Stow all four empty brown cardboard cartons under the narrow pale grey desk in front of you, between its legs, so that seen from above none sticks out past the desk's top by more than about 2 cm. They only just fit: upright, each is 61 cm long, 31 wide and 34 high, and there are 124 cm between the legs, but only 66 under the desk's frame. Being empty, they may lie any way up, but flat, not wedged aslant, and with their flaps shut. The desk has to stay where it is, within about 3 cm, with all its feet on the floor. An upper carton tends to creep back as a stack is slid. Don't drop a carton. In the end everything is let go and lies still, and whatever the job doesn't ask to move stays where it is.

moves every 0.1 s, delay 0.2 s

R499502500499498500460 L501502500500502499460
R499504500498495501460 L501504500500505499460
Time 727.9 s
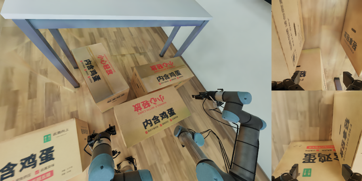C563 R669667331484589543407500464088 L476664260482587545407499463087

R497510499496488502460 L503511501499512496460
R495516499494481504490 L505517501498518495490
R493525498491472506460 L509527502497528492460
R491532497489465507460 L512534502497535490460
R489540497487459509460 L515543503497540488460
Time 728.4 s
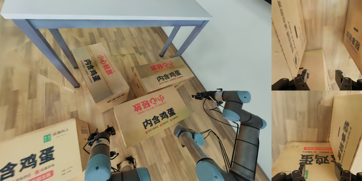C563 R668669331479590538410498456056 L476666260488588546404502471054

R487546496486456509460 L517550503497543487460
R484555495486454510460 L520559503497545486461
R482562495485453510471 L522567504497546486475
R480571494485452510486 L525576503497546485489
R479578494485452510493 L526582503497546485493
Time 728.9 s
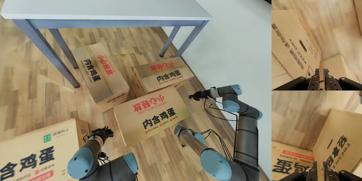C563 R665682330461591513436483425011 L481679261517590541402513512009

R478582493485452510500 L526583502497546485500
R478584493485452510500 L525583502497546485500
R479581492485452510500 L524578501497546485500
R480577492485453510500 L523574501496546485500
R481566492486457509500 L521563501497542487500
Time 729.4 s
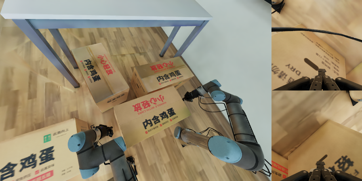C563 R659704329454586477482466408001 L489703262545586522421528555000

R482556493487461509500 L520553503497538488500
R483541493490469507500 L518538503498530491500
R485529494492476505500 L516526504498523493500
R489517495495485503500 L511515503499515495500
R493510497497491502500 L507508503499509497500
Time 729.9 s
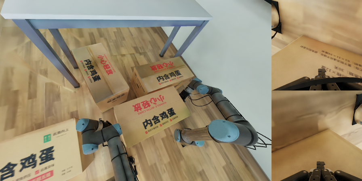C563 R653723326463577447524453415001 L495721262560580496454538580000

R496505498498495501500 L504504502500505498500
R498502499 L502502501
hold
hold
hold
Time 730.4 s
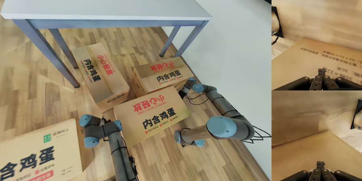C563 R651727325467574441534451420001 L497724263562578489464540584000

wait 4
R495500498 L504500502
R489500495 L509500504
R483500492 L514500506
R482500492 L514500505
R485500493 L512500504
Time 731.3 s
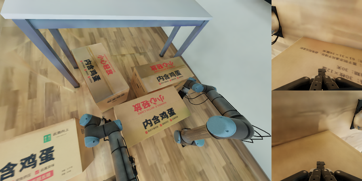C563 R650727325468574441535451420001 L498724263562577489465540584000

R489500495 L509500503
R493500496 L506500502
R495500497 L505500501
R495499497 L504500501
R495499497 L504500501
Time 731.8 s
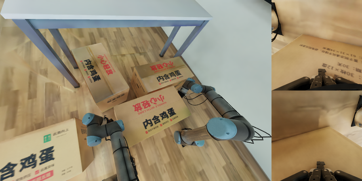C563 R647727324468574441534451420001 L501724265562578489464540584000

R495499497 L504500501
R495499497 L503500500
R496493497 L504494500
R497487497 L504487499
R500470496 L506470499
R502454496 L508454499
R505440495 L510439499
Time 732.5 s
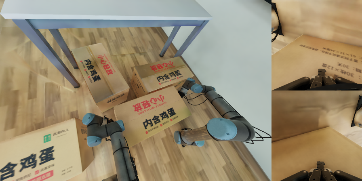C563 R647726324468574441534451420001 L501723264562578489464540584000

R507430495501501501500 L511429498502500500500
R508424494 L512423498
R508421494502501502500 L512420497503500501500
R508420494503500502500 L513419497503500501500
R508419494503500502500 L513418497504500501500
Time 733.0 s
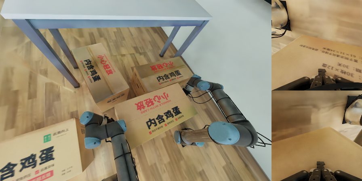C563 R649709323468574441534451420001 L503706264561578489464540585000

R508419494503500502500 L513418497504500501500
R508419493503500502500 L513418497504500501500
R508419493504501502500 L513418497504500501500
R508419493504501502500 L514418497504500501500
R507419493504501502500 L514418497504500501500
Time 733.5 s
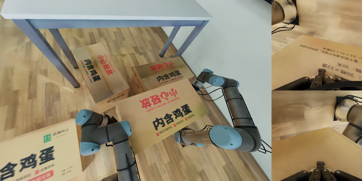C563 R652685322467576444535455418001 L506682263560580492464536586000

R507419493504501502500 L514418497504500500500
R507421493504500503500 L513420497505500500500
R506422493504500503500 L513422497505500500500
R505436494503500503500 L512435498504500500500
R503448495 L510447498503500500500
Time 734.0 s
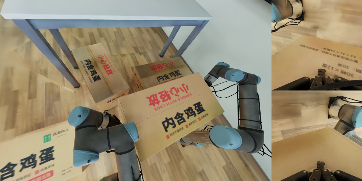C563 R655661321465578448535459416001 L509659262559581495463532587000

R501465495 L508464499
R500478496 L506478500
R498488497 L504487500
R498494497 L503493501
R497496498 L503496501
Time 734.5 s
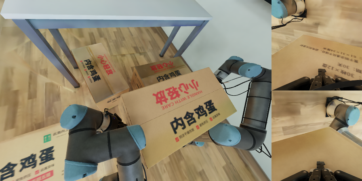C563 R657647320464579450536462415001 L511644261558581497463530588000

R497498498 L503497501
R497498498 L503498501
R497498498 L503498501
R497498498 L503499501
R497499498 L503499501
R497499498 L503499501
R497499498 L503499501
R497494502502500501500 L503494505503500500500
R497490507504500502500 L503489509505500501500
R497479518509500505500 L503477520511500503500
R497469528514501507500 L503466529516500506500
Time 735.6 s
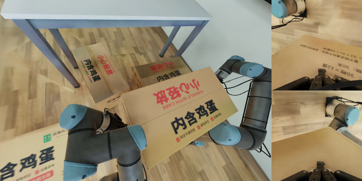C563 R657646320464579450536462415001 L511643261558582497463529588000

R497461538519501509500 L503458538520500508500
R497455544522501511500 L504452544523500509500
R498453547524500512500 L505450547525500510500
R499453549526500512500 L506450548526500510500
R500455549526500512500 L507452548527501510500
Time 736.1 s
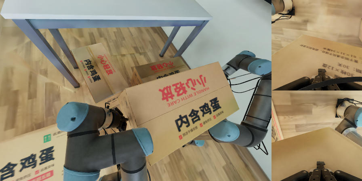C563 R657637329459583462538478410001 L511634270552585511461513591000

R500457549527500512500 L508454548527501510500
R501460548526500512500 L508458547527501510500
R502463547526500512500 L509461545527501510500
R502470541523500510500 L509468539523500509500
R502476535520500509500 L509475533520500508500
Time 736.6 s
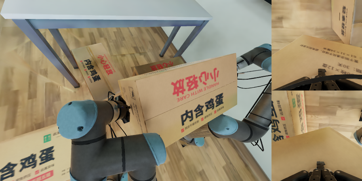C563 R658625344449585485539507408001 L512621284543584533462483591000

R501481529517500507500 L509481528517500506500
R501484525515500507500 L508485525515500505500
R500488518511500505500 L507489518511501504500
R500490517510500505500 L507491518511501504500
R500491517510500505500 L507492518511501504500
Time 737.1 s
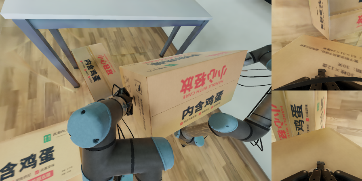C563 R660618355442582502537529412001 L514614294536579550464462585000

R501491518511500505500 L508493520512501504500
R501491520512500506500 L509493521513500505500
R500492515510500505500 L508494517510500504500
R501493516510500505500 L508495517510500504500
R501495516511500505500 L509497518510501504500
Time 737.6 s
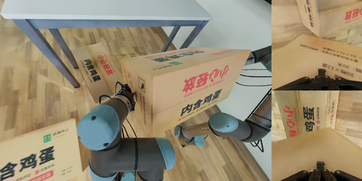C563 R661616361438578511536540415001 L516611300532574559466451580000

R502495518512500505500 L509498520511501504500
R502496520512500506500 L510498522512501504500
R501496516510500505500 L509499517510501503500
R501498516510499505500 L509500517510501503500
R502499517510499505500 L510501518510501503500
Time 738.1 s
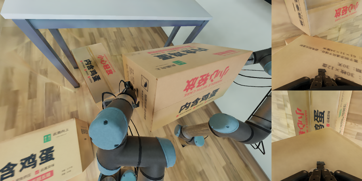C563 R662615367435573519533551420001 L517611305529569567469441574000

R503500518510499505500 L511503519510501504500
R503501520511500505500 L511503521511501504500
R502500515509500504500 L510503516508501503500
R502501515508500504500 L510504517508501503500
R502502515508500504500 L510505517508501503500
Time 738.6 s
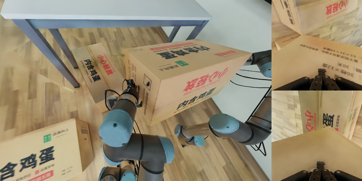C563 R664616373432568526531560426001 L519611311526563574471432568000

R503503517508500504500 L511506519508501503500
R503504519509500504500 L511507520509501503500
R502503515507500503500 L510506516507501503500
R502503515507500503500 L510507516506501502500
R503504515507500503500 L510508517506501502500
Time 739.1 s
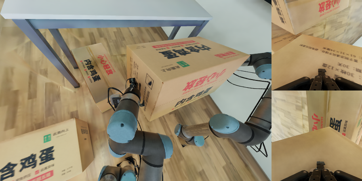C563 R666617379429563532529567431001 L521612316524557579474426562000

R503505516507499503500 L511509518506501502500
R504505518507499503500 L511510520507500503500
R502504514506499503500 L510508516505500502500
R502505516505500503500 L510509517505501502500
R502506516505500503500 L510509517505501502500
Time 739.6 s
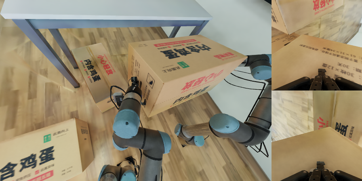C563 R668619384428559536527572436001 L523614321522552582476421557000

R503506518505500503500 L511509519505501502500
R504507520505500503500 L511510520505501502500
R502505516504500503500 L510508516504501502500
R502505516504500502500 L510508517504501501500
R502506517504499502500 L510508517504501501500
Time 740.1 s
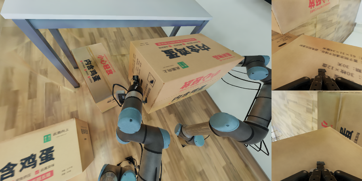C563 R670621389427556539525576440001 L525617327521549585478418552000

R503506518504499502500 L510509519504501501500
R503507520504499503500 L511509521504501502500
R502505516504500502500 L509508517503501501500
R502505516504500502500 L509508517503501501500
R502505517503500502500 L509508518503501501500
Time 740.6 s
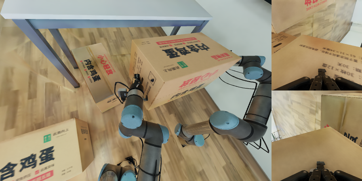C563 R672623395426553541524579443001 L527619332520545587479415549000

R503506518503500502500 L510509519503501501500
R503506520503500502500 L510509521504501501500
R501505516503499502500 L509507517503501501500
R501505517503499502500 L509507517503501501500
R501505517503499502500 L509507517
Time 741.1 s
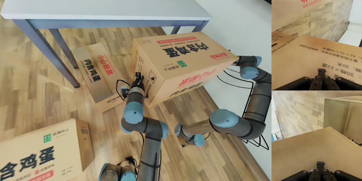C563 R673625400425550543523581446001 L529621337520543588480414546000

R501505517503499502500 L509508518502501501500
R501504517503500502500 L509507518502501501500
R500503516 L509506517
R500503515 L509505516503501501500
R499503514 L509505515
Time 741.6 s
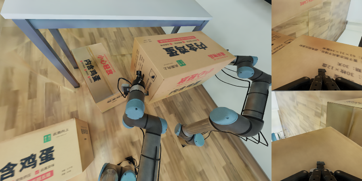C563 R675628405424548544522583448001 L530624343519541589481412544000

R499503513502499501500 L508504514
R499501512 L508503513
R498501511 L508503511
R498500509 L507503510
R498500508 L507502509501501500500
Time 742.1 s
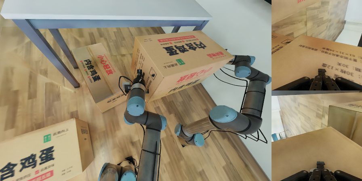C563 R676629410424547545521583449001 L531625347519539590482411543000

R498500507 L507502508
R497500507 L507502508
R497500506501500501500 L506501507
R497499505 L506501506501501500500
R496499504 L506501505
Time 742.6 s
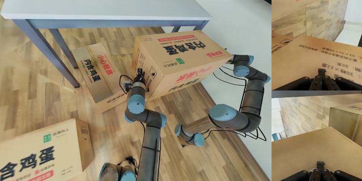C563 R677630413424547545522584450001 L532626350519539590482411542000

R496499504 L506501505
R496500503 L506501504
R496500503 L506501504
R496499503 L506501504
R496499503501499501500 L506500504501501500500
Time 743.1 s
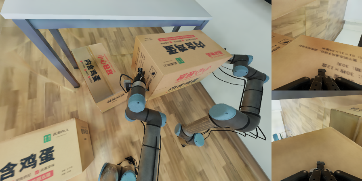C563 R677631414424546546521584450001 L533627351519539590482411542000

R496498503 L506500504
R496498503 L506500504
R496498503 L506501504
R496498503 L506501504
R496498503 L506501504
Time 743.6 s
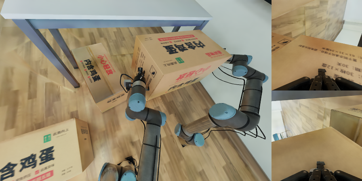C563 R678631415424546546521584450001 L533627352518538591482411541000

R496498503 L506501503
R496498502 L505500502
R496498501 L505500501
R495497500 L505499501
R495497500 L505499501
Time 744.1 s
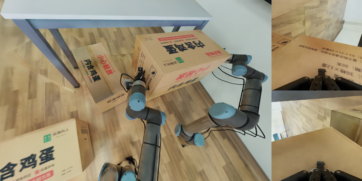C563 R678632416424546546521584451001 L533628353518538591482411541000

R495497499 L505499500
R495497499 L505499500
R495497499 L505499500
R495497499 L505499500
R495497499 L505499500
R495497499 L505500500
R495497499 L505500500
R495497499 L505500500
R497499505501500501500 L506502505501501500500
R498501510502500501500 L508504511
R498501511 L508504512
R499503514 L508505515502501501500
R499503516502499502500 L509505517
R500504519 L510506519
R500504520502499502500 L510507521503501501500
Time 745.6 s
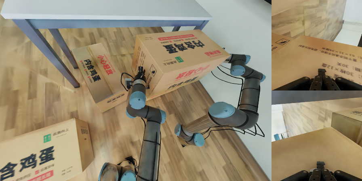C563 R679633419424545547520585451001 L534629356518537591483410540000

R499503517 L509506518
R499504518 L509507518
R499504518502499501500 L509507519
R500505520 L510508520502501500500
R500505521503499501500 L510508521
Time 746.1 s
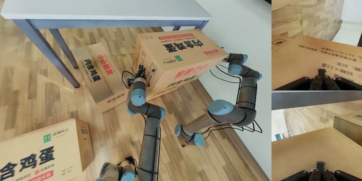C563 R680635425423543547520586453001 L535631362518536592484409538000

R499504518 L510507518
R499504518 L510507518502501501500
R499504517502500501500 L509507517
R499504517 L509508517
R498504517502500502500 L509508517502501500500
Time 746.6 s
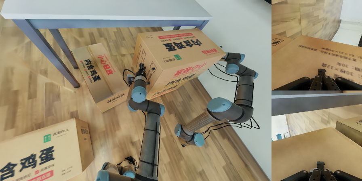C563 R682637431423542548520587454001 L537633368518534592484409537000

R498504516 L509507516
R498503513 L509506514
R497503512 L508506512502501500500
R497503510502499501500 L508506511
R497503510 L508506510
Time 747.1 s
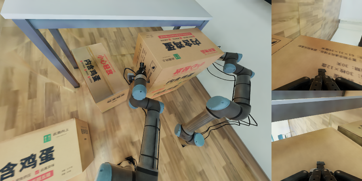C563 R683639436423541549518588455001 L538636373517533593485408536000

R496503509 L508506509
R496502508 L507505508
R496502507 L507505507
R496501506 L507504507
R496501505 L507504506501501501500
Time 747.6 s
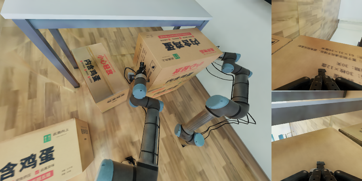C563 R683641439423540549518588456001 L539638376517532593485408535000

R495500505 L507503505
R495500504 L506503505
R495499504 L506502504
R495500503501499501500 L506502503
R495500502 L506503503
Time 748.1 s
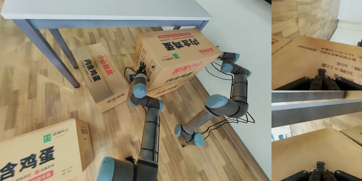C563 R684642441423540549518588457001 L539639377517532593485407534000

R495500502 L506503502
R495501502 L506504502
R495501502 L506504502
R495501501 L506504502
R495502501 L506505502
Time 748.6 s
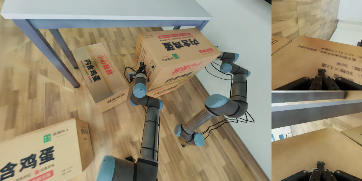C563 R684643442422540549518588457001 L539640378517532593486407534000

R495502501 L506505502
R495503501 L506505502
R495503501 L506506502
R495503501 L506506501
R495503501 L506506501
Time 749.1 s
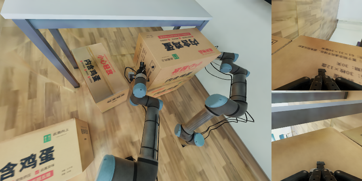C563 R684643442422539549518589458001 L539640379517531594485407534000

R494503500 L506506501
R494502500 L506506500
R494502500 L506506500
R495502500 L506506500
R495502500 L506506500
R495502500 L506506500
R495502500 L506505500
R495502500 L506505500
R495501500 L506505500
R495501499 L506505500
R500501501 L501505498
R504501503 L496505495
R511504504499501501500 L491509491
R517506504498503502500 L486511487500501501500
R522515499496506502500 L485517481
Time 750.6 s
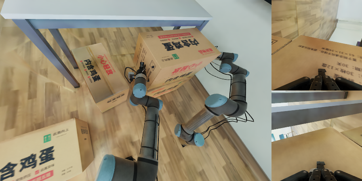C563 R684644443422539549518589458001 L540641379517531593486407534001

R526523493493508502500 L487524475501499502500
R529540482490511503500 L494540465501498501500
R532551471487514502500 L499553456502496501500
R534565461485517503500 L506566446502496502500
R536574453484519503500 L511575440502495502500
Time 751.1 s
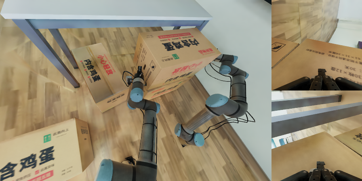C563 R690649442424540551514587452001 L537647373517531593487407533001

R536579446484522502500 L515581435501496504500
R535582442485525502500 L519584433501496506500
R533583439487528501500 L522585432501497509500
R531583436488531501500 L524585432500497511500
R528583434490534501500 L527586434500498514500
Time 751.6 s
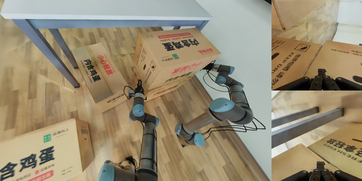C563 R701671428435548559500578437001 L540670356512530595488406532001

R526583433491536501500 L529586436500499517500
R520583432492539501500 L533588440499501520500
R516584432493540502500 L536589444499503523500
R507583436494541503500 L539589453498505525500
R499582440494541505500 L542588462498506527500
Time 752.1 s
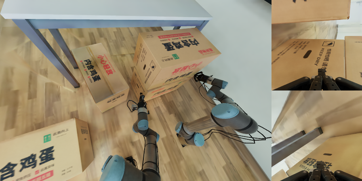C563 R710697409457555572476570433001 L550696337506532595502405531001

R488580447495539507500 L544586476497508529500
R477578454495537510500 L546584488497510530500
R466576463496535512500 L546581504497512532500
R458574471496533515500 L547578516496513532500
R456564481497529514500 L541567525496513529500
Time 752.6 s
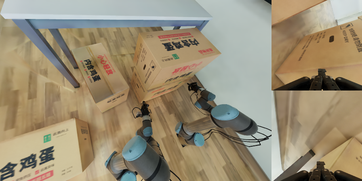C563 R709722393486559580447564444001 L563722327503535594531411533001

R456554490497525514500 L535557530497512526500
R464539498498519511500 L525542528497510520500
R471527504498515508500 L516530526498507515500
R481517505499509505500 L508519519499504510500
R489509504499506503500 L504511512499502506500
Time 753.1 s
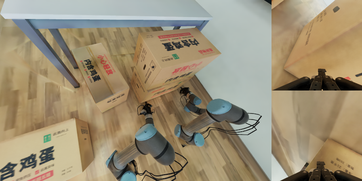C563 R696741388501561579425553461001 L575741334504539592559425530001

R494504503500503502500 L501506507500501503500
R497502501 L500503503
L499502502
hold
hold
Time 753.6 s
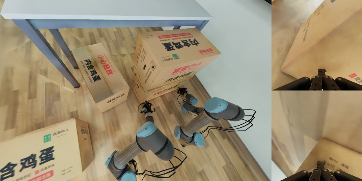C563 R693744389504561579421550465001 L576745337504540591564429528001

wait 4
R500499502 L499497502
R499498505 L497495505
R499497507 L495493509
R498495510 L494491512
R497494510500501500500 L491491516499501501500
R495493510500502500500 L489491520500502501500
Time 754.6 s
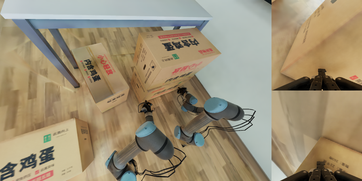C563 R692744390504561579420550465001 L575744339504540591564429528001

R493493511500503500500 L486491525500504501500
R492492512500504500500 L483492530500505500500
R490493513500505500500 L482493534500505500500
R490493514500506500500 L480494536500506500500
R489493515500506500500 L480495538500506500500
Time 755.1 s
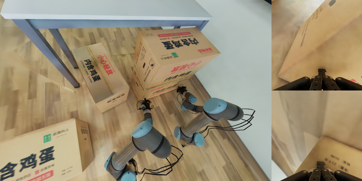C563 R691742393506562579420549467001 L572742345507541591566429527001

R500500500500500500500 L500500500500500500500
R500500500500500500500 L500500500
R503501497 L503500492
R502501498 L506501487
L505500490
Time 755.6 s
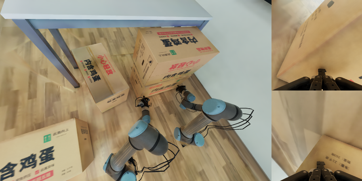C563 R689741395508562578419549470001 L569741350509540591566429525001

L504499493
L503499496
L502499498
L501499498
hold
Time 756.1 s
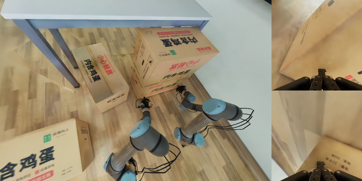C563 R690741395508562578419550469001 L570741348508541591566429526001

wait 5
R499499503 L499500503
R498499506500499500500 L498499505
R496498507 L496498508
R495497509 L494497512
R494496509500501500500 L492496516500502500500
R493495509 L490495519
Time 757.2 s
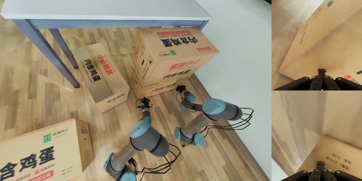C563 R689741396508562578419550469001 L570741348508540591566429525001

R491494510500503500500 L487495524500504500500
R490494511501504500500 L484495528500504500500
R489494512501505500500 L482496531500505500500
R489494513500505500500 L481497534500505500500
R489495515500505500500 L481497535500505500500
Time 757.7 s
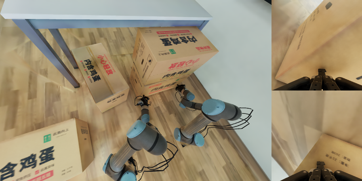C563 R687740398509562578418550471001 L567739354511540591566429523001

R489495517500505500500 L482497536499504501500
R489495520500504500500 L483497537499504501500
R489495523500503500500 L484497538499503501500
R490495528 L486497539
R490494532 L487497539
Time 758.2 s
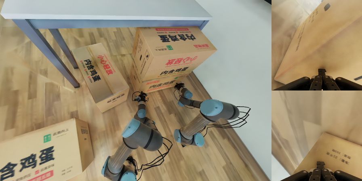C563 R684738403513561578417550475001 L562737364515540590568429520001

R491494536 L489497538
R492494538 L491496538
R493494539 L492496537
R493495540 L493496537500499500500
R493494540 L494496536
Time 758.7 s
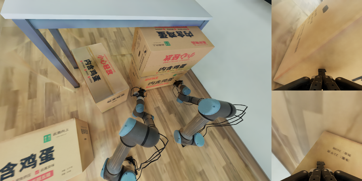C563 R681736412514561578417550476001 L559736375517541590568429519001

R493494540500499500500 L494496536
R494494540 L494497536
R494495540 L494497536500499500500
R494495541 L494497536
R493495541500499500500 L493497536500498500500
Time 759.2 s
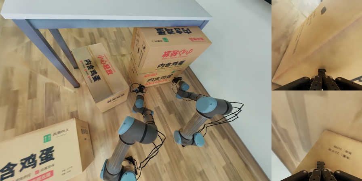C563 R680735424514561578417550476001 L558734386516540590568429520000

R493495540 L493497536
R493494540 L493497536
R493494540500498500500 L493496536
R493494540 L493496536
R492494540 L493497536
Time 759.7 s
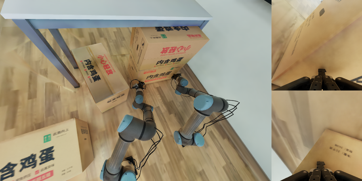C563 R678733436513561578417550475001 L556732396515540590567429520000

R491494540 L492497536499499500500
R490494540 L491497536
R490495540 L491497537
R489495539 L489497537
R489495539 L488497538
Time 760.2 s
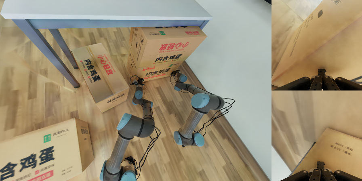C563 R676731448512561578417550474001 L555731407514540590567429521000

R488494539 L487496538
R487494538 L486496538
R487494538 L485496538
R486494538 L485496538
R486494538 L485497538
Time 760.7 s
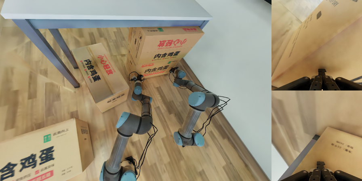C563 R673730459512561578417550473001 L552729418514541590567429522000

R486494538 L485497538
R486495538 L485497538
R486494538 L485497538
R486495538 L485497538
R486495537 L485497537
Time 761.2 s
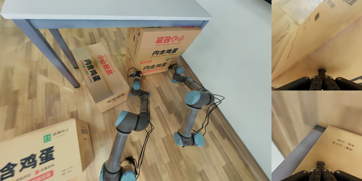C563 R669728471512561578417550474001 L548727429514541590567429522000

R488495532 L487498532
R490496526 L488499526
R493498517 L491500517
R495499510 L494502511
R497500506 L496503506
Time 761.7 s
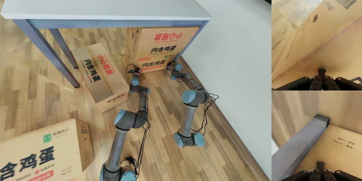C563 R665726481512561578417550474001 L544725440514540590567429521000

R498500503 L497503503
R499501502 L497504502
L497504501
L498503500
L498503500
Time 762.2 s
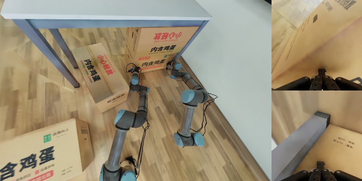C563 R665726483512561578417550474001 L544725441514541590567429521000

L498502500
L499502500
L499502500
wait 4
R501500494 L502500495
R503500489 L503500489
R502498484500498499500 L503491480498494502500
R501493481500496499500 L503477473496488504500
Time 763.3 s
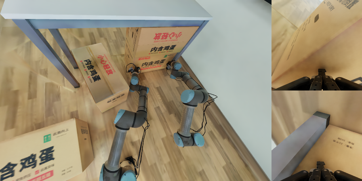C563 R664727483512562578417550473001 L543727441514541590567429522000

R495488476499494498500 L497454458492478508500
R489483471499493497500 L489434446488469511500
R482478467498492497500 L477415431486462514500
R477474464498492496500 L468401420484458516500
R472471462498491496500 L457396410484457515500
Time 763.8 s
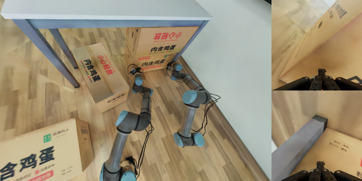C563 R664725477510562578419551470001 L542719432497548588566435538000

R470470461497491496500 L449394404485458515500
R468470461497491496500 L440398399487461512500
R467470461497490496500 L433403397488465509500
R467469461497490496500 L424414395491470505500
R467469461497489496500 L418423394493474502500
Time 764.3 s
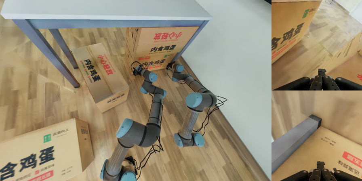C563 R655717466505564577424553461001 L528690407454558567549454573000

R467469461497488496500 L411435394495478498500
R467469461496487496500 L405444393497482495500
R467470461496486496500 L401455394499486492500
R467470461496485496500 L399463394500489490500
R467470461496484496500 L397471394502491488500
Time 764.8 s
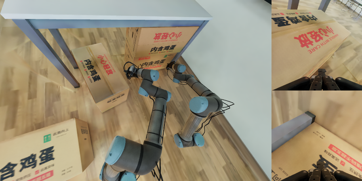C563 R645709454499567575432554451001 L503668376438561548529461587000

R467470460496483496500 L395477395503493487500
R467470460496482496500 L394482396504495486500
R467470459496481496500 L393486396504496486500
R467470459496480496500 L393490397505497486500
R467470459496480496500 L393492397505497486500
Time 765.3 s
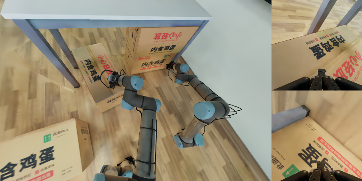C563 R636700443490570571443554438001 L471660345441568543515457589000

R467470459496479496500 L393495397504498487500
R468470459496478496500 L394497397504498487500
R468470459496477496500 L394499397503498488500
R468471458496477496500 L394500396503497488500
R468471458496477497500 L394501396502497489500
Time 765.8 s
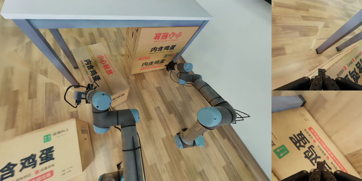C563 R626692431478574564460553425001 L438658314450575544505452588000

R468470458497476497500 L394502395501496490500
R468469459497476498500 L394503394499495492500
R468469459497476498500 L395503394498495493500
R468469459497476498500 L395505393496494494500
R468469458498476498500 L396506393495493495500
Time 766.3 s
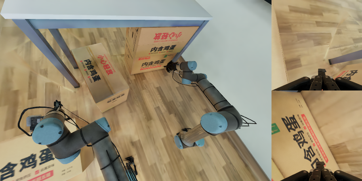C563 R616684419467577554482551416001 L405660283457580542497452587000

R468469458498476499500 L396507392493492497500
R468468458499476499500 L396508392492491498500
R468468459499477500500 L396509392490491499500
R468468459499477500500 L396510391489490500500
R468468459500478501500 L395512392488490501500
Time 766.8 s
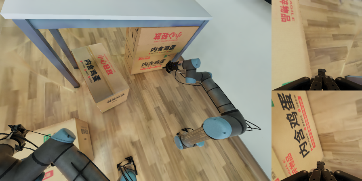C563 R606676406456580542504548412001 L373662252458584534488458590000

R468468459500478501500 L395514392487489501500
R468469459500478502500 L394517393486488502500
R468469459500478502500 L394519394486488502500
R468469459500479503500 L392524397485488503500
R468468459501479503500 L391528400485488503500
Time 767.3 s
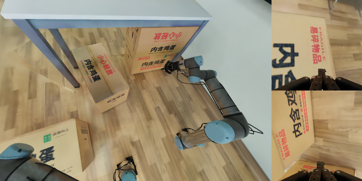C563 R597667394447580530524547415001 L341666220455587518478469592000

R469469461501480503500 L394534410486489503500
R470471463501481503500 L397538419488490503500
R476476469501485503500 L415536439491492502500
R481480476501488503500 L433532456494494501500
R488486484501492502500 L456522473496496501500
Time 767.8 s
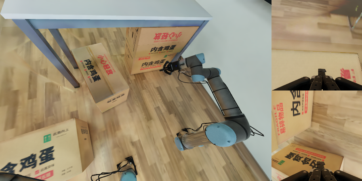C563 R587659383440578518540548422001 L308675191451587499467482593000

R493490490501495501500 L474513485498498501500
R496493494 L486506493
R498495497 L494502497
R499496498 L497500499
R500497499
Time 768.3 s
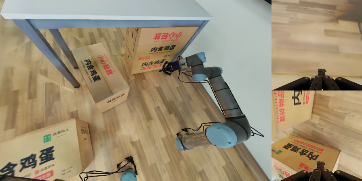C563 R583655378437577513545549426001 L295682183451587493463486592000

R500498499 L499498501
hold
hold
hold
hold
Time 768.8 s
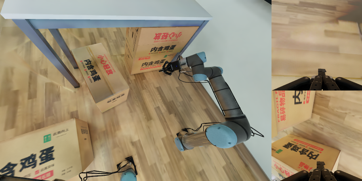C563 R583654378437577513546550426001 L294682182450586493463486592000

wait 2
L498503501
L496507501
L490515502
L484524503500500499500
L481528503
L480529503
L482527502
L485524502
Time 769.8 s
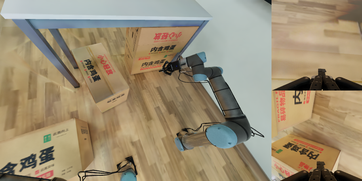C563 R583654378437577513546550426001 L291686183450587493463486592000

L492518502500501499500
L499514503
L506510505
L512507506
L516503508
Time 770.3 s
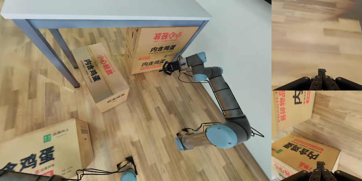C563 R583654378437577513546550426001 L288693184451587494464486592000

L519501510
L523501513500500498500
L527501515
L534502520500501497500
L540502523499502496500
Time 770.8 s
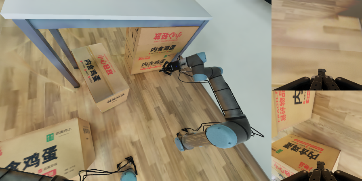C563 R583654378437577513546550426001 L292694187451587494464486592000

L547502526499502495500
L552502528499503494500
L556502529499503494500
L558502529500503494500
L560502529500502494500
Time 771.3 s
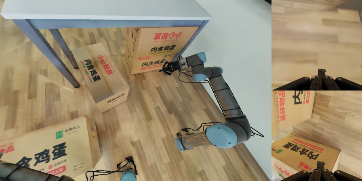C563 R583654378437577513546550426001 L304694194455589494465489593000

L560503529500502493500
L561502528499502493500
L561502527499502493500
L561502526499502494500
L562502525499501494500
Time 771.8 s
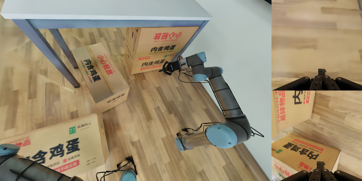C563 R583654378437577513546550426001 L321694202460592495467491594000

L562502525499501494500
L562502524499501494500
L563503523499501493500
L563503522500501493500
L564502521500500493500
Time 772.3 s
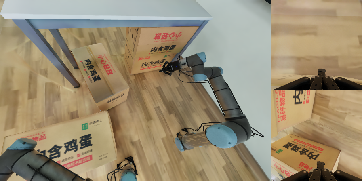C563 R583654378437577513546550426001 L339694210466594494468494594000

L564502521500500493500
L564502520499500494500
L564502519499500494500
L564503518499500494500
L564502517499500494500
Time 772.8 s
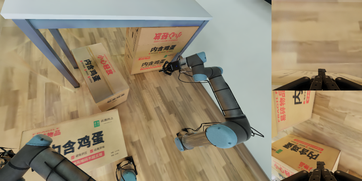C563 R583654378437577513546550426001 L358695217472596494468496595000

L565502516499499493500
L565502516499499493500
L565503515499499493500
L565503514499499494500
L565503513499498494500
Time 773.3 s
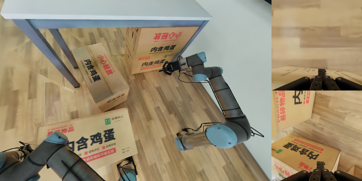C563 R583654378437577513546550426001 L377695222478597493467499594000

L566502513500498494500
L562502511500498494500
L559502510500498494500
L548502508500498495500
L538502506499499496500
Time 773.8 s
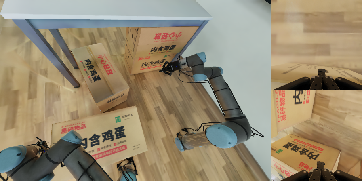C563 R583654378437577513546550426001 L396695226484598492465502594000

L525501503
L516501501
L509501500
L505501500
L503501500
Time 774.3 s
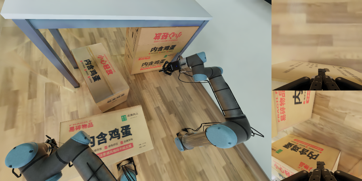C563 R583654378437577513546550426001 L406696228488599492465503593000

L502501500
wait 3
L497501498
L493501496
L496501488500502500500
L498501480
L503500473500503500500
L508500468500504500500
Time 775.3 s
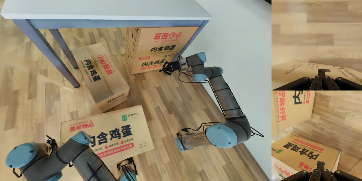C563 R583654378437577513546550426001 L406696227488599491465504594000

L509500469500504500500
L509500471500504500500
L508500475500503500500
L507500478
L509500483500502500500
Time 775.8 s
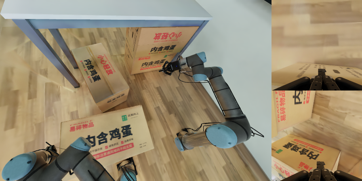C563 R583654378437577513546550426001 L408696219488599492469504595000

L510500486
L513500492500502500500
L515500497
L518500502500503499500
L520500506500503499500
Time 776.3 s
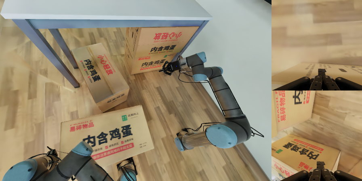C563 R583654378437577513546550426001 L411696214488599492471504596000

L526500510
L531500513
L541500516500501499500
L549501519500500498500
L556501520
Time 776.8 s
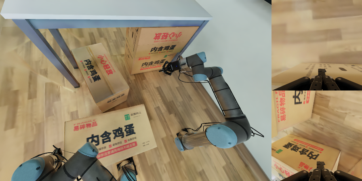C563 R583654378437577513546550426001 L418696216488599492473504596000

L560501521499499497500
L563501521499498497500
L565501520498497497500
L566501519498497497500
L567501519499497497500
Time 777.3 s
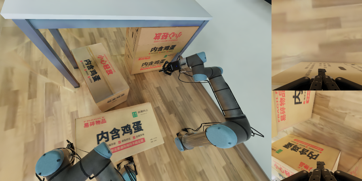C563 R583654378437577513546550426001 L434696222491599492473505596000

L567500518499496497500
L567500517499496497500
L567500516499496497500
L567501515499495497500
L568501514499495497500
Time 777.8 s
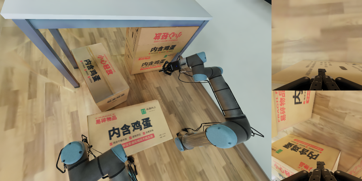C563 R583654378437577513546550426001 L454696228494599490469507595000

L568501514499495497500
L568501514499495498500
L568501514499494498500
L568500513499494498500
L568500513499494497500
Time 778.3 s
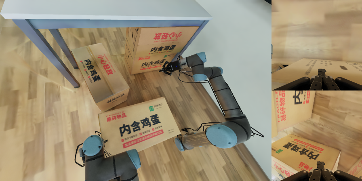C563 R583654378437577513546550426001 L475696233497599489465509593000

L564500512499494497500
L559500511499494497500
L547500509499495498500
L537500507499496498500
L524500504
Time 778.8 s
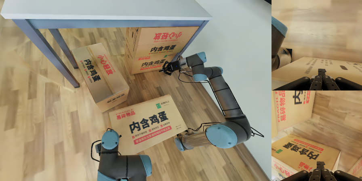C563 R583654378437577513546550426001 L494696237501599488459511591000

L514500502
L508501501
L504501501
L502501500
hold
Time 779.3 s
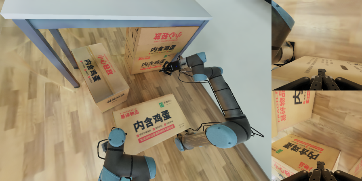C563 R583654378437577513546550426001 L501696238502599487457512589000

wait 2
L497500499
L493500498
R502501499499500500500 L490500496
R504502498498501499500 L488500495
R512507494496501496500 L487500496501500500500
R520510491494502494500 L487500497501500499500
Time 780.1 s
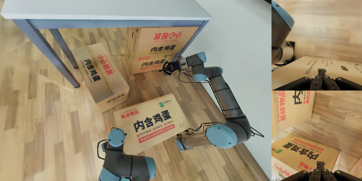C563 R583654378437577513546550426001 L501696238503599487457512589000

R536518484491504487500 L486502501503500497500
R550524478488505481500 L484503506504500495500
R564532471486508473500 L483505513505500493500
R575537466485509466500 L482507519506499492500
R580540463486510461500 L483508524506499490500
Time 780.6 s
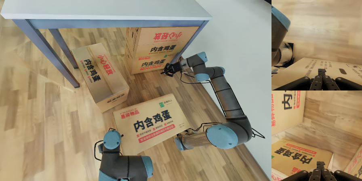C563 R591659374445583508548539421001 L497697237505599490457511590000

R582540460486511457500 L484509527505499490500
R582541458487511455500 L485510529504500489500
R583541456487511454500 L486510530504500488500
R583545452485511456500 L487510531503501487500
R583548449484512458500 L488510531502501486500
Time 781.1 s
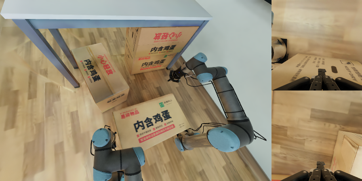C563 R614672363482598498548507413001 L492699244515599495458511590000

R577552445480512469500 L489510531502502486500
R571555441478513479500 L489509531502502486500
R557556441475513496500 L490510531502502487500
R544555442473514510500 L490510531503502487500
R528551447473515522500 L491510531503501487500
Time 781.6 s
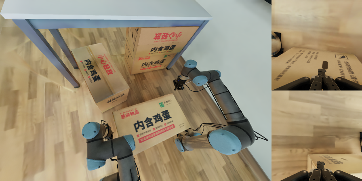C563 R637687348518596479534474409001 L489702253529596497461515591000

R515546452473515530500 L492510531504501487500
R505537460476514531500 L496508529503501488500
R498530467479513530500 L499507526503501490500
R493521475484511523500 L502505520502501493500
R490514481488508517500 L503503514502500495500
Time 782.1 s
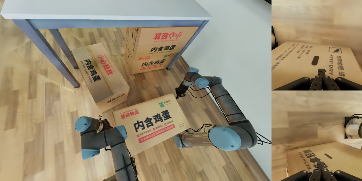C563 R646702332494588452528455415001 L487706262541591499465517592000

R492509488492506511500 L503501509501500497500
R494506493495503506500 L501500505
R497503496497502504500 L500500503
R499502498
hold
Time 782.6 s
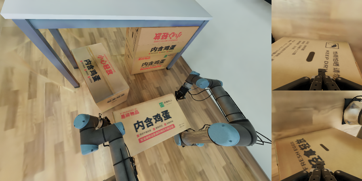C563 R644706327476579443530450418001 L488707267546589500466518592000

hold
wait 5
R494500498 L506500502
R488501495 L512500504
R485501494 L516500506
R486501494 L515500505
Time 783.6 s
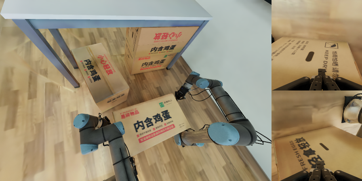C563 R643706326474577443530450419001 L488707267546589500466518592000

R489500495 L512500504
R493499497 L508500502
R495499498 L506500501
R496499498 L505500501
R496499499 L505500501
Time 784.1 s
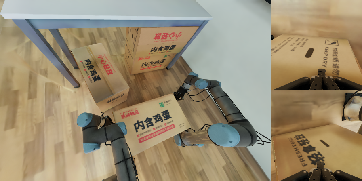C563 R640707325474577442530450419001 L492706269546589500466518592000

R496499499 L504500501
R496499498 L505500501
R498496503 L508497501
R499492508500499500500 L512494501501499499500
R501492514500497500500 L516493502501498499500
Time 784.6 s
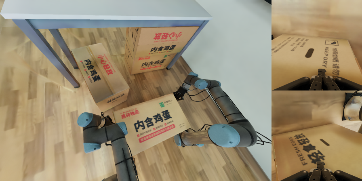C563 R640707325474578443530450419001 L492706269546589500466517592000

R502492518500497500500 L518494502501497499500
R503494520500496500500 L520495502501496499500
R503496521500496501500 L521496502500496499500
R502497517500496501500 L518497502500497499500
R502498517499496501500 L518497502500497498500
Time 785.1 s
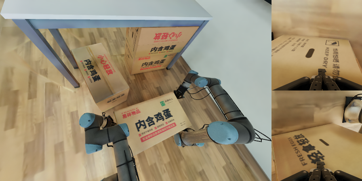C563 R641705329476578442531450419001 L495705269545589502463517591000

R503498518499496501500 L519498502500497498500
R503498519499496501500 L520498502501496498500
R504498521500496501500 L521499502501496499500
R503498517500497500500 L518499502501497499500
R503498517500497500500 L519499502501497499500
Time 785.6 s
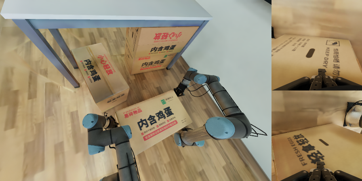C563 R643705335478578441535450421001 L499705269545589503460517590000

R503499518500497500500 L519499502500497499500
R503499520500496500500 L520499502500496499500
R504499521499496501500 L522499502500496499500
R502499517499496501500 L519499502500497499500
R502499517499496501500 L519498502501497499500
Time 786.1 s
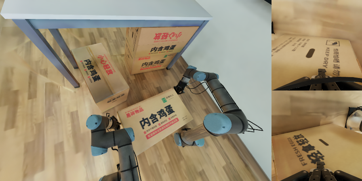C563 R645705341481578441537450422001 L504705269545589505456517588000

R503498518500496501500 L520498502501497499500
R503498520500496500500 L521498503501496499500
R503498521500496500500 L522498503501496498500
R502499517500497500500 L519499503501497498500
R502499517500496500500 L520499502500497499500
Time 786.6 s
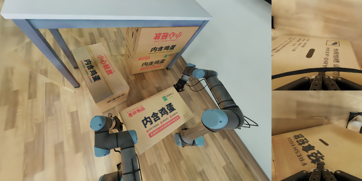C563 R646705347483578440541450424001 L509705270545589507453517586000

R502499518500496501500 L520499502500497499500
R502499519499496501500 L522499502500496499500
R502499521499495501500 L523498503501496499500
R501499517499496501500 L519498502501497499500
R501499517499496500500 L520498503501497499500
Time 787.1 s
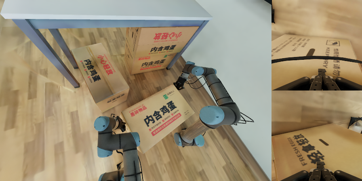C563 R648705353485578439544450425001 L514705270545589509449517584000

R501499518500496500500 L521498503501496499500
R502499519500496500500 L522499503501496499500
R502498521500496500500 L523499503501496499500
R501498516500496501500 L520499502501497499500
R501498517499496501500 L520499502500497499500
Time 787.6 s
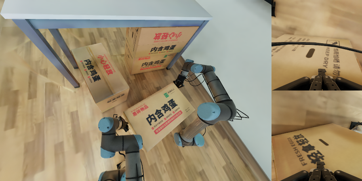C563 R650705359488578439547450427001 L519705271545589511446517582000

R501499517499496501500 L521498502500496499500
R501499518499496501500 L522499502500496499500
R501499518499496500500 L522499503501496500500
R501499517500496500500 L521499503501497500500
R500499515500496500500 L519499503501497500500
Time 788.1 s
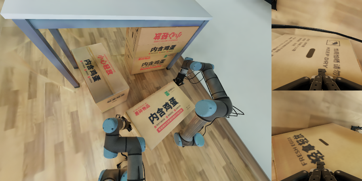C563 R651705365490578438550450429001 L524705271544589512442518580001

R500499514500496500500 L518499503
R499499512500497501500 L517499502501497499500
R499499511499497501500 L516498502
R498499510 L515498502
R498499508499497500500 L514498502500498499500
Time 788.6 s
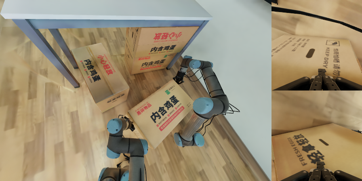C563 R652705370493578438552450431001 L529705272543589514439517578000

R498499507 L513499502
R498499506 L512499502
R498499506 L511499502501499499500
R497499505500498501500 L510498501
R497499504 L509498501
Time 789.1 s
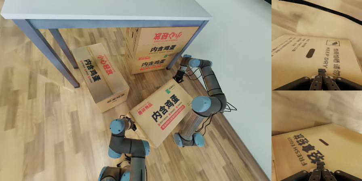C563 R653705374494578438554450432001 L532705272543589515438518576000

R497499503 L508499501501499499500
R497500502 L508499501
R497500502 L507499501
R497500502 L507499501
R497500502499499500500 L507499501
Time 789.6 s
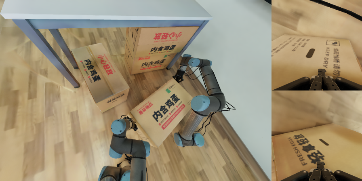C563 R654706375495578438555450433001 L534705272543589516437517576000

R497500502 L507499502501499500500
R497500502 L507500502
R497500502 L507500502
R497500501 L507500501
R497500501499499501500 L507499501
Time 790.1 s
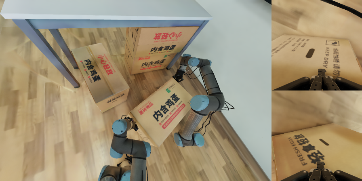C563 R654706377496578438555450433001 L535706272543589516436517575000

R497500501 L507499501
R497500501 L507499501
R496500501 L506499501
R496499500 L505499501
R496499499 L504499501
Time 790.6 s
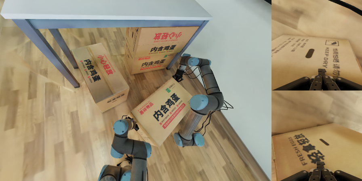C563 R654706378496578437556450434001 L536706272542589516435517574000

R496499498 L504498501
R496499498 L503498501
R496499498 L503498501
R496499498 L503498501
R496499498 L503498501
R496498498 L503498501
R496498498 L503498501
R496498498 L503498501
R496499498 L503498501
R500499501 L499498497
R504499505 L495498494
R509495510502500501500 L489498491502500499500
R514491515505500501500 L483499490
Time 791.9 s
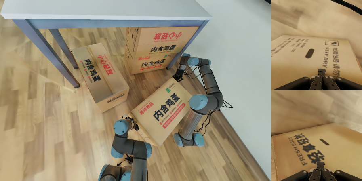C563 R654706378496578437556450434001 L537706272543589517436517575000

R514478519512502501500 L473501493504499500500
R512467522517503501500 L466500498507499501500
R503452523523505502500 L458500504509498501500
R495441523527507503500 L453499508511498501500
R483440520527507504500 L451499511512497501500
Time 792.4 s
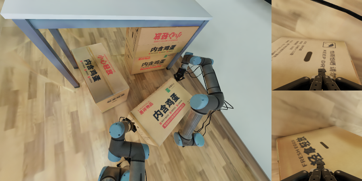C563 R657703382494582443556455430001 L531705271543588520435514575000

R473442517527507506500 L450499512512497501500
R459450513523507508500 L450500513512497501500
R448457509520506509500 L449500514512496501500
R430468504515505512500 L442500516513496501500
R416478500512504514500 L436499518514495501500
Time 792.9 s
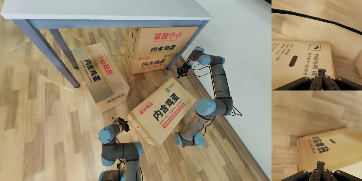C563 R652687388487593467552478417001 L516705274541585532433504574000

R402489495508502516500 L428499519515494502500
R393498492506501517500 L422498520516493502500
R388506489504500517500 L418497520516492503500
R386511488502499517500 L415497519516492503500
R385516487501499516500 L414497519515492504500
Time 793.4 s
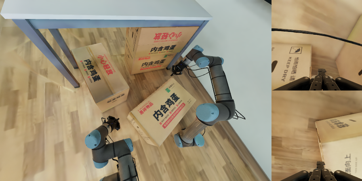C563 R626681389472594479551496414001 L497705280538580546429493570000

R385519487501499516500 L414497519514492505500
R385523487501498514500 L414498521513493506500
R385525488502498513500 L415498524511493507500
R385526489504498512500 L417498530510496509500
R386527490505499510500 L420498535508498510500
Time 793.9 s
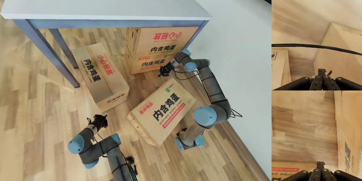C563 R592686385457588480551506414001 L471704286530574561424479562000

R386527492507499508500 L425498543506502513500
R386527493509500507500 L430498550504505514500
R385526493511500505500 L436499557502508516500
R385524493513500504500 L442499563500511517500
R386522490514501502500 L449500568499513518500
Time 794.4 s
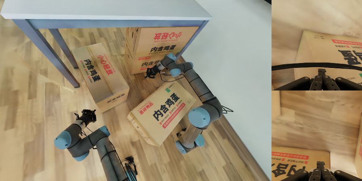C563 R558695383449585485551516416001 L448703298521571567427466559000

R387521488515501501500 L455500572497515519500
R397516484513502501500 L466500569497515518500
R408512481512502501500 L474500565497515517500
R429507482509502501500 L485500551498512513500
R446504483506501501500 L493500540499509510500
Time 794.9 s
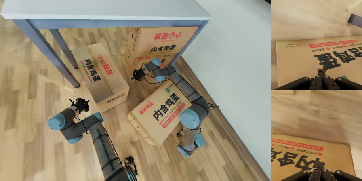C563 R525702380447585497550528418001 L432703317516575564443454568000

R466502488504501500500 L498501526500506506500
R479500492 L501501516500503504500
R489500496 L501501508
R494499498 L501501504
R497499499 L501500502
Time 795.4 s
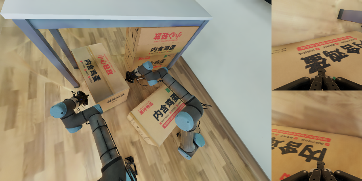C563 R510703376447585503549533420001 L429703329514578562454450573000

R498499500 L501500502
hold
hold
hold
hold
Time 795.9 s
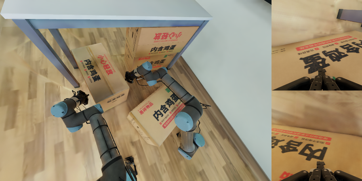C563 R509703376447585503549534420001 L430703329513578562454450573000

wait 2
R497500497 L505501503
R493500495 L510501507
R489500492 L515502511
R489501492 L515502510
R491501494 L512502508
R493501496 L509502505
R495500497 L506501503
R496500498 L504501502
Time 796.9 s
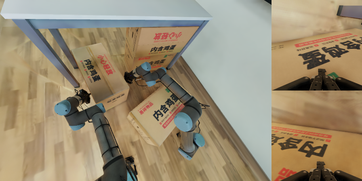C563 R506703374447585503549534420001 L433703332513578562454450573000

R497500498 L503501501
R497500498 L504501501
R497500497 L504501501
R497500497 L504500501
R497499492499501500500 L503499500500503499500
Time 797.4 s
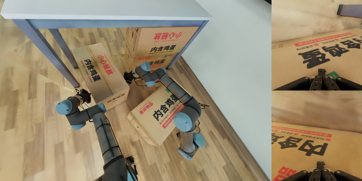C563 R505703374447585504549534420001 L434703333513578562454449573000

R498498487498502500500 L502498498500504499500
R498497481498503500500 L501497497501506500500
R499497475498504500500 L499497496501506500500
R499496472497505500500 L498497495502507500500
R498495472498505500500 L498496496502507500500
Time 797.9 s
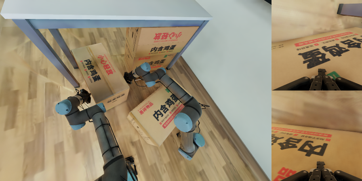C563 R506703373448585504547533418001 L434703333514578561456450574001

R498495472498505500500 L498497495502507500500
R498495471498505500500 L498497496502507500500
R498495470497506500500 L498498495502507500500
R498496469497506499500 L498498495502508500500
R498496469497506499500 L498498495502508500500
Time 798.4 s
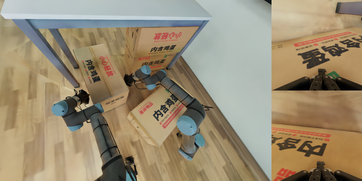C563 R506703366449586506542531415001 L432702331517577561461448576001

R498496469497506499500 L498498496502508500500
R498496470498506500500 L498498496502508500500
R497496470498506500500 L499498496502508500500
R497495470498506500500 L499498496502508500500
R497495470497506500500 L499498496502508500500
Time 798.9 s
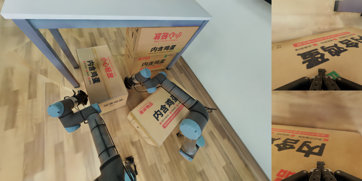C563 R507703359451587507537528411001 L430702329521576561467447578000

R497495469497506500500 L499498496502508499500
R497495469497506500500 L499498497503508499500
R497496469497506501500 L498498497503508499500
R497496469497506501500 L498498497503508500500
R497496475498504501500 L499498498502506500500
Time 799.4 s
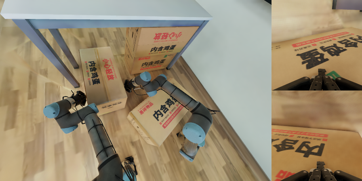C563 R507703352452588508530525408001 L429702327525576561473445579000

R497496475498504501500 L500498498502506500500
R496496475498505500500 L500498498502507499500
R496496474498505500500 L499498498502507499500
R496495472497506500500 L499498497502508499500
R496495471497506500500 L499498497502508499500
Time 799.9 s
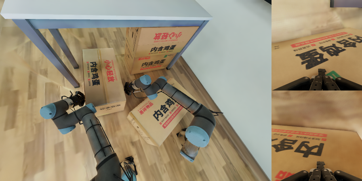C563 R507703345453588509525522406001 L427702326528574561478443580000

R496495470497506501500 L499498497502508499500
R496495470497507501500 L499498497502508500500
R496496476498505501500 L500498498502507500500
R496496476498505501500 L500498499502507500500
R496496476498505501500 L500498499502507499500
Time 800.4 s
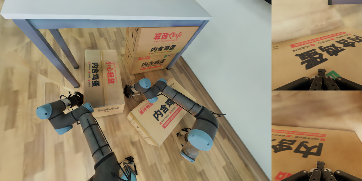C563 R507703338454589509518519404001 L426702325532574559484442580000

R496496475498506501500 L500498499502507499500
R495496473497506501500 L500498499503508499500
R495496472497507501500 L499498499503508499500
R495495471497507501500 L499498499503508499500
R495495472497507500500 L499498499502508499500
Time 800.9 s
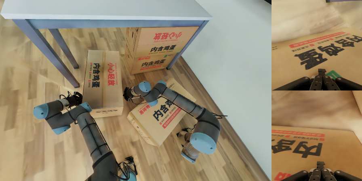C563 R507703332455589510511517402001 L425702325536573558490441580000

R496495477498505501500 L500498499502506499500
R495496478498505501500 L500498499502506499500
R496496479498504501500 L501499499502506499500
R495496480498504501500 L501499499502506499500
R495496480498504501500 L501499500502506499500
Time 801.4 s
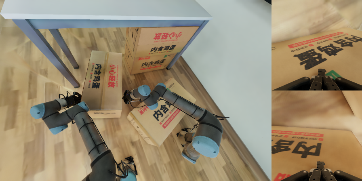C563 R506702325456589511505514401001 L424702324540571557496439579000

R495496481498504501500 L501498500502506499500
R495496482498504501500 L501498500501505499500
R496496484499504501500 L501498500501505499500
R496496485499504501500 L501498500501504499500
R496496486499503501500 L501499500501504499500
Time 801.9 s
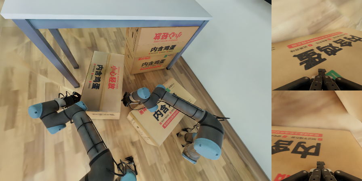C563 R505702320457590511500512401001 L423702324543571556500438578000

R497496488499503501500 L501499500501504499500
R497496489 L502499500501503499500
R497496490 L502499500501503499500
R497496490499502501500 L502498500501503499500
R497496491 L502498500
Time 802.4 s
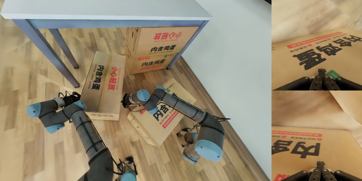C563 R505702317457590511496511401001 L423702324545570555503437578000

R497496491 L502498500
R497496492 L502499500
R497496493499501501500 L502499500501502499500
R497496493 L502499500
R497496493 L502499500
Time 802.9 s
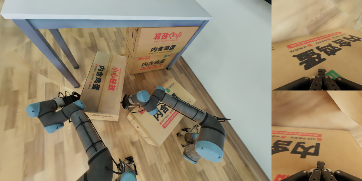C563 R504702315458590511494510401001 L423701324546570554504437577000

R497496493500501501500 L502499500501502499500
R497496493 L502499500
R498496493500502501500 L502499500
R498496493 L502499501501502499500
R498496494 L502498501
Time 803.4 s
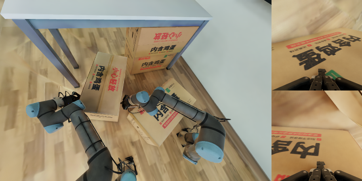C563 R504702314458590511493509401001 L423701324547570554505436577000

R497496494 L502498500
R497496495 L502499500
R498496496 L502499500
R498496496 L502499500
R498496497 L502499500
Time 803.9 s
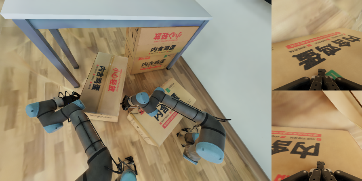C563 R504702312458590512491509401001 L423701324548569554506436576000

R498496497 L502499500
R498496498 L502499500
R498496498 L502499500
R498496498 L502499500
R498496498 L502499500
R498496498 L502499500
R498496498 L502499500
R498496498 L502499500
R498496498 L502499500
R497496492499502501500 L502499500501503499500
R495496486498504501500 L501498500501505499500
R495496486498504501500 L502498500501505499500
R495496482498505501500 L502498500501506499500
R494496480497506502500 L502499500502507499500
R493496478497507502500 L502499500502508499500
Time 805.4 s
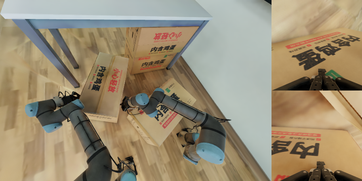C563 R503702310458590512489508401001 L422701324549569553509435576000

R493496476497508502500 L502499501502509498500
R492496475497508502500 L502499501502509498500
R493495476497508502500 L502499501502509498500
R492495476497508502500 L502499501503509498500
R492495476497508502500 L502499500503509499500
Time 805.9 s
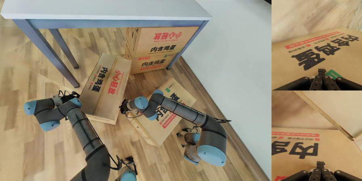C563 R502702304459590512481504402001 L422701324554568550514434574000

R491496476497509502500 L502499500503509499500
R491496476497509502500 L503499501502509499500
R491496476497509502500 L503499501502509498500
R491496476497509502500 L503499501502509498500
R492496481498507502500 L503499501502507498500
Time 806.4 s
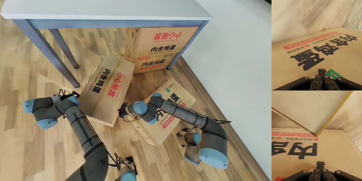C563 R500702297459590513472501404001 L423701324559566547521432570001

R492496482497508502500 L503499501502508499500
R491497482497508502500 L504499501502508499500
R490497480497509502500 L504499501502509499500
R489498479497509502500 L505499501502509498500
R489498478497510502500 L506499502502510498500
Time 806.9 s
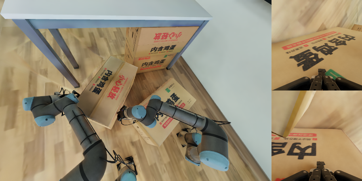C563 R498702291459590513464497407001 L423701324563565543526430567001

R489498480497509502500 L506499501502509498500
R489497480497509503500 L507499502502510498500
R488497480497510503500 L508499502502510498500
R488497480497510503500 L508499502502510498500
R488497481497510503500 L508500502502510498500
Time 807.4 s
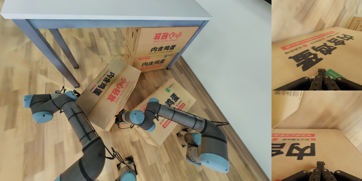C563 R495702284459590514455494411001 L424701325568563538531429563001

R489497483497509503500 L508500502502509498500
R490497484497509503500 L507500502502509498500
R491497489498507502500 L506500501502507498500
R492497490499506502500 L506500501501506498500
R492497491499506502500 L506500501501506498500
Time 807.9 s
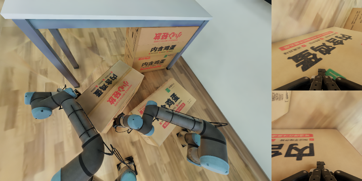C563 R492702278459590515447489416001 L426701326572561533536427557001

R493497492499506502500 L506500501501506498500
R493498492499506502500 L506500501501506499500
R493498493499506502500 L506500501501506499500
R493497493499505502500 L506500501501505499500
R494497494499505502500 L505500501500505499500
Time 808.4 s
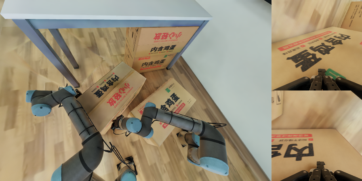C563 R490702275458590516442487419001 L427701326575560529539425554001

R494497495499504502500 L505500500500504499500
R495497496499504502500 L504500500500504499500
R495498497499504502500 L504500500500503499500
R495498497500503502500 L504500499500503499500
R495498498500503502500 L504500499
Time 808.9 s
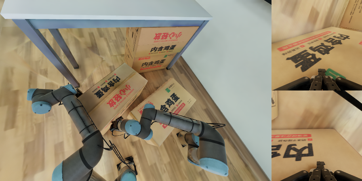C563 R489702272458589516439485422001 L428701327576559526541424551001

R496498499 L503500499
R496498500 L503501499500502499500
R496498500500502501500 L503501499
R496498500 L503501499500502499500
R496498500500503501500 L504502499
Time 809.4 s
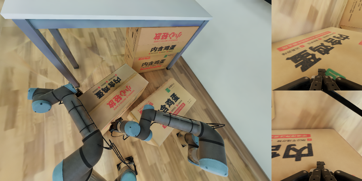C563 R488702271458589517437484424001 L429701327577559525542424550001

R497499500 L504502499500503499500
R497499500500503501500 L504502499
R497499500 L503502499499503499500
R497499500500502502500 L503502499
R497499500500502502500 L503502499
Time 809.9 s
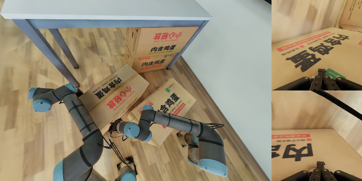C563 R487702270458589517435484425001 L430701327578558524543423548001

R497498501 L503501499500502499500
R498499502 L502501499
R499499502 L502501499
R499499503 L502501499
R499498503 L502500499
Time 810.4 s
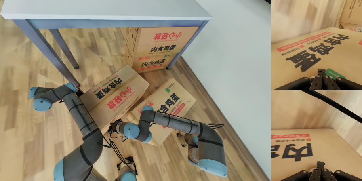C563 R486703269457589517435483426001 L430702328578558522543423547001

R499498503
R499498503
R499498503
R499498503 L501500498
R499498503 L501500498
R499498503 L501500498
R499498503
R499498503
R503498500 L497500502
R507498496 L493500505
R514496494499502500500 L488499509500500501500
R521493491497503500500 L484497513
R529486495495505499500 L482489514502499506500
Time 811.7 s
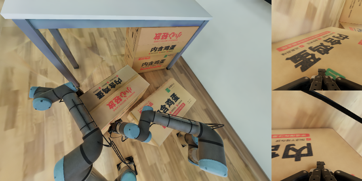C563 R487703269457588517434482427001 L430702328579558522543423547001

R536480500494506498500 L481480514503497510500
R551469512492508496500 L481465512505494517500
R563460521490509494500 L482451510507491523500
R576454531489510493500 L488435505508489529500
R585450538488511493500 L493426500508487532500
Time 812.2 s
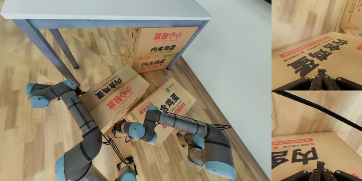C563 R496698269459590515430480431001 L425698332574563525548426547001

R589451543488510493500 L502422492508488534500
R590453545489510493500 L510421485508489534500
R589458547489509494500 L521427476508492532500
R588462547490508495500 L530434469507495529500
R589465549490508496500 L542446460506500525500
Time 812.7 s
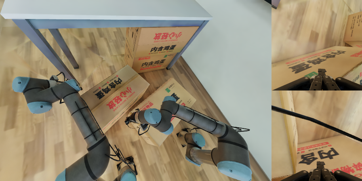C563 R520684280467594508422478441001 L424677332546581537565441548001

R591467552490508496500 L551456454504505521500
R594470554490508497500 L560468448502509517500
R596472557490508498500 L565478445501513513500
R598476558490508499500 L569488442500515510500
R599478559490508499500 L572495441500517507500
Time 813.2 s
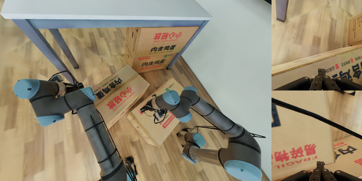C563 R547673296472596501416476451001 L437661321525587541579456544001

R599481560489508500500 L573502441499519505500
R599483560489507501500 L574507442499520504500
R599486561489507502500 L574513442499521502500
R599487562490508503500 L574517443499522501500
R599490562490508503500 L574521444499522500500
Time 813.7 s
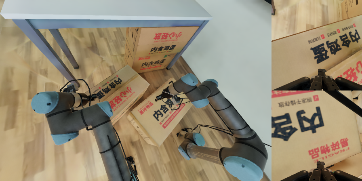C563 R576667315473596493412472461001 L458660304526589537588463529001

R599493562490508504500 L574524445499522499500
R599496562490509504500 L573527446500523499500
R599500562490509505500 L573530447500523499500
R599504562489510506500 L572533448501523498500
R599507562489511507500 L572536449502524498500
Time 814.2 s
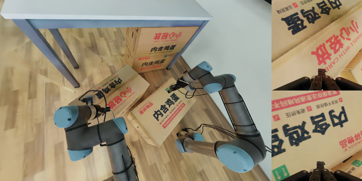C563 R606665334469594485410466471001 L481666288533590529593463508001

R599512561489512508500 L571540451504524497500
R598517561488512510500 L570543454505524497500
R597524559488514511500 L569547456507524497500
R596531557487515513500 L568550459508523496500
R591541552487518515500 L566552462509523496500
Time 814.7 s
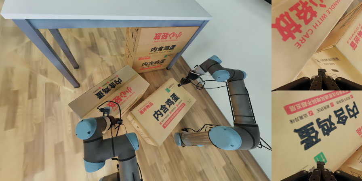C563 R635668353460589478411457486001 L502677273541588522591461484001

R585549547486519516500 L563553465510522496500
R575559539486522518500 L560554469511521496500
R567567532486523520500 L556555473512520496500
R554576521486525521500 L553556476513520495500
R544582513486526522500 L551556479514519495500
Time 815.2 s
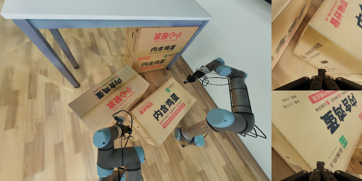C563 R661680368443579476418443509001 L522692262550585520583461460001

R529583503486526521500 L548555483514518495500
R518582495486525521500 L545553486515517496500
R505572487488522518500 L539546489514515496500
R496562482489520516500 L534540492512513497500
R490545481491515512500 L527531496510511498500
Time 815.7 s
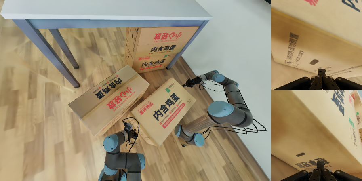C563 R674704372422561483438431537001 L537709257557579521571464440001

R486531481493511508500 L521524499508508499500
R488518486495507505500 L514516500506506499500
R491509490497504503500 L508509500504503500500
R495504494499502501500 L504505500
R497501497 L502503500
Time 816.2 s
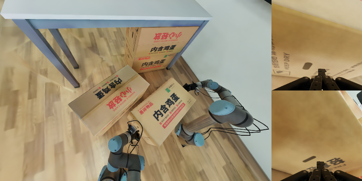C563 R671717367414550490453428552001 L545717256561576523564470429001

R499500498
hold
hold
hold
hold
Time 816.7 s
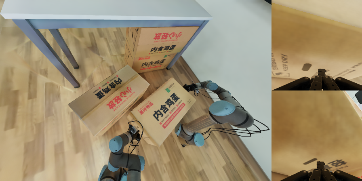C563 R670718366413549491454428553001 L546718256562575524563471428001

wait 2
R495500497 L504500502
R490500492 L509500506
R486500488 L513500509
R486500489 L512500509
R489500491 L510499508
R493500494 L507498506
R495500496 L505498505
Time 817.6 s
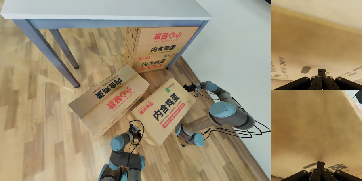C563 R668718364413549491454428553001 L548719257561575523563471428001

R497500497 L504498504
R497500498 L503498503
R497500498 L503498503
R497500498 L503498503
R497500498 L503498503
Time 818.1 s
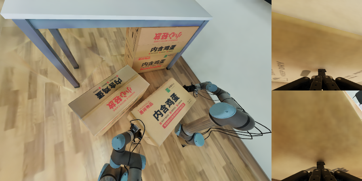C563 R667718363413549492454428552001 L550719258561576523563471428001

R494494495 L500492501
R491488493 L497486499
R484472489 L489470494501501499500
R478459486 L483454490
R472446483 L478441486502500497500
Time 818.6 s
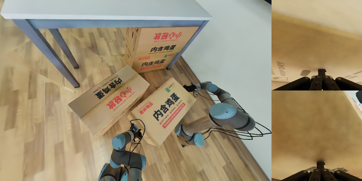C563 R666717363414550492454428552001 L549719258561576523563471429001

R468438482 L475433483502499497500
R466434481 L474429481502499497500
R464431481 L473427479502498497500
R463430481 L473426478503498497500
R463430482 L473425477503498498500
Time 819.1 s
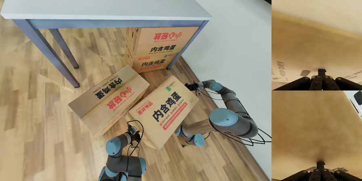C563 R659701359414550492454428552001 L542703254562575524563470429001

R463430482500499500500 L474425477503498498500
R463430482 L474426477503498498500
R462429482500498499500 L474426476502498498500
R462429483 L474427476502498498500
R462429483 L475427476502497498500
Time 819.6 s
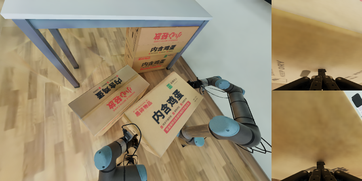C563 R649680354414550492454428552001 L534682248563573527565470430001

R462429483500498499500 L475427476502497498500
R462429483 L475427477503497498500
R462429483500498500500 L475427477502497497500
R462429483 L475427477502497497500
R462429483500498500500 L476427477502497497500
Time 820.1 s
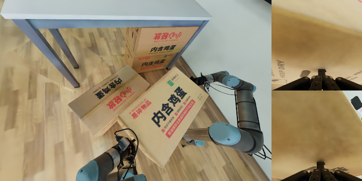C563 R638660350414551491452428551001 L526661241563572529566470431001

R462430483500497500500 L476429477502497498500
R462431483 L477430478503497498500
R467442485 L481440481502498498500
R473453487 L485450485502498498500
R481468490 L491465490
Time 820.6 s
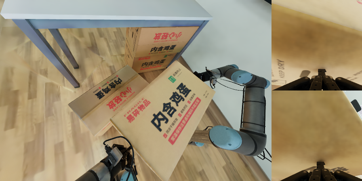C563 R628639346415551490451428550001 L518640234563570532568470433001

R487480493 L495478495
R492489495 L498487498
R495494496 L500492500
R496497497 L501494500
R497498497 L501495501
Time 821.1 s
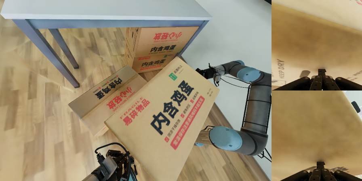C563 R623629344415551489451428549001 L514631230563570534569470434000

R497499497 L501496501
R497499497 L501496501
R497499497 L501497501
R497499497 L501497501
R497499498 L502497501
R497499498 L502497502
R492497500 L497494504
R488494502 L492492506
R486493503 L489491507
R483492504 L486489508
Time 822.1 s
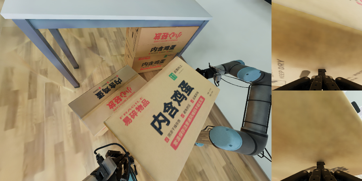C563 R622629344415551489451428549001 L514630230563570534569470434000

R481491505500499500500 L484489509
R479490507 L482488509
R478490507 L481487510
R477489508 L480487510502500499500
R477489508 L480487510
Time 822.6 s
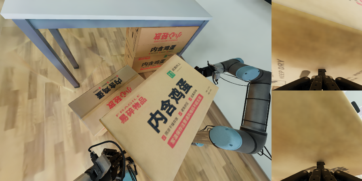C563 R618627346415551489451428549001 L510628232563569534569470434000

R478490508500500499500 L481488510
R478490508 L482488510
R478491509 L482488511
R477491509 L481489511
R477491509 L481489512502500499500
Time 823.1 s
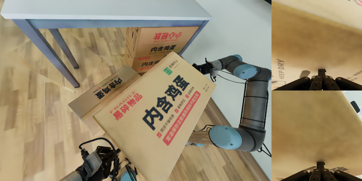C563 R612624349415552489450428549001 L503625235564569535568470433000

R476491509 L480489512
R476491509 L480489512
R476491509 L480489512
R479492508 L483490511502499499500
R479494508500500500500 L483491511
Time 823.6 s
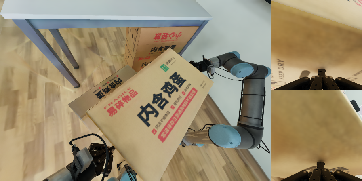C563 R606621352415552489450429549001 L497623238564568535568470433000

R479495509 L483493512
R478497509 L482494513
R476497510 L481495514501499498500
R476498510501500500500 L481496514
R475498511 L480496514
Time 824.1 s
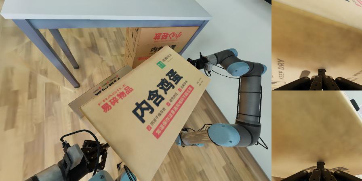C563 R600620355415552490450429549001 L492621241564568536569470434000

R475498511 L480496514502500498500
R478498509 L483496512
R478499509 L483497512
R478500509 L483497513
R477501509 L482498513
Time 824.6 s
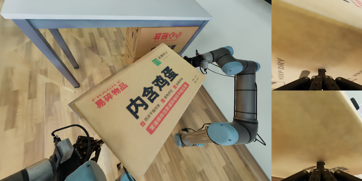C563 R594620359416553491450428549001 L486620245565567536568470434000

R476501510 L481499514
R475501510500500500500 L480499514
R475501510 L480499514502499499500
R475501510 L480499514
R477501508 L482499512
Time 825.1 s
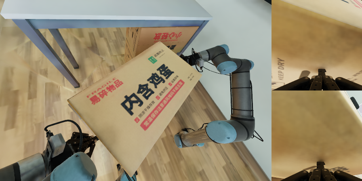C563 R588620362416553491450428549001 L480621249565566537568470433000

R477501508 L482499512
R477501508 L482499512
R476501509 L481499513
R476501509 L481499513
R475501509 L480500514
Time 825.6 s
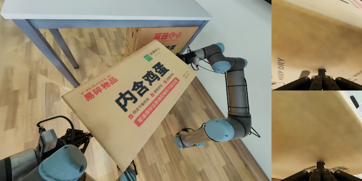C563 R582621366416553491450429549001 L474621252565566538569470434000

R475502509 L480500513
R475502509500500500500 L480500513
R477502508 L482500512
R477501508 L482500512501500499500
R477501508 L482500512
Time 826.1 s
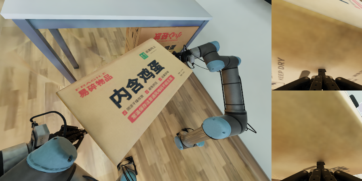C563 R576622369416553491450429549001 L467622256565566538569470434000

R476502508 L481500512
R475502509 L481500513
R475502509 L480500513
R474502509 L480500514502500499500
R474502509 L480501514
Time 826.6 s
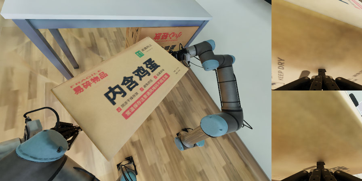C563 R570622373416553492450429549001 L462623259566565538568470434000

R477502507 L482500512
R477502508 L482500512
R477502507 L482500512
R476502508501500500500 L482501513
R475503508 L481501513
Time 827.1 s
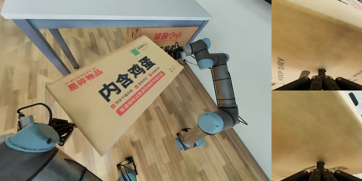C563 R564623376416553492450429549001 L455624262566565539568470433000

R474503509 L480501514
R474503509 L480501514
R474503509 L480501514501499499500
R476502507 L483501512
R476503507 L483502512
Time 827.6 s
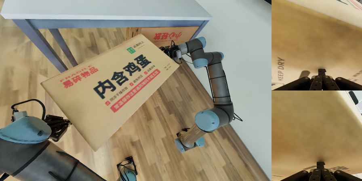C563 R558624380416554493450428549001 L449624266566564539568470433000

R476503507 L482502512
R476504507 L482502513
R475504507 L481502513
R475504507 L481502513
R475504507 L481502513
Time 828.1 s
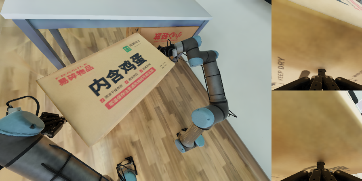C563 R552625383416554493450428549001 L444626269566564539569470434000

R476504506 L482502512502500499500
R477504506 L484502512
R481503504 L488502510
R483503503 L489502509
R484504502 L491502508
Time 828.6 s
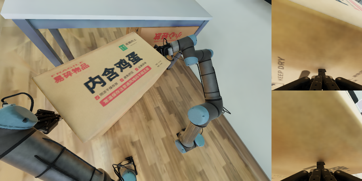C563 R546627386416554493450428549001 L438627272566563540569470434000

R484504502 L491502508
R485504501500500500500 L492502508
R485504501 L492502508
R486504500 L493501507
R487503500 L494501507
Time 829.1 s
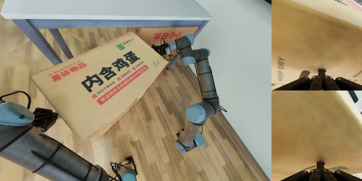C563 R543628388416554493450428549001 L434628274566563540568470434000

R488503499 L495501506
R488502499 L495501506
R489502499 L496500505
R489502498 L496500505
R490501498 L497500505
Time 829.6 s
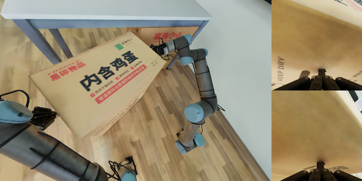C563 R540629389416554494451428549001 L432630275566563540568470434000

R491501497 L498499504
R492501497 L499500504
R492502497 L500500503501500499500
R493502497 L500501503
R493502496 L500501503
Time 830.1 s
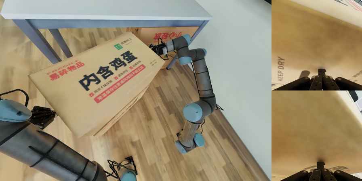C563 R539630390416554494451428549001 L431630276567563540568470434000

R493502496 L500501504
R493503496 L499501504
R492504497 L499501504
R492504497 L499502504
R492504497 L499502504
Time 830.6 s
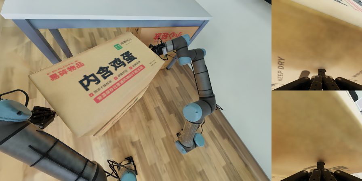C563 R538630390416554494451428549001 L430631276567563540568470433000

R492504497 L500502504
R493504496 L500501503
R494503496 L501500503
R494502496 L501499503
R494501495 L502498503
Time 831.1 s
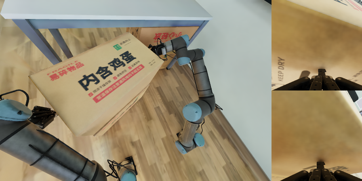C563 R538631391416554494451428549001 L430632277567563540568470434000

R495501495 L502498503
R495501495 L502498503
R495501495 L502497502
R495500495 L502497502
R495500495 L502497502
R495500495 L502497502
R495500495 L502497502
R495500495 L502497502
R495500495 L502497502
R499500499 L498497498
R503500503 L494497494
R508504506499500500500 L490502489502500502500
R514509510498500499500 L486507485503501504500
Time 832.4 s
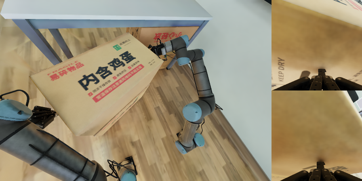C563 R538632391416554494451428549001 L429632277567562540568470433000

R520524509495501500500 L485523482504503508500
R523538505493501500500 L486536480505505512500
R527559497489501501500 L490558478508506517500
R530573490486501501500 L494577476510507520500
R532589484483501499500 L502593473513505522500
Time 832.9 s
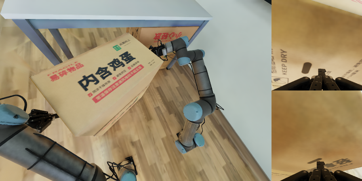C563 R542637393416554492451430552001 L426637273564565541568476431000

R533599479480500497500 L509604471516502522500
R532605474478498493500 L518609469518498520500
R531608471477497490500 L525610467520494518500
R529610469477495486500 L532609467520492517500
R529611468477493482500 L537607466520490517500
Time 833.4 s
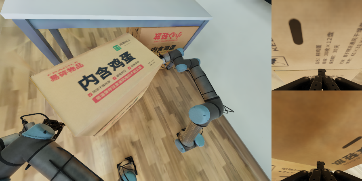C563 R551663388417553483449442564001 L426664266552571548568500427000

R527612468481493480500 L540606466517491519500
R527614468484493479500 L543606466514491521500
R526611467492495481500 L544604468509493524500
R524609467498496483500 L544602470506495527500
R520597470503498486500 L541588477503497526500
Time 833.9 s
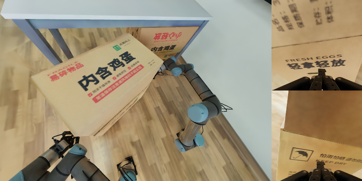C563 R559695379429561466438466570001 L436697256533568565572526436000

R516584473506499489500 L537575482501498524500
R509562476506499492500 L529554490500498519500
R504545479506500494500 L523537495500499514500
R501528485504500496500 L515521499500499509500
R500516490502500497500 L509511500500500506500
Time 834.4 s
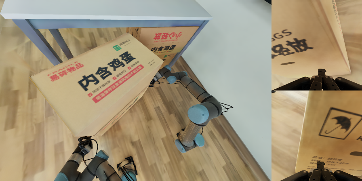C563 R565723371439571466432474568001 L447723250513572568565546439000

R499509495 L505505500500500503500
R499504497 L503502500
R499502499
R500502499
hold
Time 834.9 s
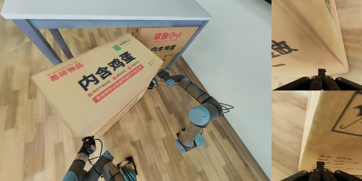C563 R565728368441574468431474568001 L450727249508573568562549439000

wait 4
R497501497 L504501505
R494501493 L508502509
R491501490 L511502513
R492501491 L511502511
R493499493 L508502509
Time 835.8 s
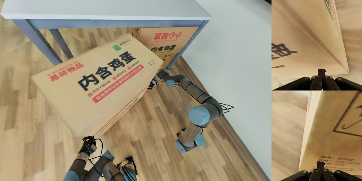C563 R565729367441574467431475568001 L451727250508573568562550439000

R495498495 L506501506
R497498497 L504501504
R497498498 L503500503
R498497498 L503500503
R498497498 L503500502
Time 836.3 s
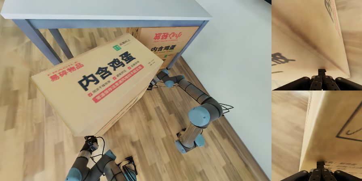C563 R563729365441574467431475568001 L453728253508573568562550440000

R498497497 L503500502
R498495494500501501500 L498498505501502500500
R499493492500502501500 L493496508501503500500
R498493492 L493496508501503500500
R498493490500503501500 L489495510501504500500
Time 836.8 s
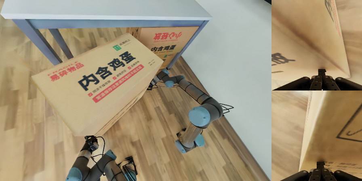C563 R563729365441574468431475568001 L453728253508573568562550440000

R498493489500504501500 L487495512501505499500
R498493488500505501500 L485495513501506499500
R499493487500506501500 L484495514501507499500
R499493486500506501500 L483495514501507499500
R499494486500506501500 L483496515501507500500
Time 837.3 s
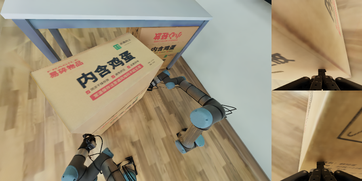C563 R564728363440574470434474570001 L449727256510573568560550437000

R498494486500506501500 L482496515501507500500
R498495485500506501500 L482497516501506500500
R498496485500506501500 L482497516501506499500
R498496485499505501500 L482498516500506499500
R497496487499504501500 L486498513500505499500
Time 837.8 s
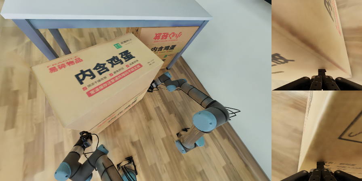C563 R564728360438574475438474574001 L444726259514573567556550434000

R497497487499504501500 L486498514500506499500
R497497487500504501500 L486498514501506500500
R496497486500505501500 L485498516501506500500
R496497485500505501500 L484498517501506500500
R496497485500506501500 L483498517501507499500
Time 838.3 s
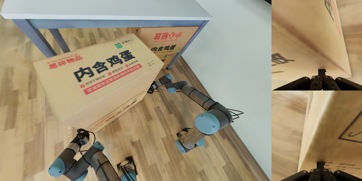C563 R565727356437574478442474578001 L439726263518573566552550431000

R496497487500505501500 L487498514501506499500
R496497487500505501500 L487498515501506499500
R496497487500504501500 L487499515501506499500
R496497486500505500500 L486499517501506499500
R496497485499505500500 L485499518501506499500
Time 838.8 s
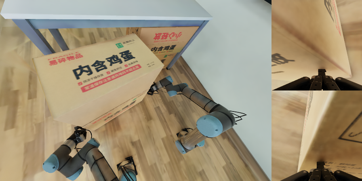C563 R564727353436574482447474581001 L433726267522573565548550428000

R496497485499505500500 L485499518501506499500
R496497487499504501500 L488498515501505499500
R496497487500504501500 L488498515501505499500
R495496487500504501500 L488498516501505499500
R495496486500505501500 L487498517501506499500
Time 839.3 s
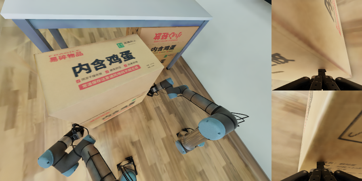C563 R564727350435574485451475584001 L429726271525573564544550425001

R494497486500505501500 L486498518501506499500
R494497485500505501500 L485499519500507499500
R495497488500504501500 L488499516500505499500
R495497488500504501500 L489499516500505500500
R494497489500504501500 L489499517501505500500
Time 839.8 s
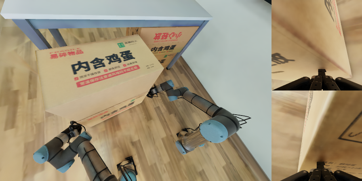C563 R564727347434574489456474586001 L424726276529573562540550423001

R494497489500504501500 L488499519501506500500
R494497489500505501500 L488499520501506499500
R493497488500505501500 L487499521501506499500
R494497490500504500500 L491498518501505499500
R494497492500504500500 L491498518501505499500
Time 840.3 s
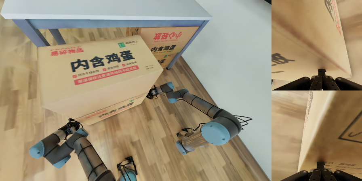C563 R563727344433574492460474588001 L420726280531573561536550421001

R493497493500503500500 L491498519500505499500
R493497494500503501500 L491499521500505499500
R492497494500504501500 L490499522500505499500
R492497495500504501500 L490499523501505499500
R493497495500503501500 L493499519501504499500
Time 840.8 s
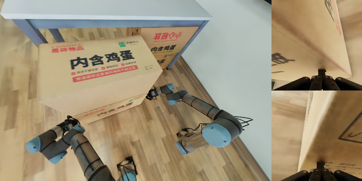C563 R561727343433574495464474590001 L416726285534573559532550420001

R492497498 L493499520501504499500
R492497501500502501500 L494499521501503499500
R491497503 L493499522501503499500
R490497505500502501500 L493499524500503499500
R490497507 L493499524500503499500
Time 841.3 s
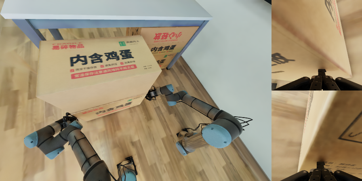C563 R560727342433574497468474591001 L412726290536573558530550419001

R491497505 L495499520
R489497510500502501500 L495499520
R488497512 L495499521
R488497514 L495500523501502500500
R488497516 L495500525
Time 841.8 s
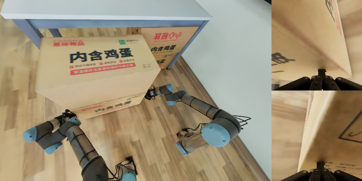C563 R559727344433574498469475592001 L409726296538573557528550418001

R488497516 L495500526
R490496513 L497500522
R490497514 L497500522
R490497515 L497500522
R490497518500500501500 L497500524
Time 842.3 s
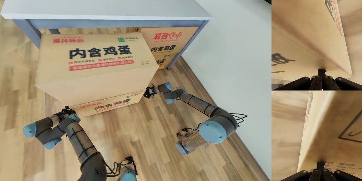C563 R556727349433574499470474592001 L407726302538573557527550418001

R490497519 L497500525
R490497521 L496500526
R491497517 L498500522
R491497517 L498501522
R491497518 L497501522
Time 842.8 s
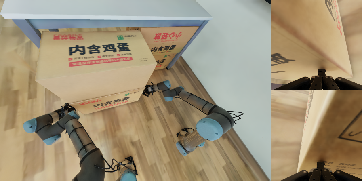C563 R554727355433574499471474592001 L405726308538573557527551418001

R490498519 L497501524
R490498521 L496501525
R490498522 L496501526
R491497517 L498501522
R491497518 L498501522
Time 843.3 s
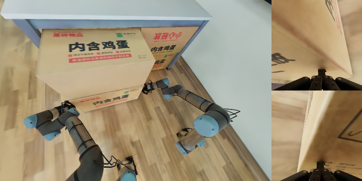C563 R552728361433574499471474592001 L403726314538573557527550418001

R491497518 L498501522
R491498520 L498501524
R490498521 L498501526
R490498522 L498501527
R491498518 L499501522
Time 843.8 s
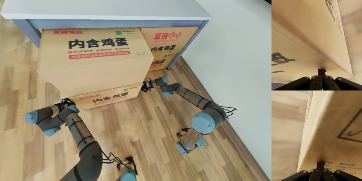C563 R551728367433574499471474592001 L401726320538573557527550418001

R491497518 L499501522
R492497518 L499501523
R491497519 L499501525
R491497521 L499501526
R491498522 L499501527
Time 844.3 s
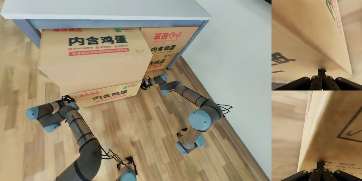C563 R549728373433574499471474592001 L399726327538573557527550418001

R492498518 L500500522
R492498518 L500500523
R492497518 L501500523
R492497520 L500500525
R492497521 L500501526
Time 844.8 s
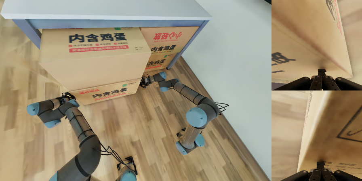C563 R547728379433574500471474592001 L398726333538573557527550418001

R492497520 L500501526
R492497517 L501501523
R492497516 L502501521
R493498515 L502501520
R493498514 L502501519
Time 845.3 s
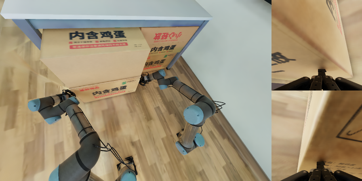C563 R546728386433574500471474592001 L396726339538573557527550418001

R493498513 L502501519
R493498512 L503501518
R494497511 L503501516
R494497509 L503501515
R494497508 L504501514
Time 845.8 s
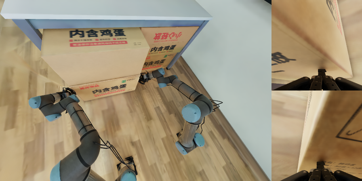C563 R545729390433574500471474592001 L395727344538573557527550418001

R494497507 L504500513
R494497506 L504501512
R494497505 L504500511
R495497504 L504500510
R495497504 L504501510
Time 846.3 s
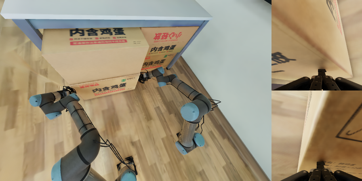C563 R545729393433574500471474592001 L395727347538573557527550418001

R495497503 L505501509
R495498503 L505501509
R495498503 L505501508
R495497502 L505501508
R495497502 L505501508
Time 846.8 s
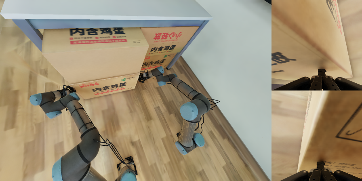C563 R544729395433574500471474592001 L395727349538573557527550418001

R495497502 L505501508
R495497502 L505501508
R495497502 L505501508
R495497502 L505501508
R495497502 L505501508
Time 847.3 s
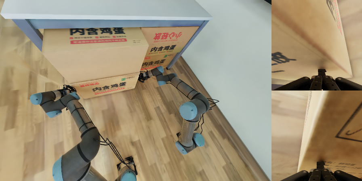C563 R544729396433574500471474592001 L394727350538573557527550418001

R495497502 L505501508
R495497501 L505501508
R495497500 L505500507
R496497499 L505500506
R496497498 L506500505
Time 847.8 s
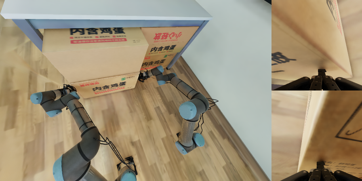C563 R544729398433574500471474592001 L394727351538573557527550418001

R496497498 L506500504
R496497498 L506500504
R496497498 L506500504
R496497498 L506500504
R496497498 L506500504
R496497498 L506500504
R496497498 L506500504
R496497498 L506500504
R496497498 L506500504
R501497500 L500500502
R506497501 L495500500
R513497502501503501500 L489501497501498498500
R520498503502507501500 L483502493501494497500
R525500499504518501500 L481504485502484495500
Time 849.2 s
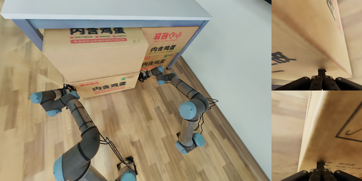C563 R544729398433574499471474592001 L394727352538573557527550418001

R527502493505527501500 L481507479503476494500
R525506483507536502500 L489510473505468492500
R522508474509542503500 L494509469506462491500
R515511465512545505500 L502511466507458490500
R510512460515546508500 L508511464508456490500
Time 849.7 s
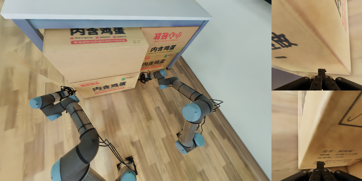C563 R551731397434574515490471595001 L390729348531569565543550425001

R501513458518546510500 L516513464510455490500
R494514458520546511500 L523513466512454491500
R484514464521546512500 L532516473515455493500
R477518469520546512500 L538517479517455495500
R468517479520545512500 L544520493519457497500
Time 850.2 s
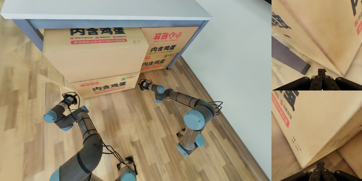C563 R552735386447564555535457583001 L392733338504562578575550457001

R462517486519545511500 L549523504521458499500
R461514494517540510500 L546522515520463500500
R462512500515536509500 L543523522519467501500
R470509504511528507500 L532518523515475500500
R476506507508522505500 L522514522512481500500
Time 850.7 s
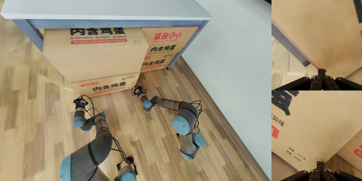C563 R543741381474546585571449549001 L405740337469547583586552503001

R485504506505514503500 L513509516508488500500
R491502504503509502500 L507506511505493500500
R495501502502505501500 L503503507503496500500
R497500501 L502502504
L501501502
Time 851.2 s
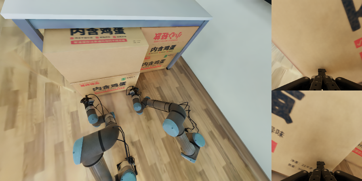C563 R536743382492537592582450528001 L411743343454537580583550525001

hold
hold
hold
hold
hold
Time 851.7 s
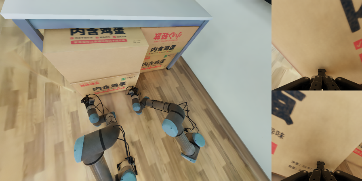C563 R536743382493537593583450526001 L412744344452536580583550527001

hold
R500501503 L499500501
R500501505 L497500502
R499501509 L496499505
R498500512 L494499507
R496499515 L493497510
R495497516 L493496513
R493496520 L492495518
R492495523 L491494521
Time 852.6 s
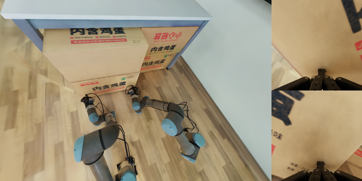C563 R535743385493537593583450526001 L411743346453536580583550526001

R490494527 L489494525
R490494529 L488495528
R489494531 L488495530
R489495532 L488495531
R489495533 L488495531
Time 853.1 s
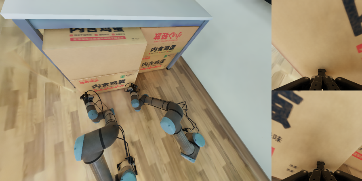C563 R532742392493537593583450526001 L408742352453536580583550526001

R489495533 L488495531
R489495533 L488495532
R489495533 L488495532
R489495533 L489495532
R489495533 L489495533
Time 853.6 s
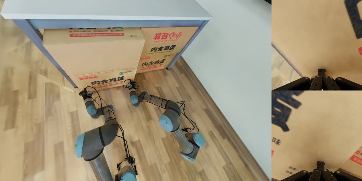C563 R529740401493537593583450526001 L404740361452536580583550526001

R489495533 L489495533
R490495533 L489495533
R490495533 L490496533
R490495533 L490496532
R490495533 L490496532
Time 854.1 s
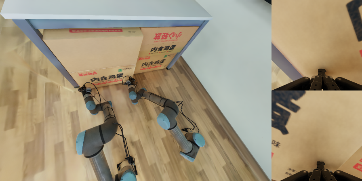C563 R525738411493537593583450526001 L401738371452536580583550526001

R490495533 L490495532
R490495534 L489495533
R490495534 L489495533
R490495533 L490495532
R490495532 L490496531
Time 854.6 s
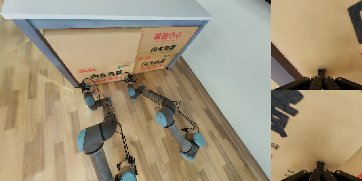C563 R522737421493537593583450526001 L397737381452536580583550526001

R492496526 L492497525
R494497521 L494497520
R496498514 L496498514
R498499509 L498499508
R499500505 L499500505
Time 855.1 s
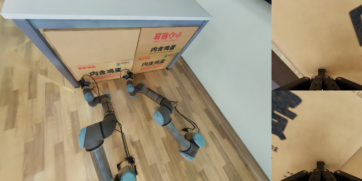C563 R519735429493537593583450526001 L394736389452536580583550526000

R500500503 L500501502
hold
hold
hold
hold
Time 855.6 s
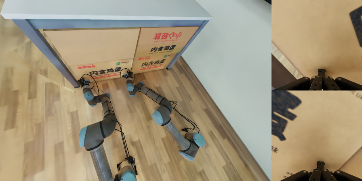C563 R519735431493537593583450526001 L394735391452536580583550526000

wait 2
R502500496500500500540 L501499496499500500540
R504499491500500500540 L503497491499500500540
R508494476500500500540 L507494477499500500540
R512486463500500501540 L512487463500500500540
R517481443500500501540 L518482444501500500540
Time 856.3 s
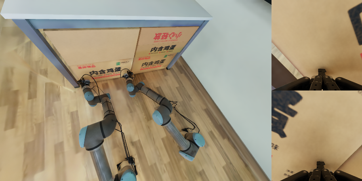C563 R519736430493537593582450526006 L394736390452537580583550526006

R522477428500500501540 L522478429501500500540
R524477424501500501540 L523477425501500500540
R524477425501500500540 L522477425500500500540
R520481438501500500540 L518481439500500500539
R516484452500500500529 L514485452500500501525
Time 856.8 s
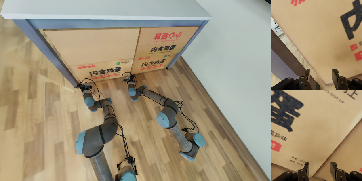C563 R524732414493537593583450526053 L400732374453537580583550526055

R510488468500500500514 L509489468500500501512
R506491480500500501508 L505493481500500501507
R503494489 L502495489
R501495494 L500496494
R500496496 L499497497
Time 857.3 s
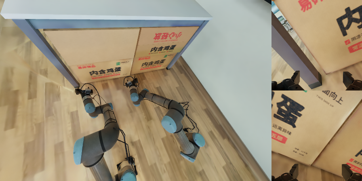C563 R529728401493537593582450526088 L404728361453537580583550526087

R500496498 L499497498
R500497498 L499497499
R500497499 L499498499
hold
hold
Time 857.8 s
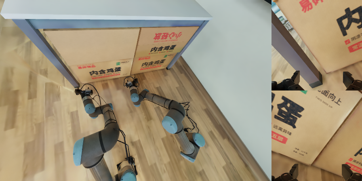C563 R529727400493537593583450526088 L404728360452537580582550526087

hold
hold
hold
hold
hold
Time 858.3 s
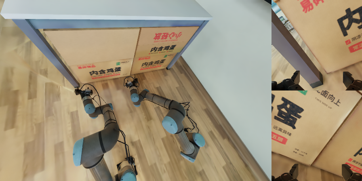C563 R529727400493537593583451526088 L404727360452537580582550526087

hold
hold
hold
hold
hold
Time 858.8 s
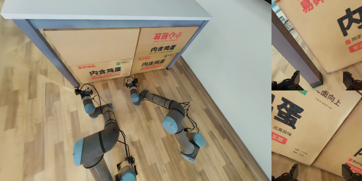C563 R529727400493537593583451526088 L404727360452537580582550526087

hold
hold
hold
hold
hold
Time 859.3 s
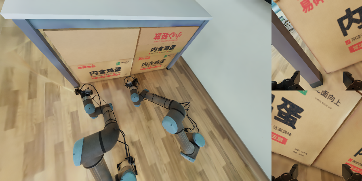C563 R529727400493537593583451526088 L404727360452537580582550526087

done
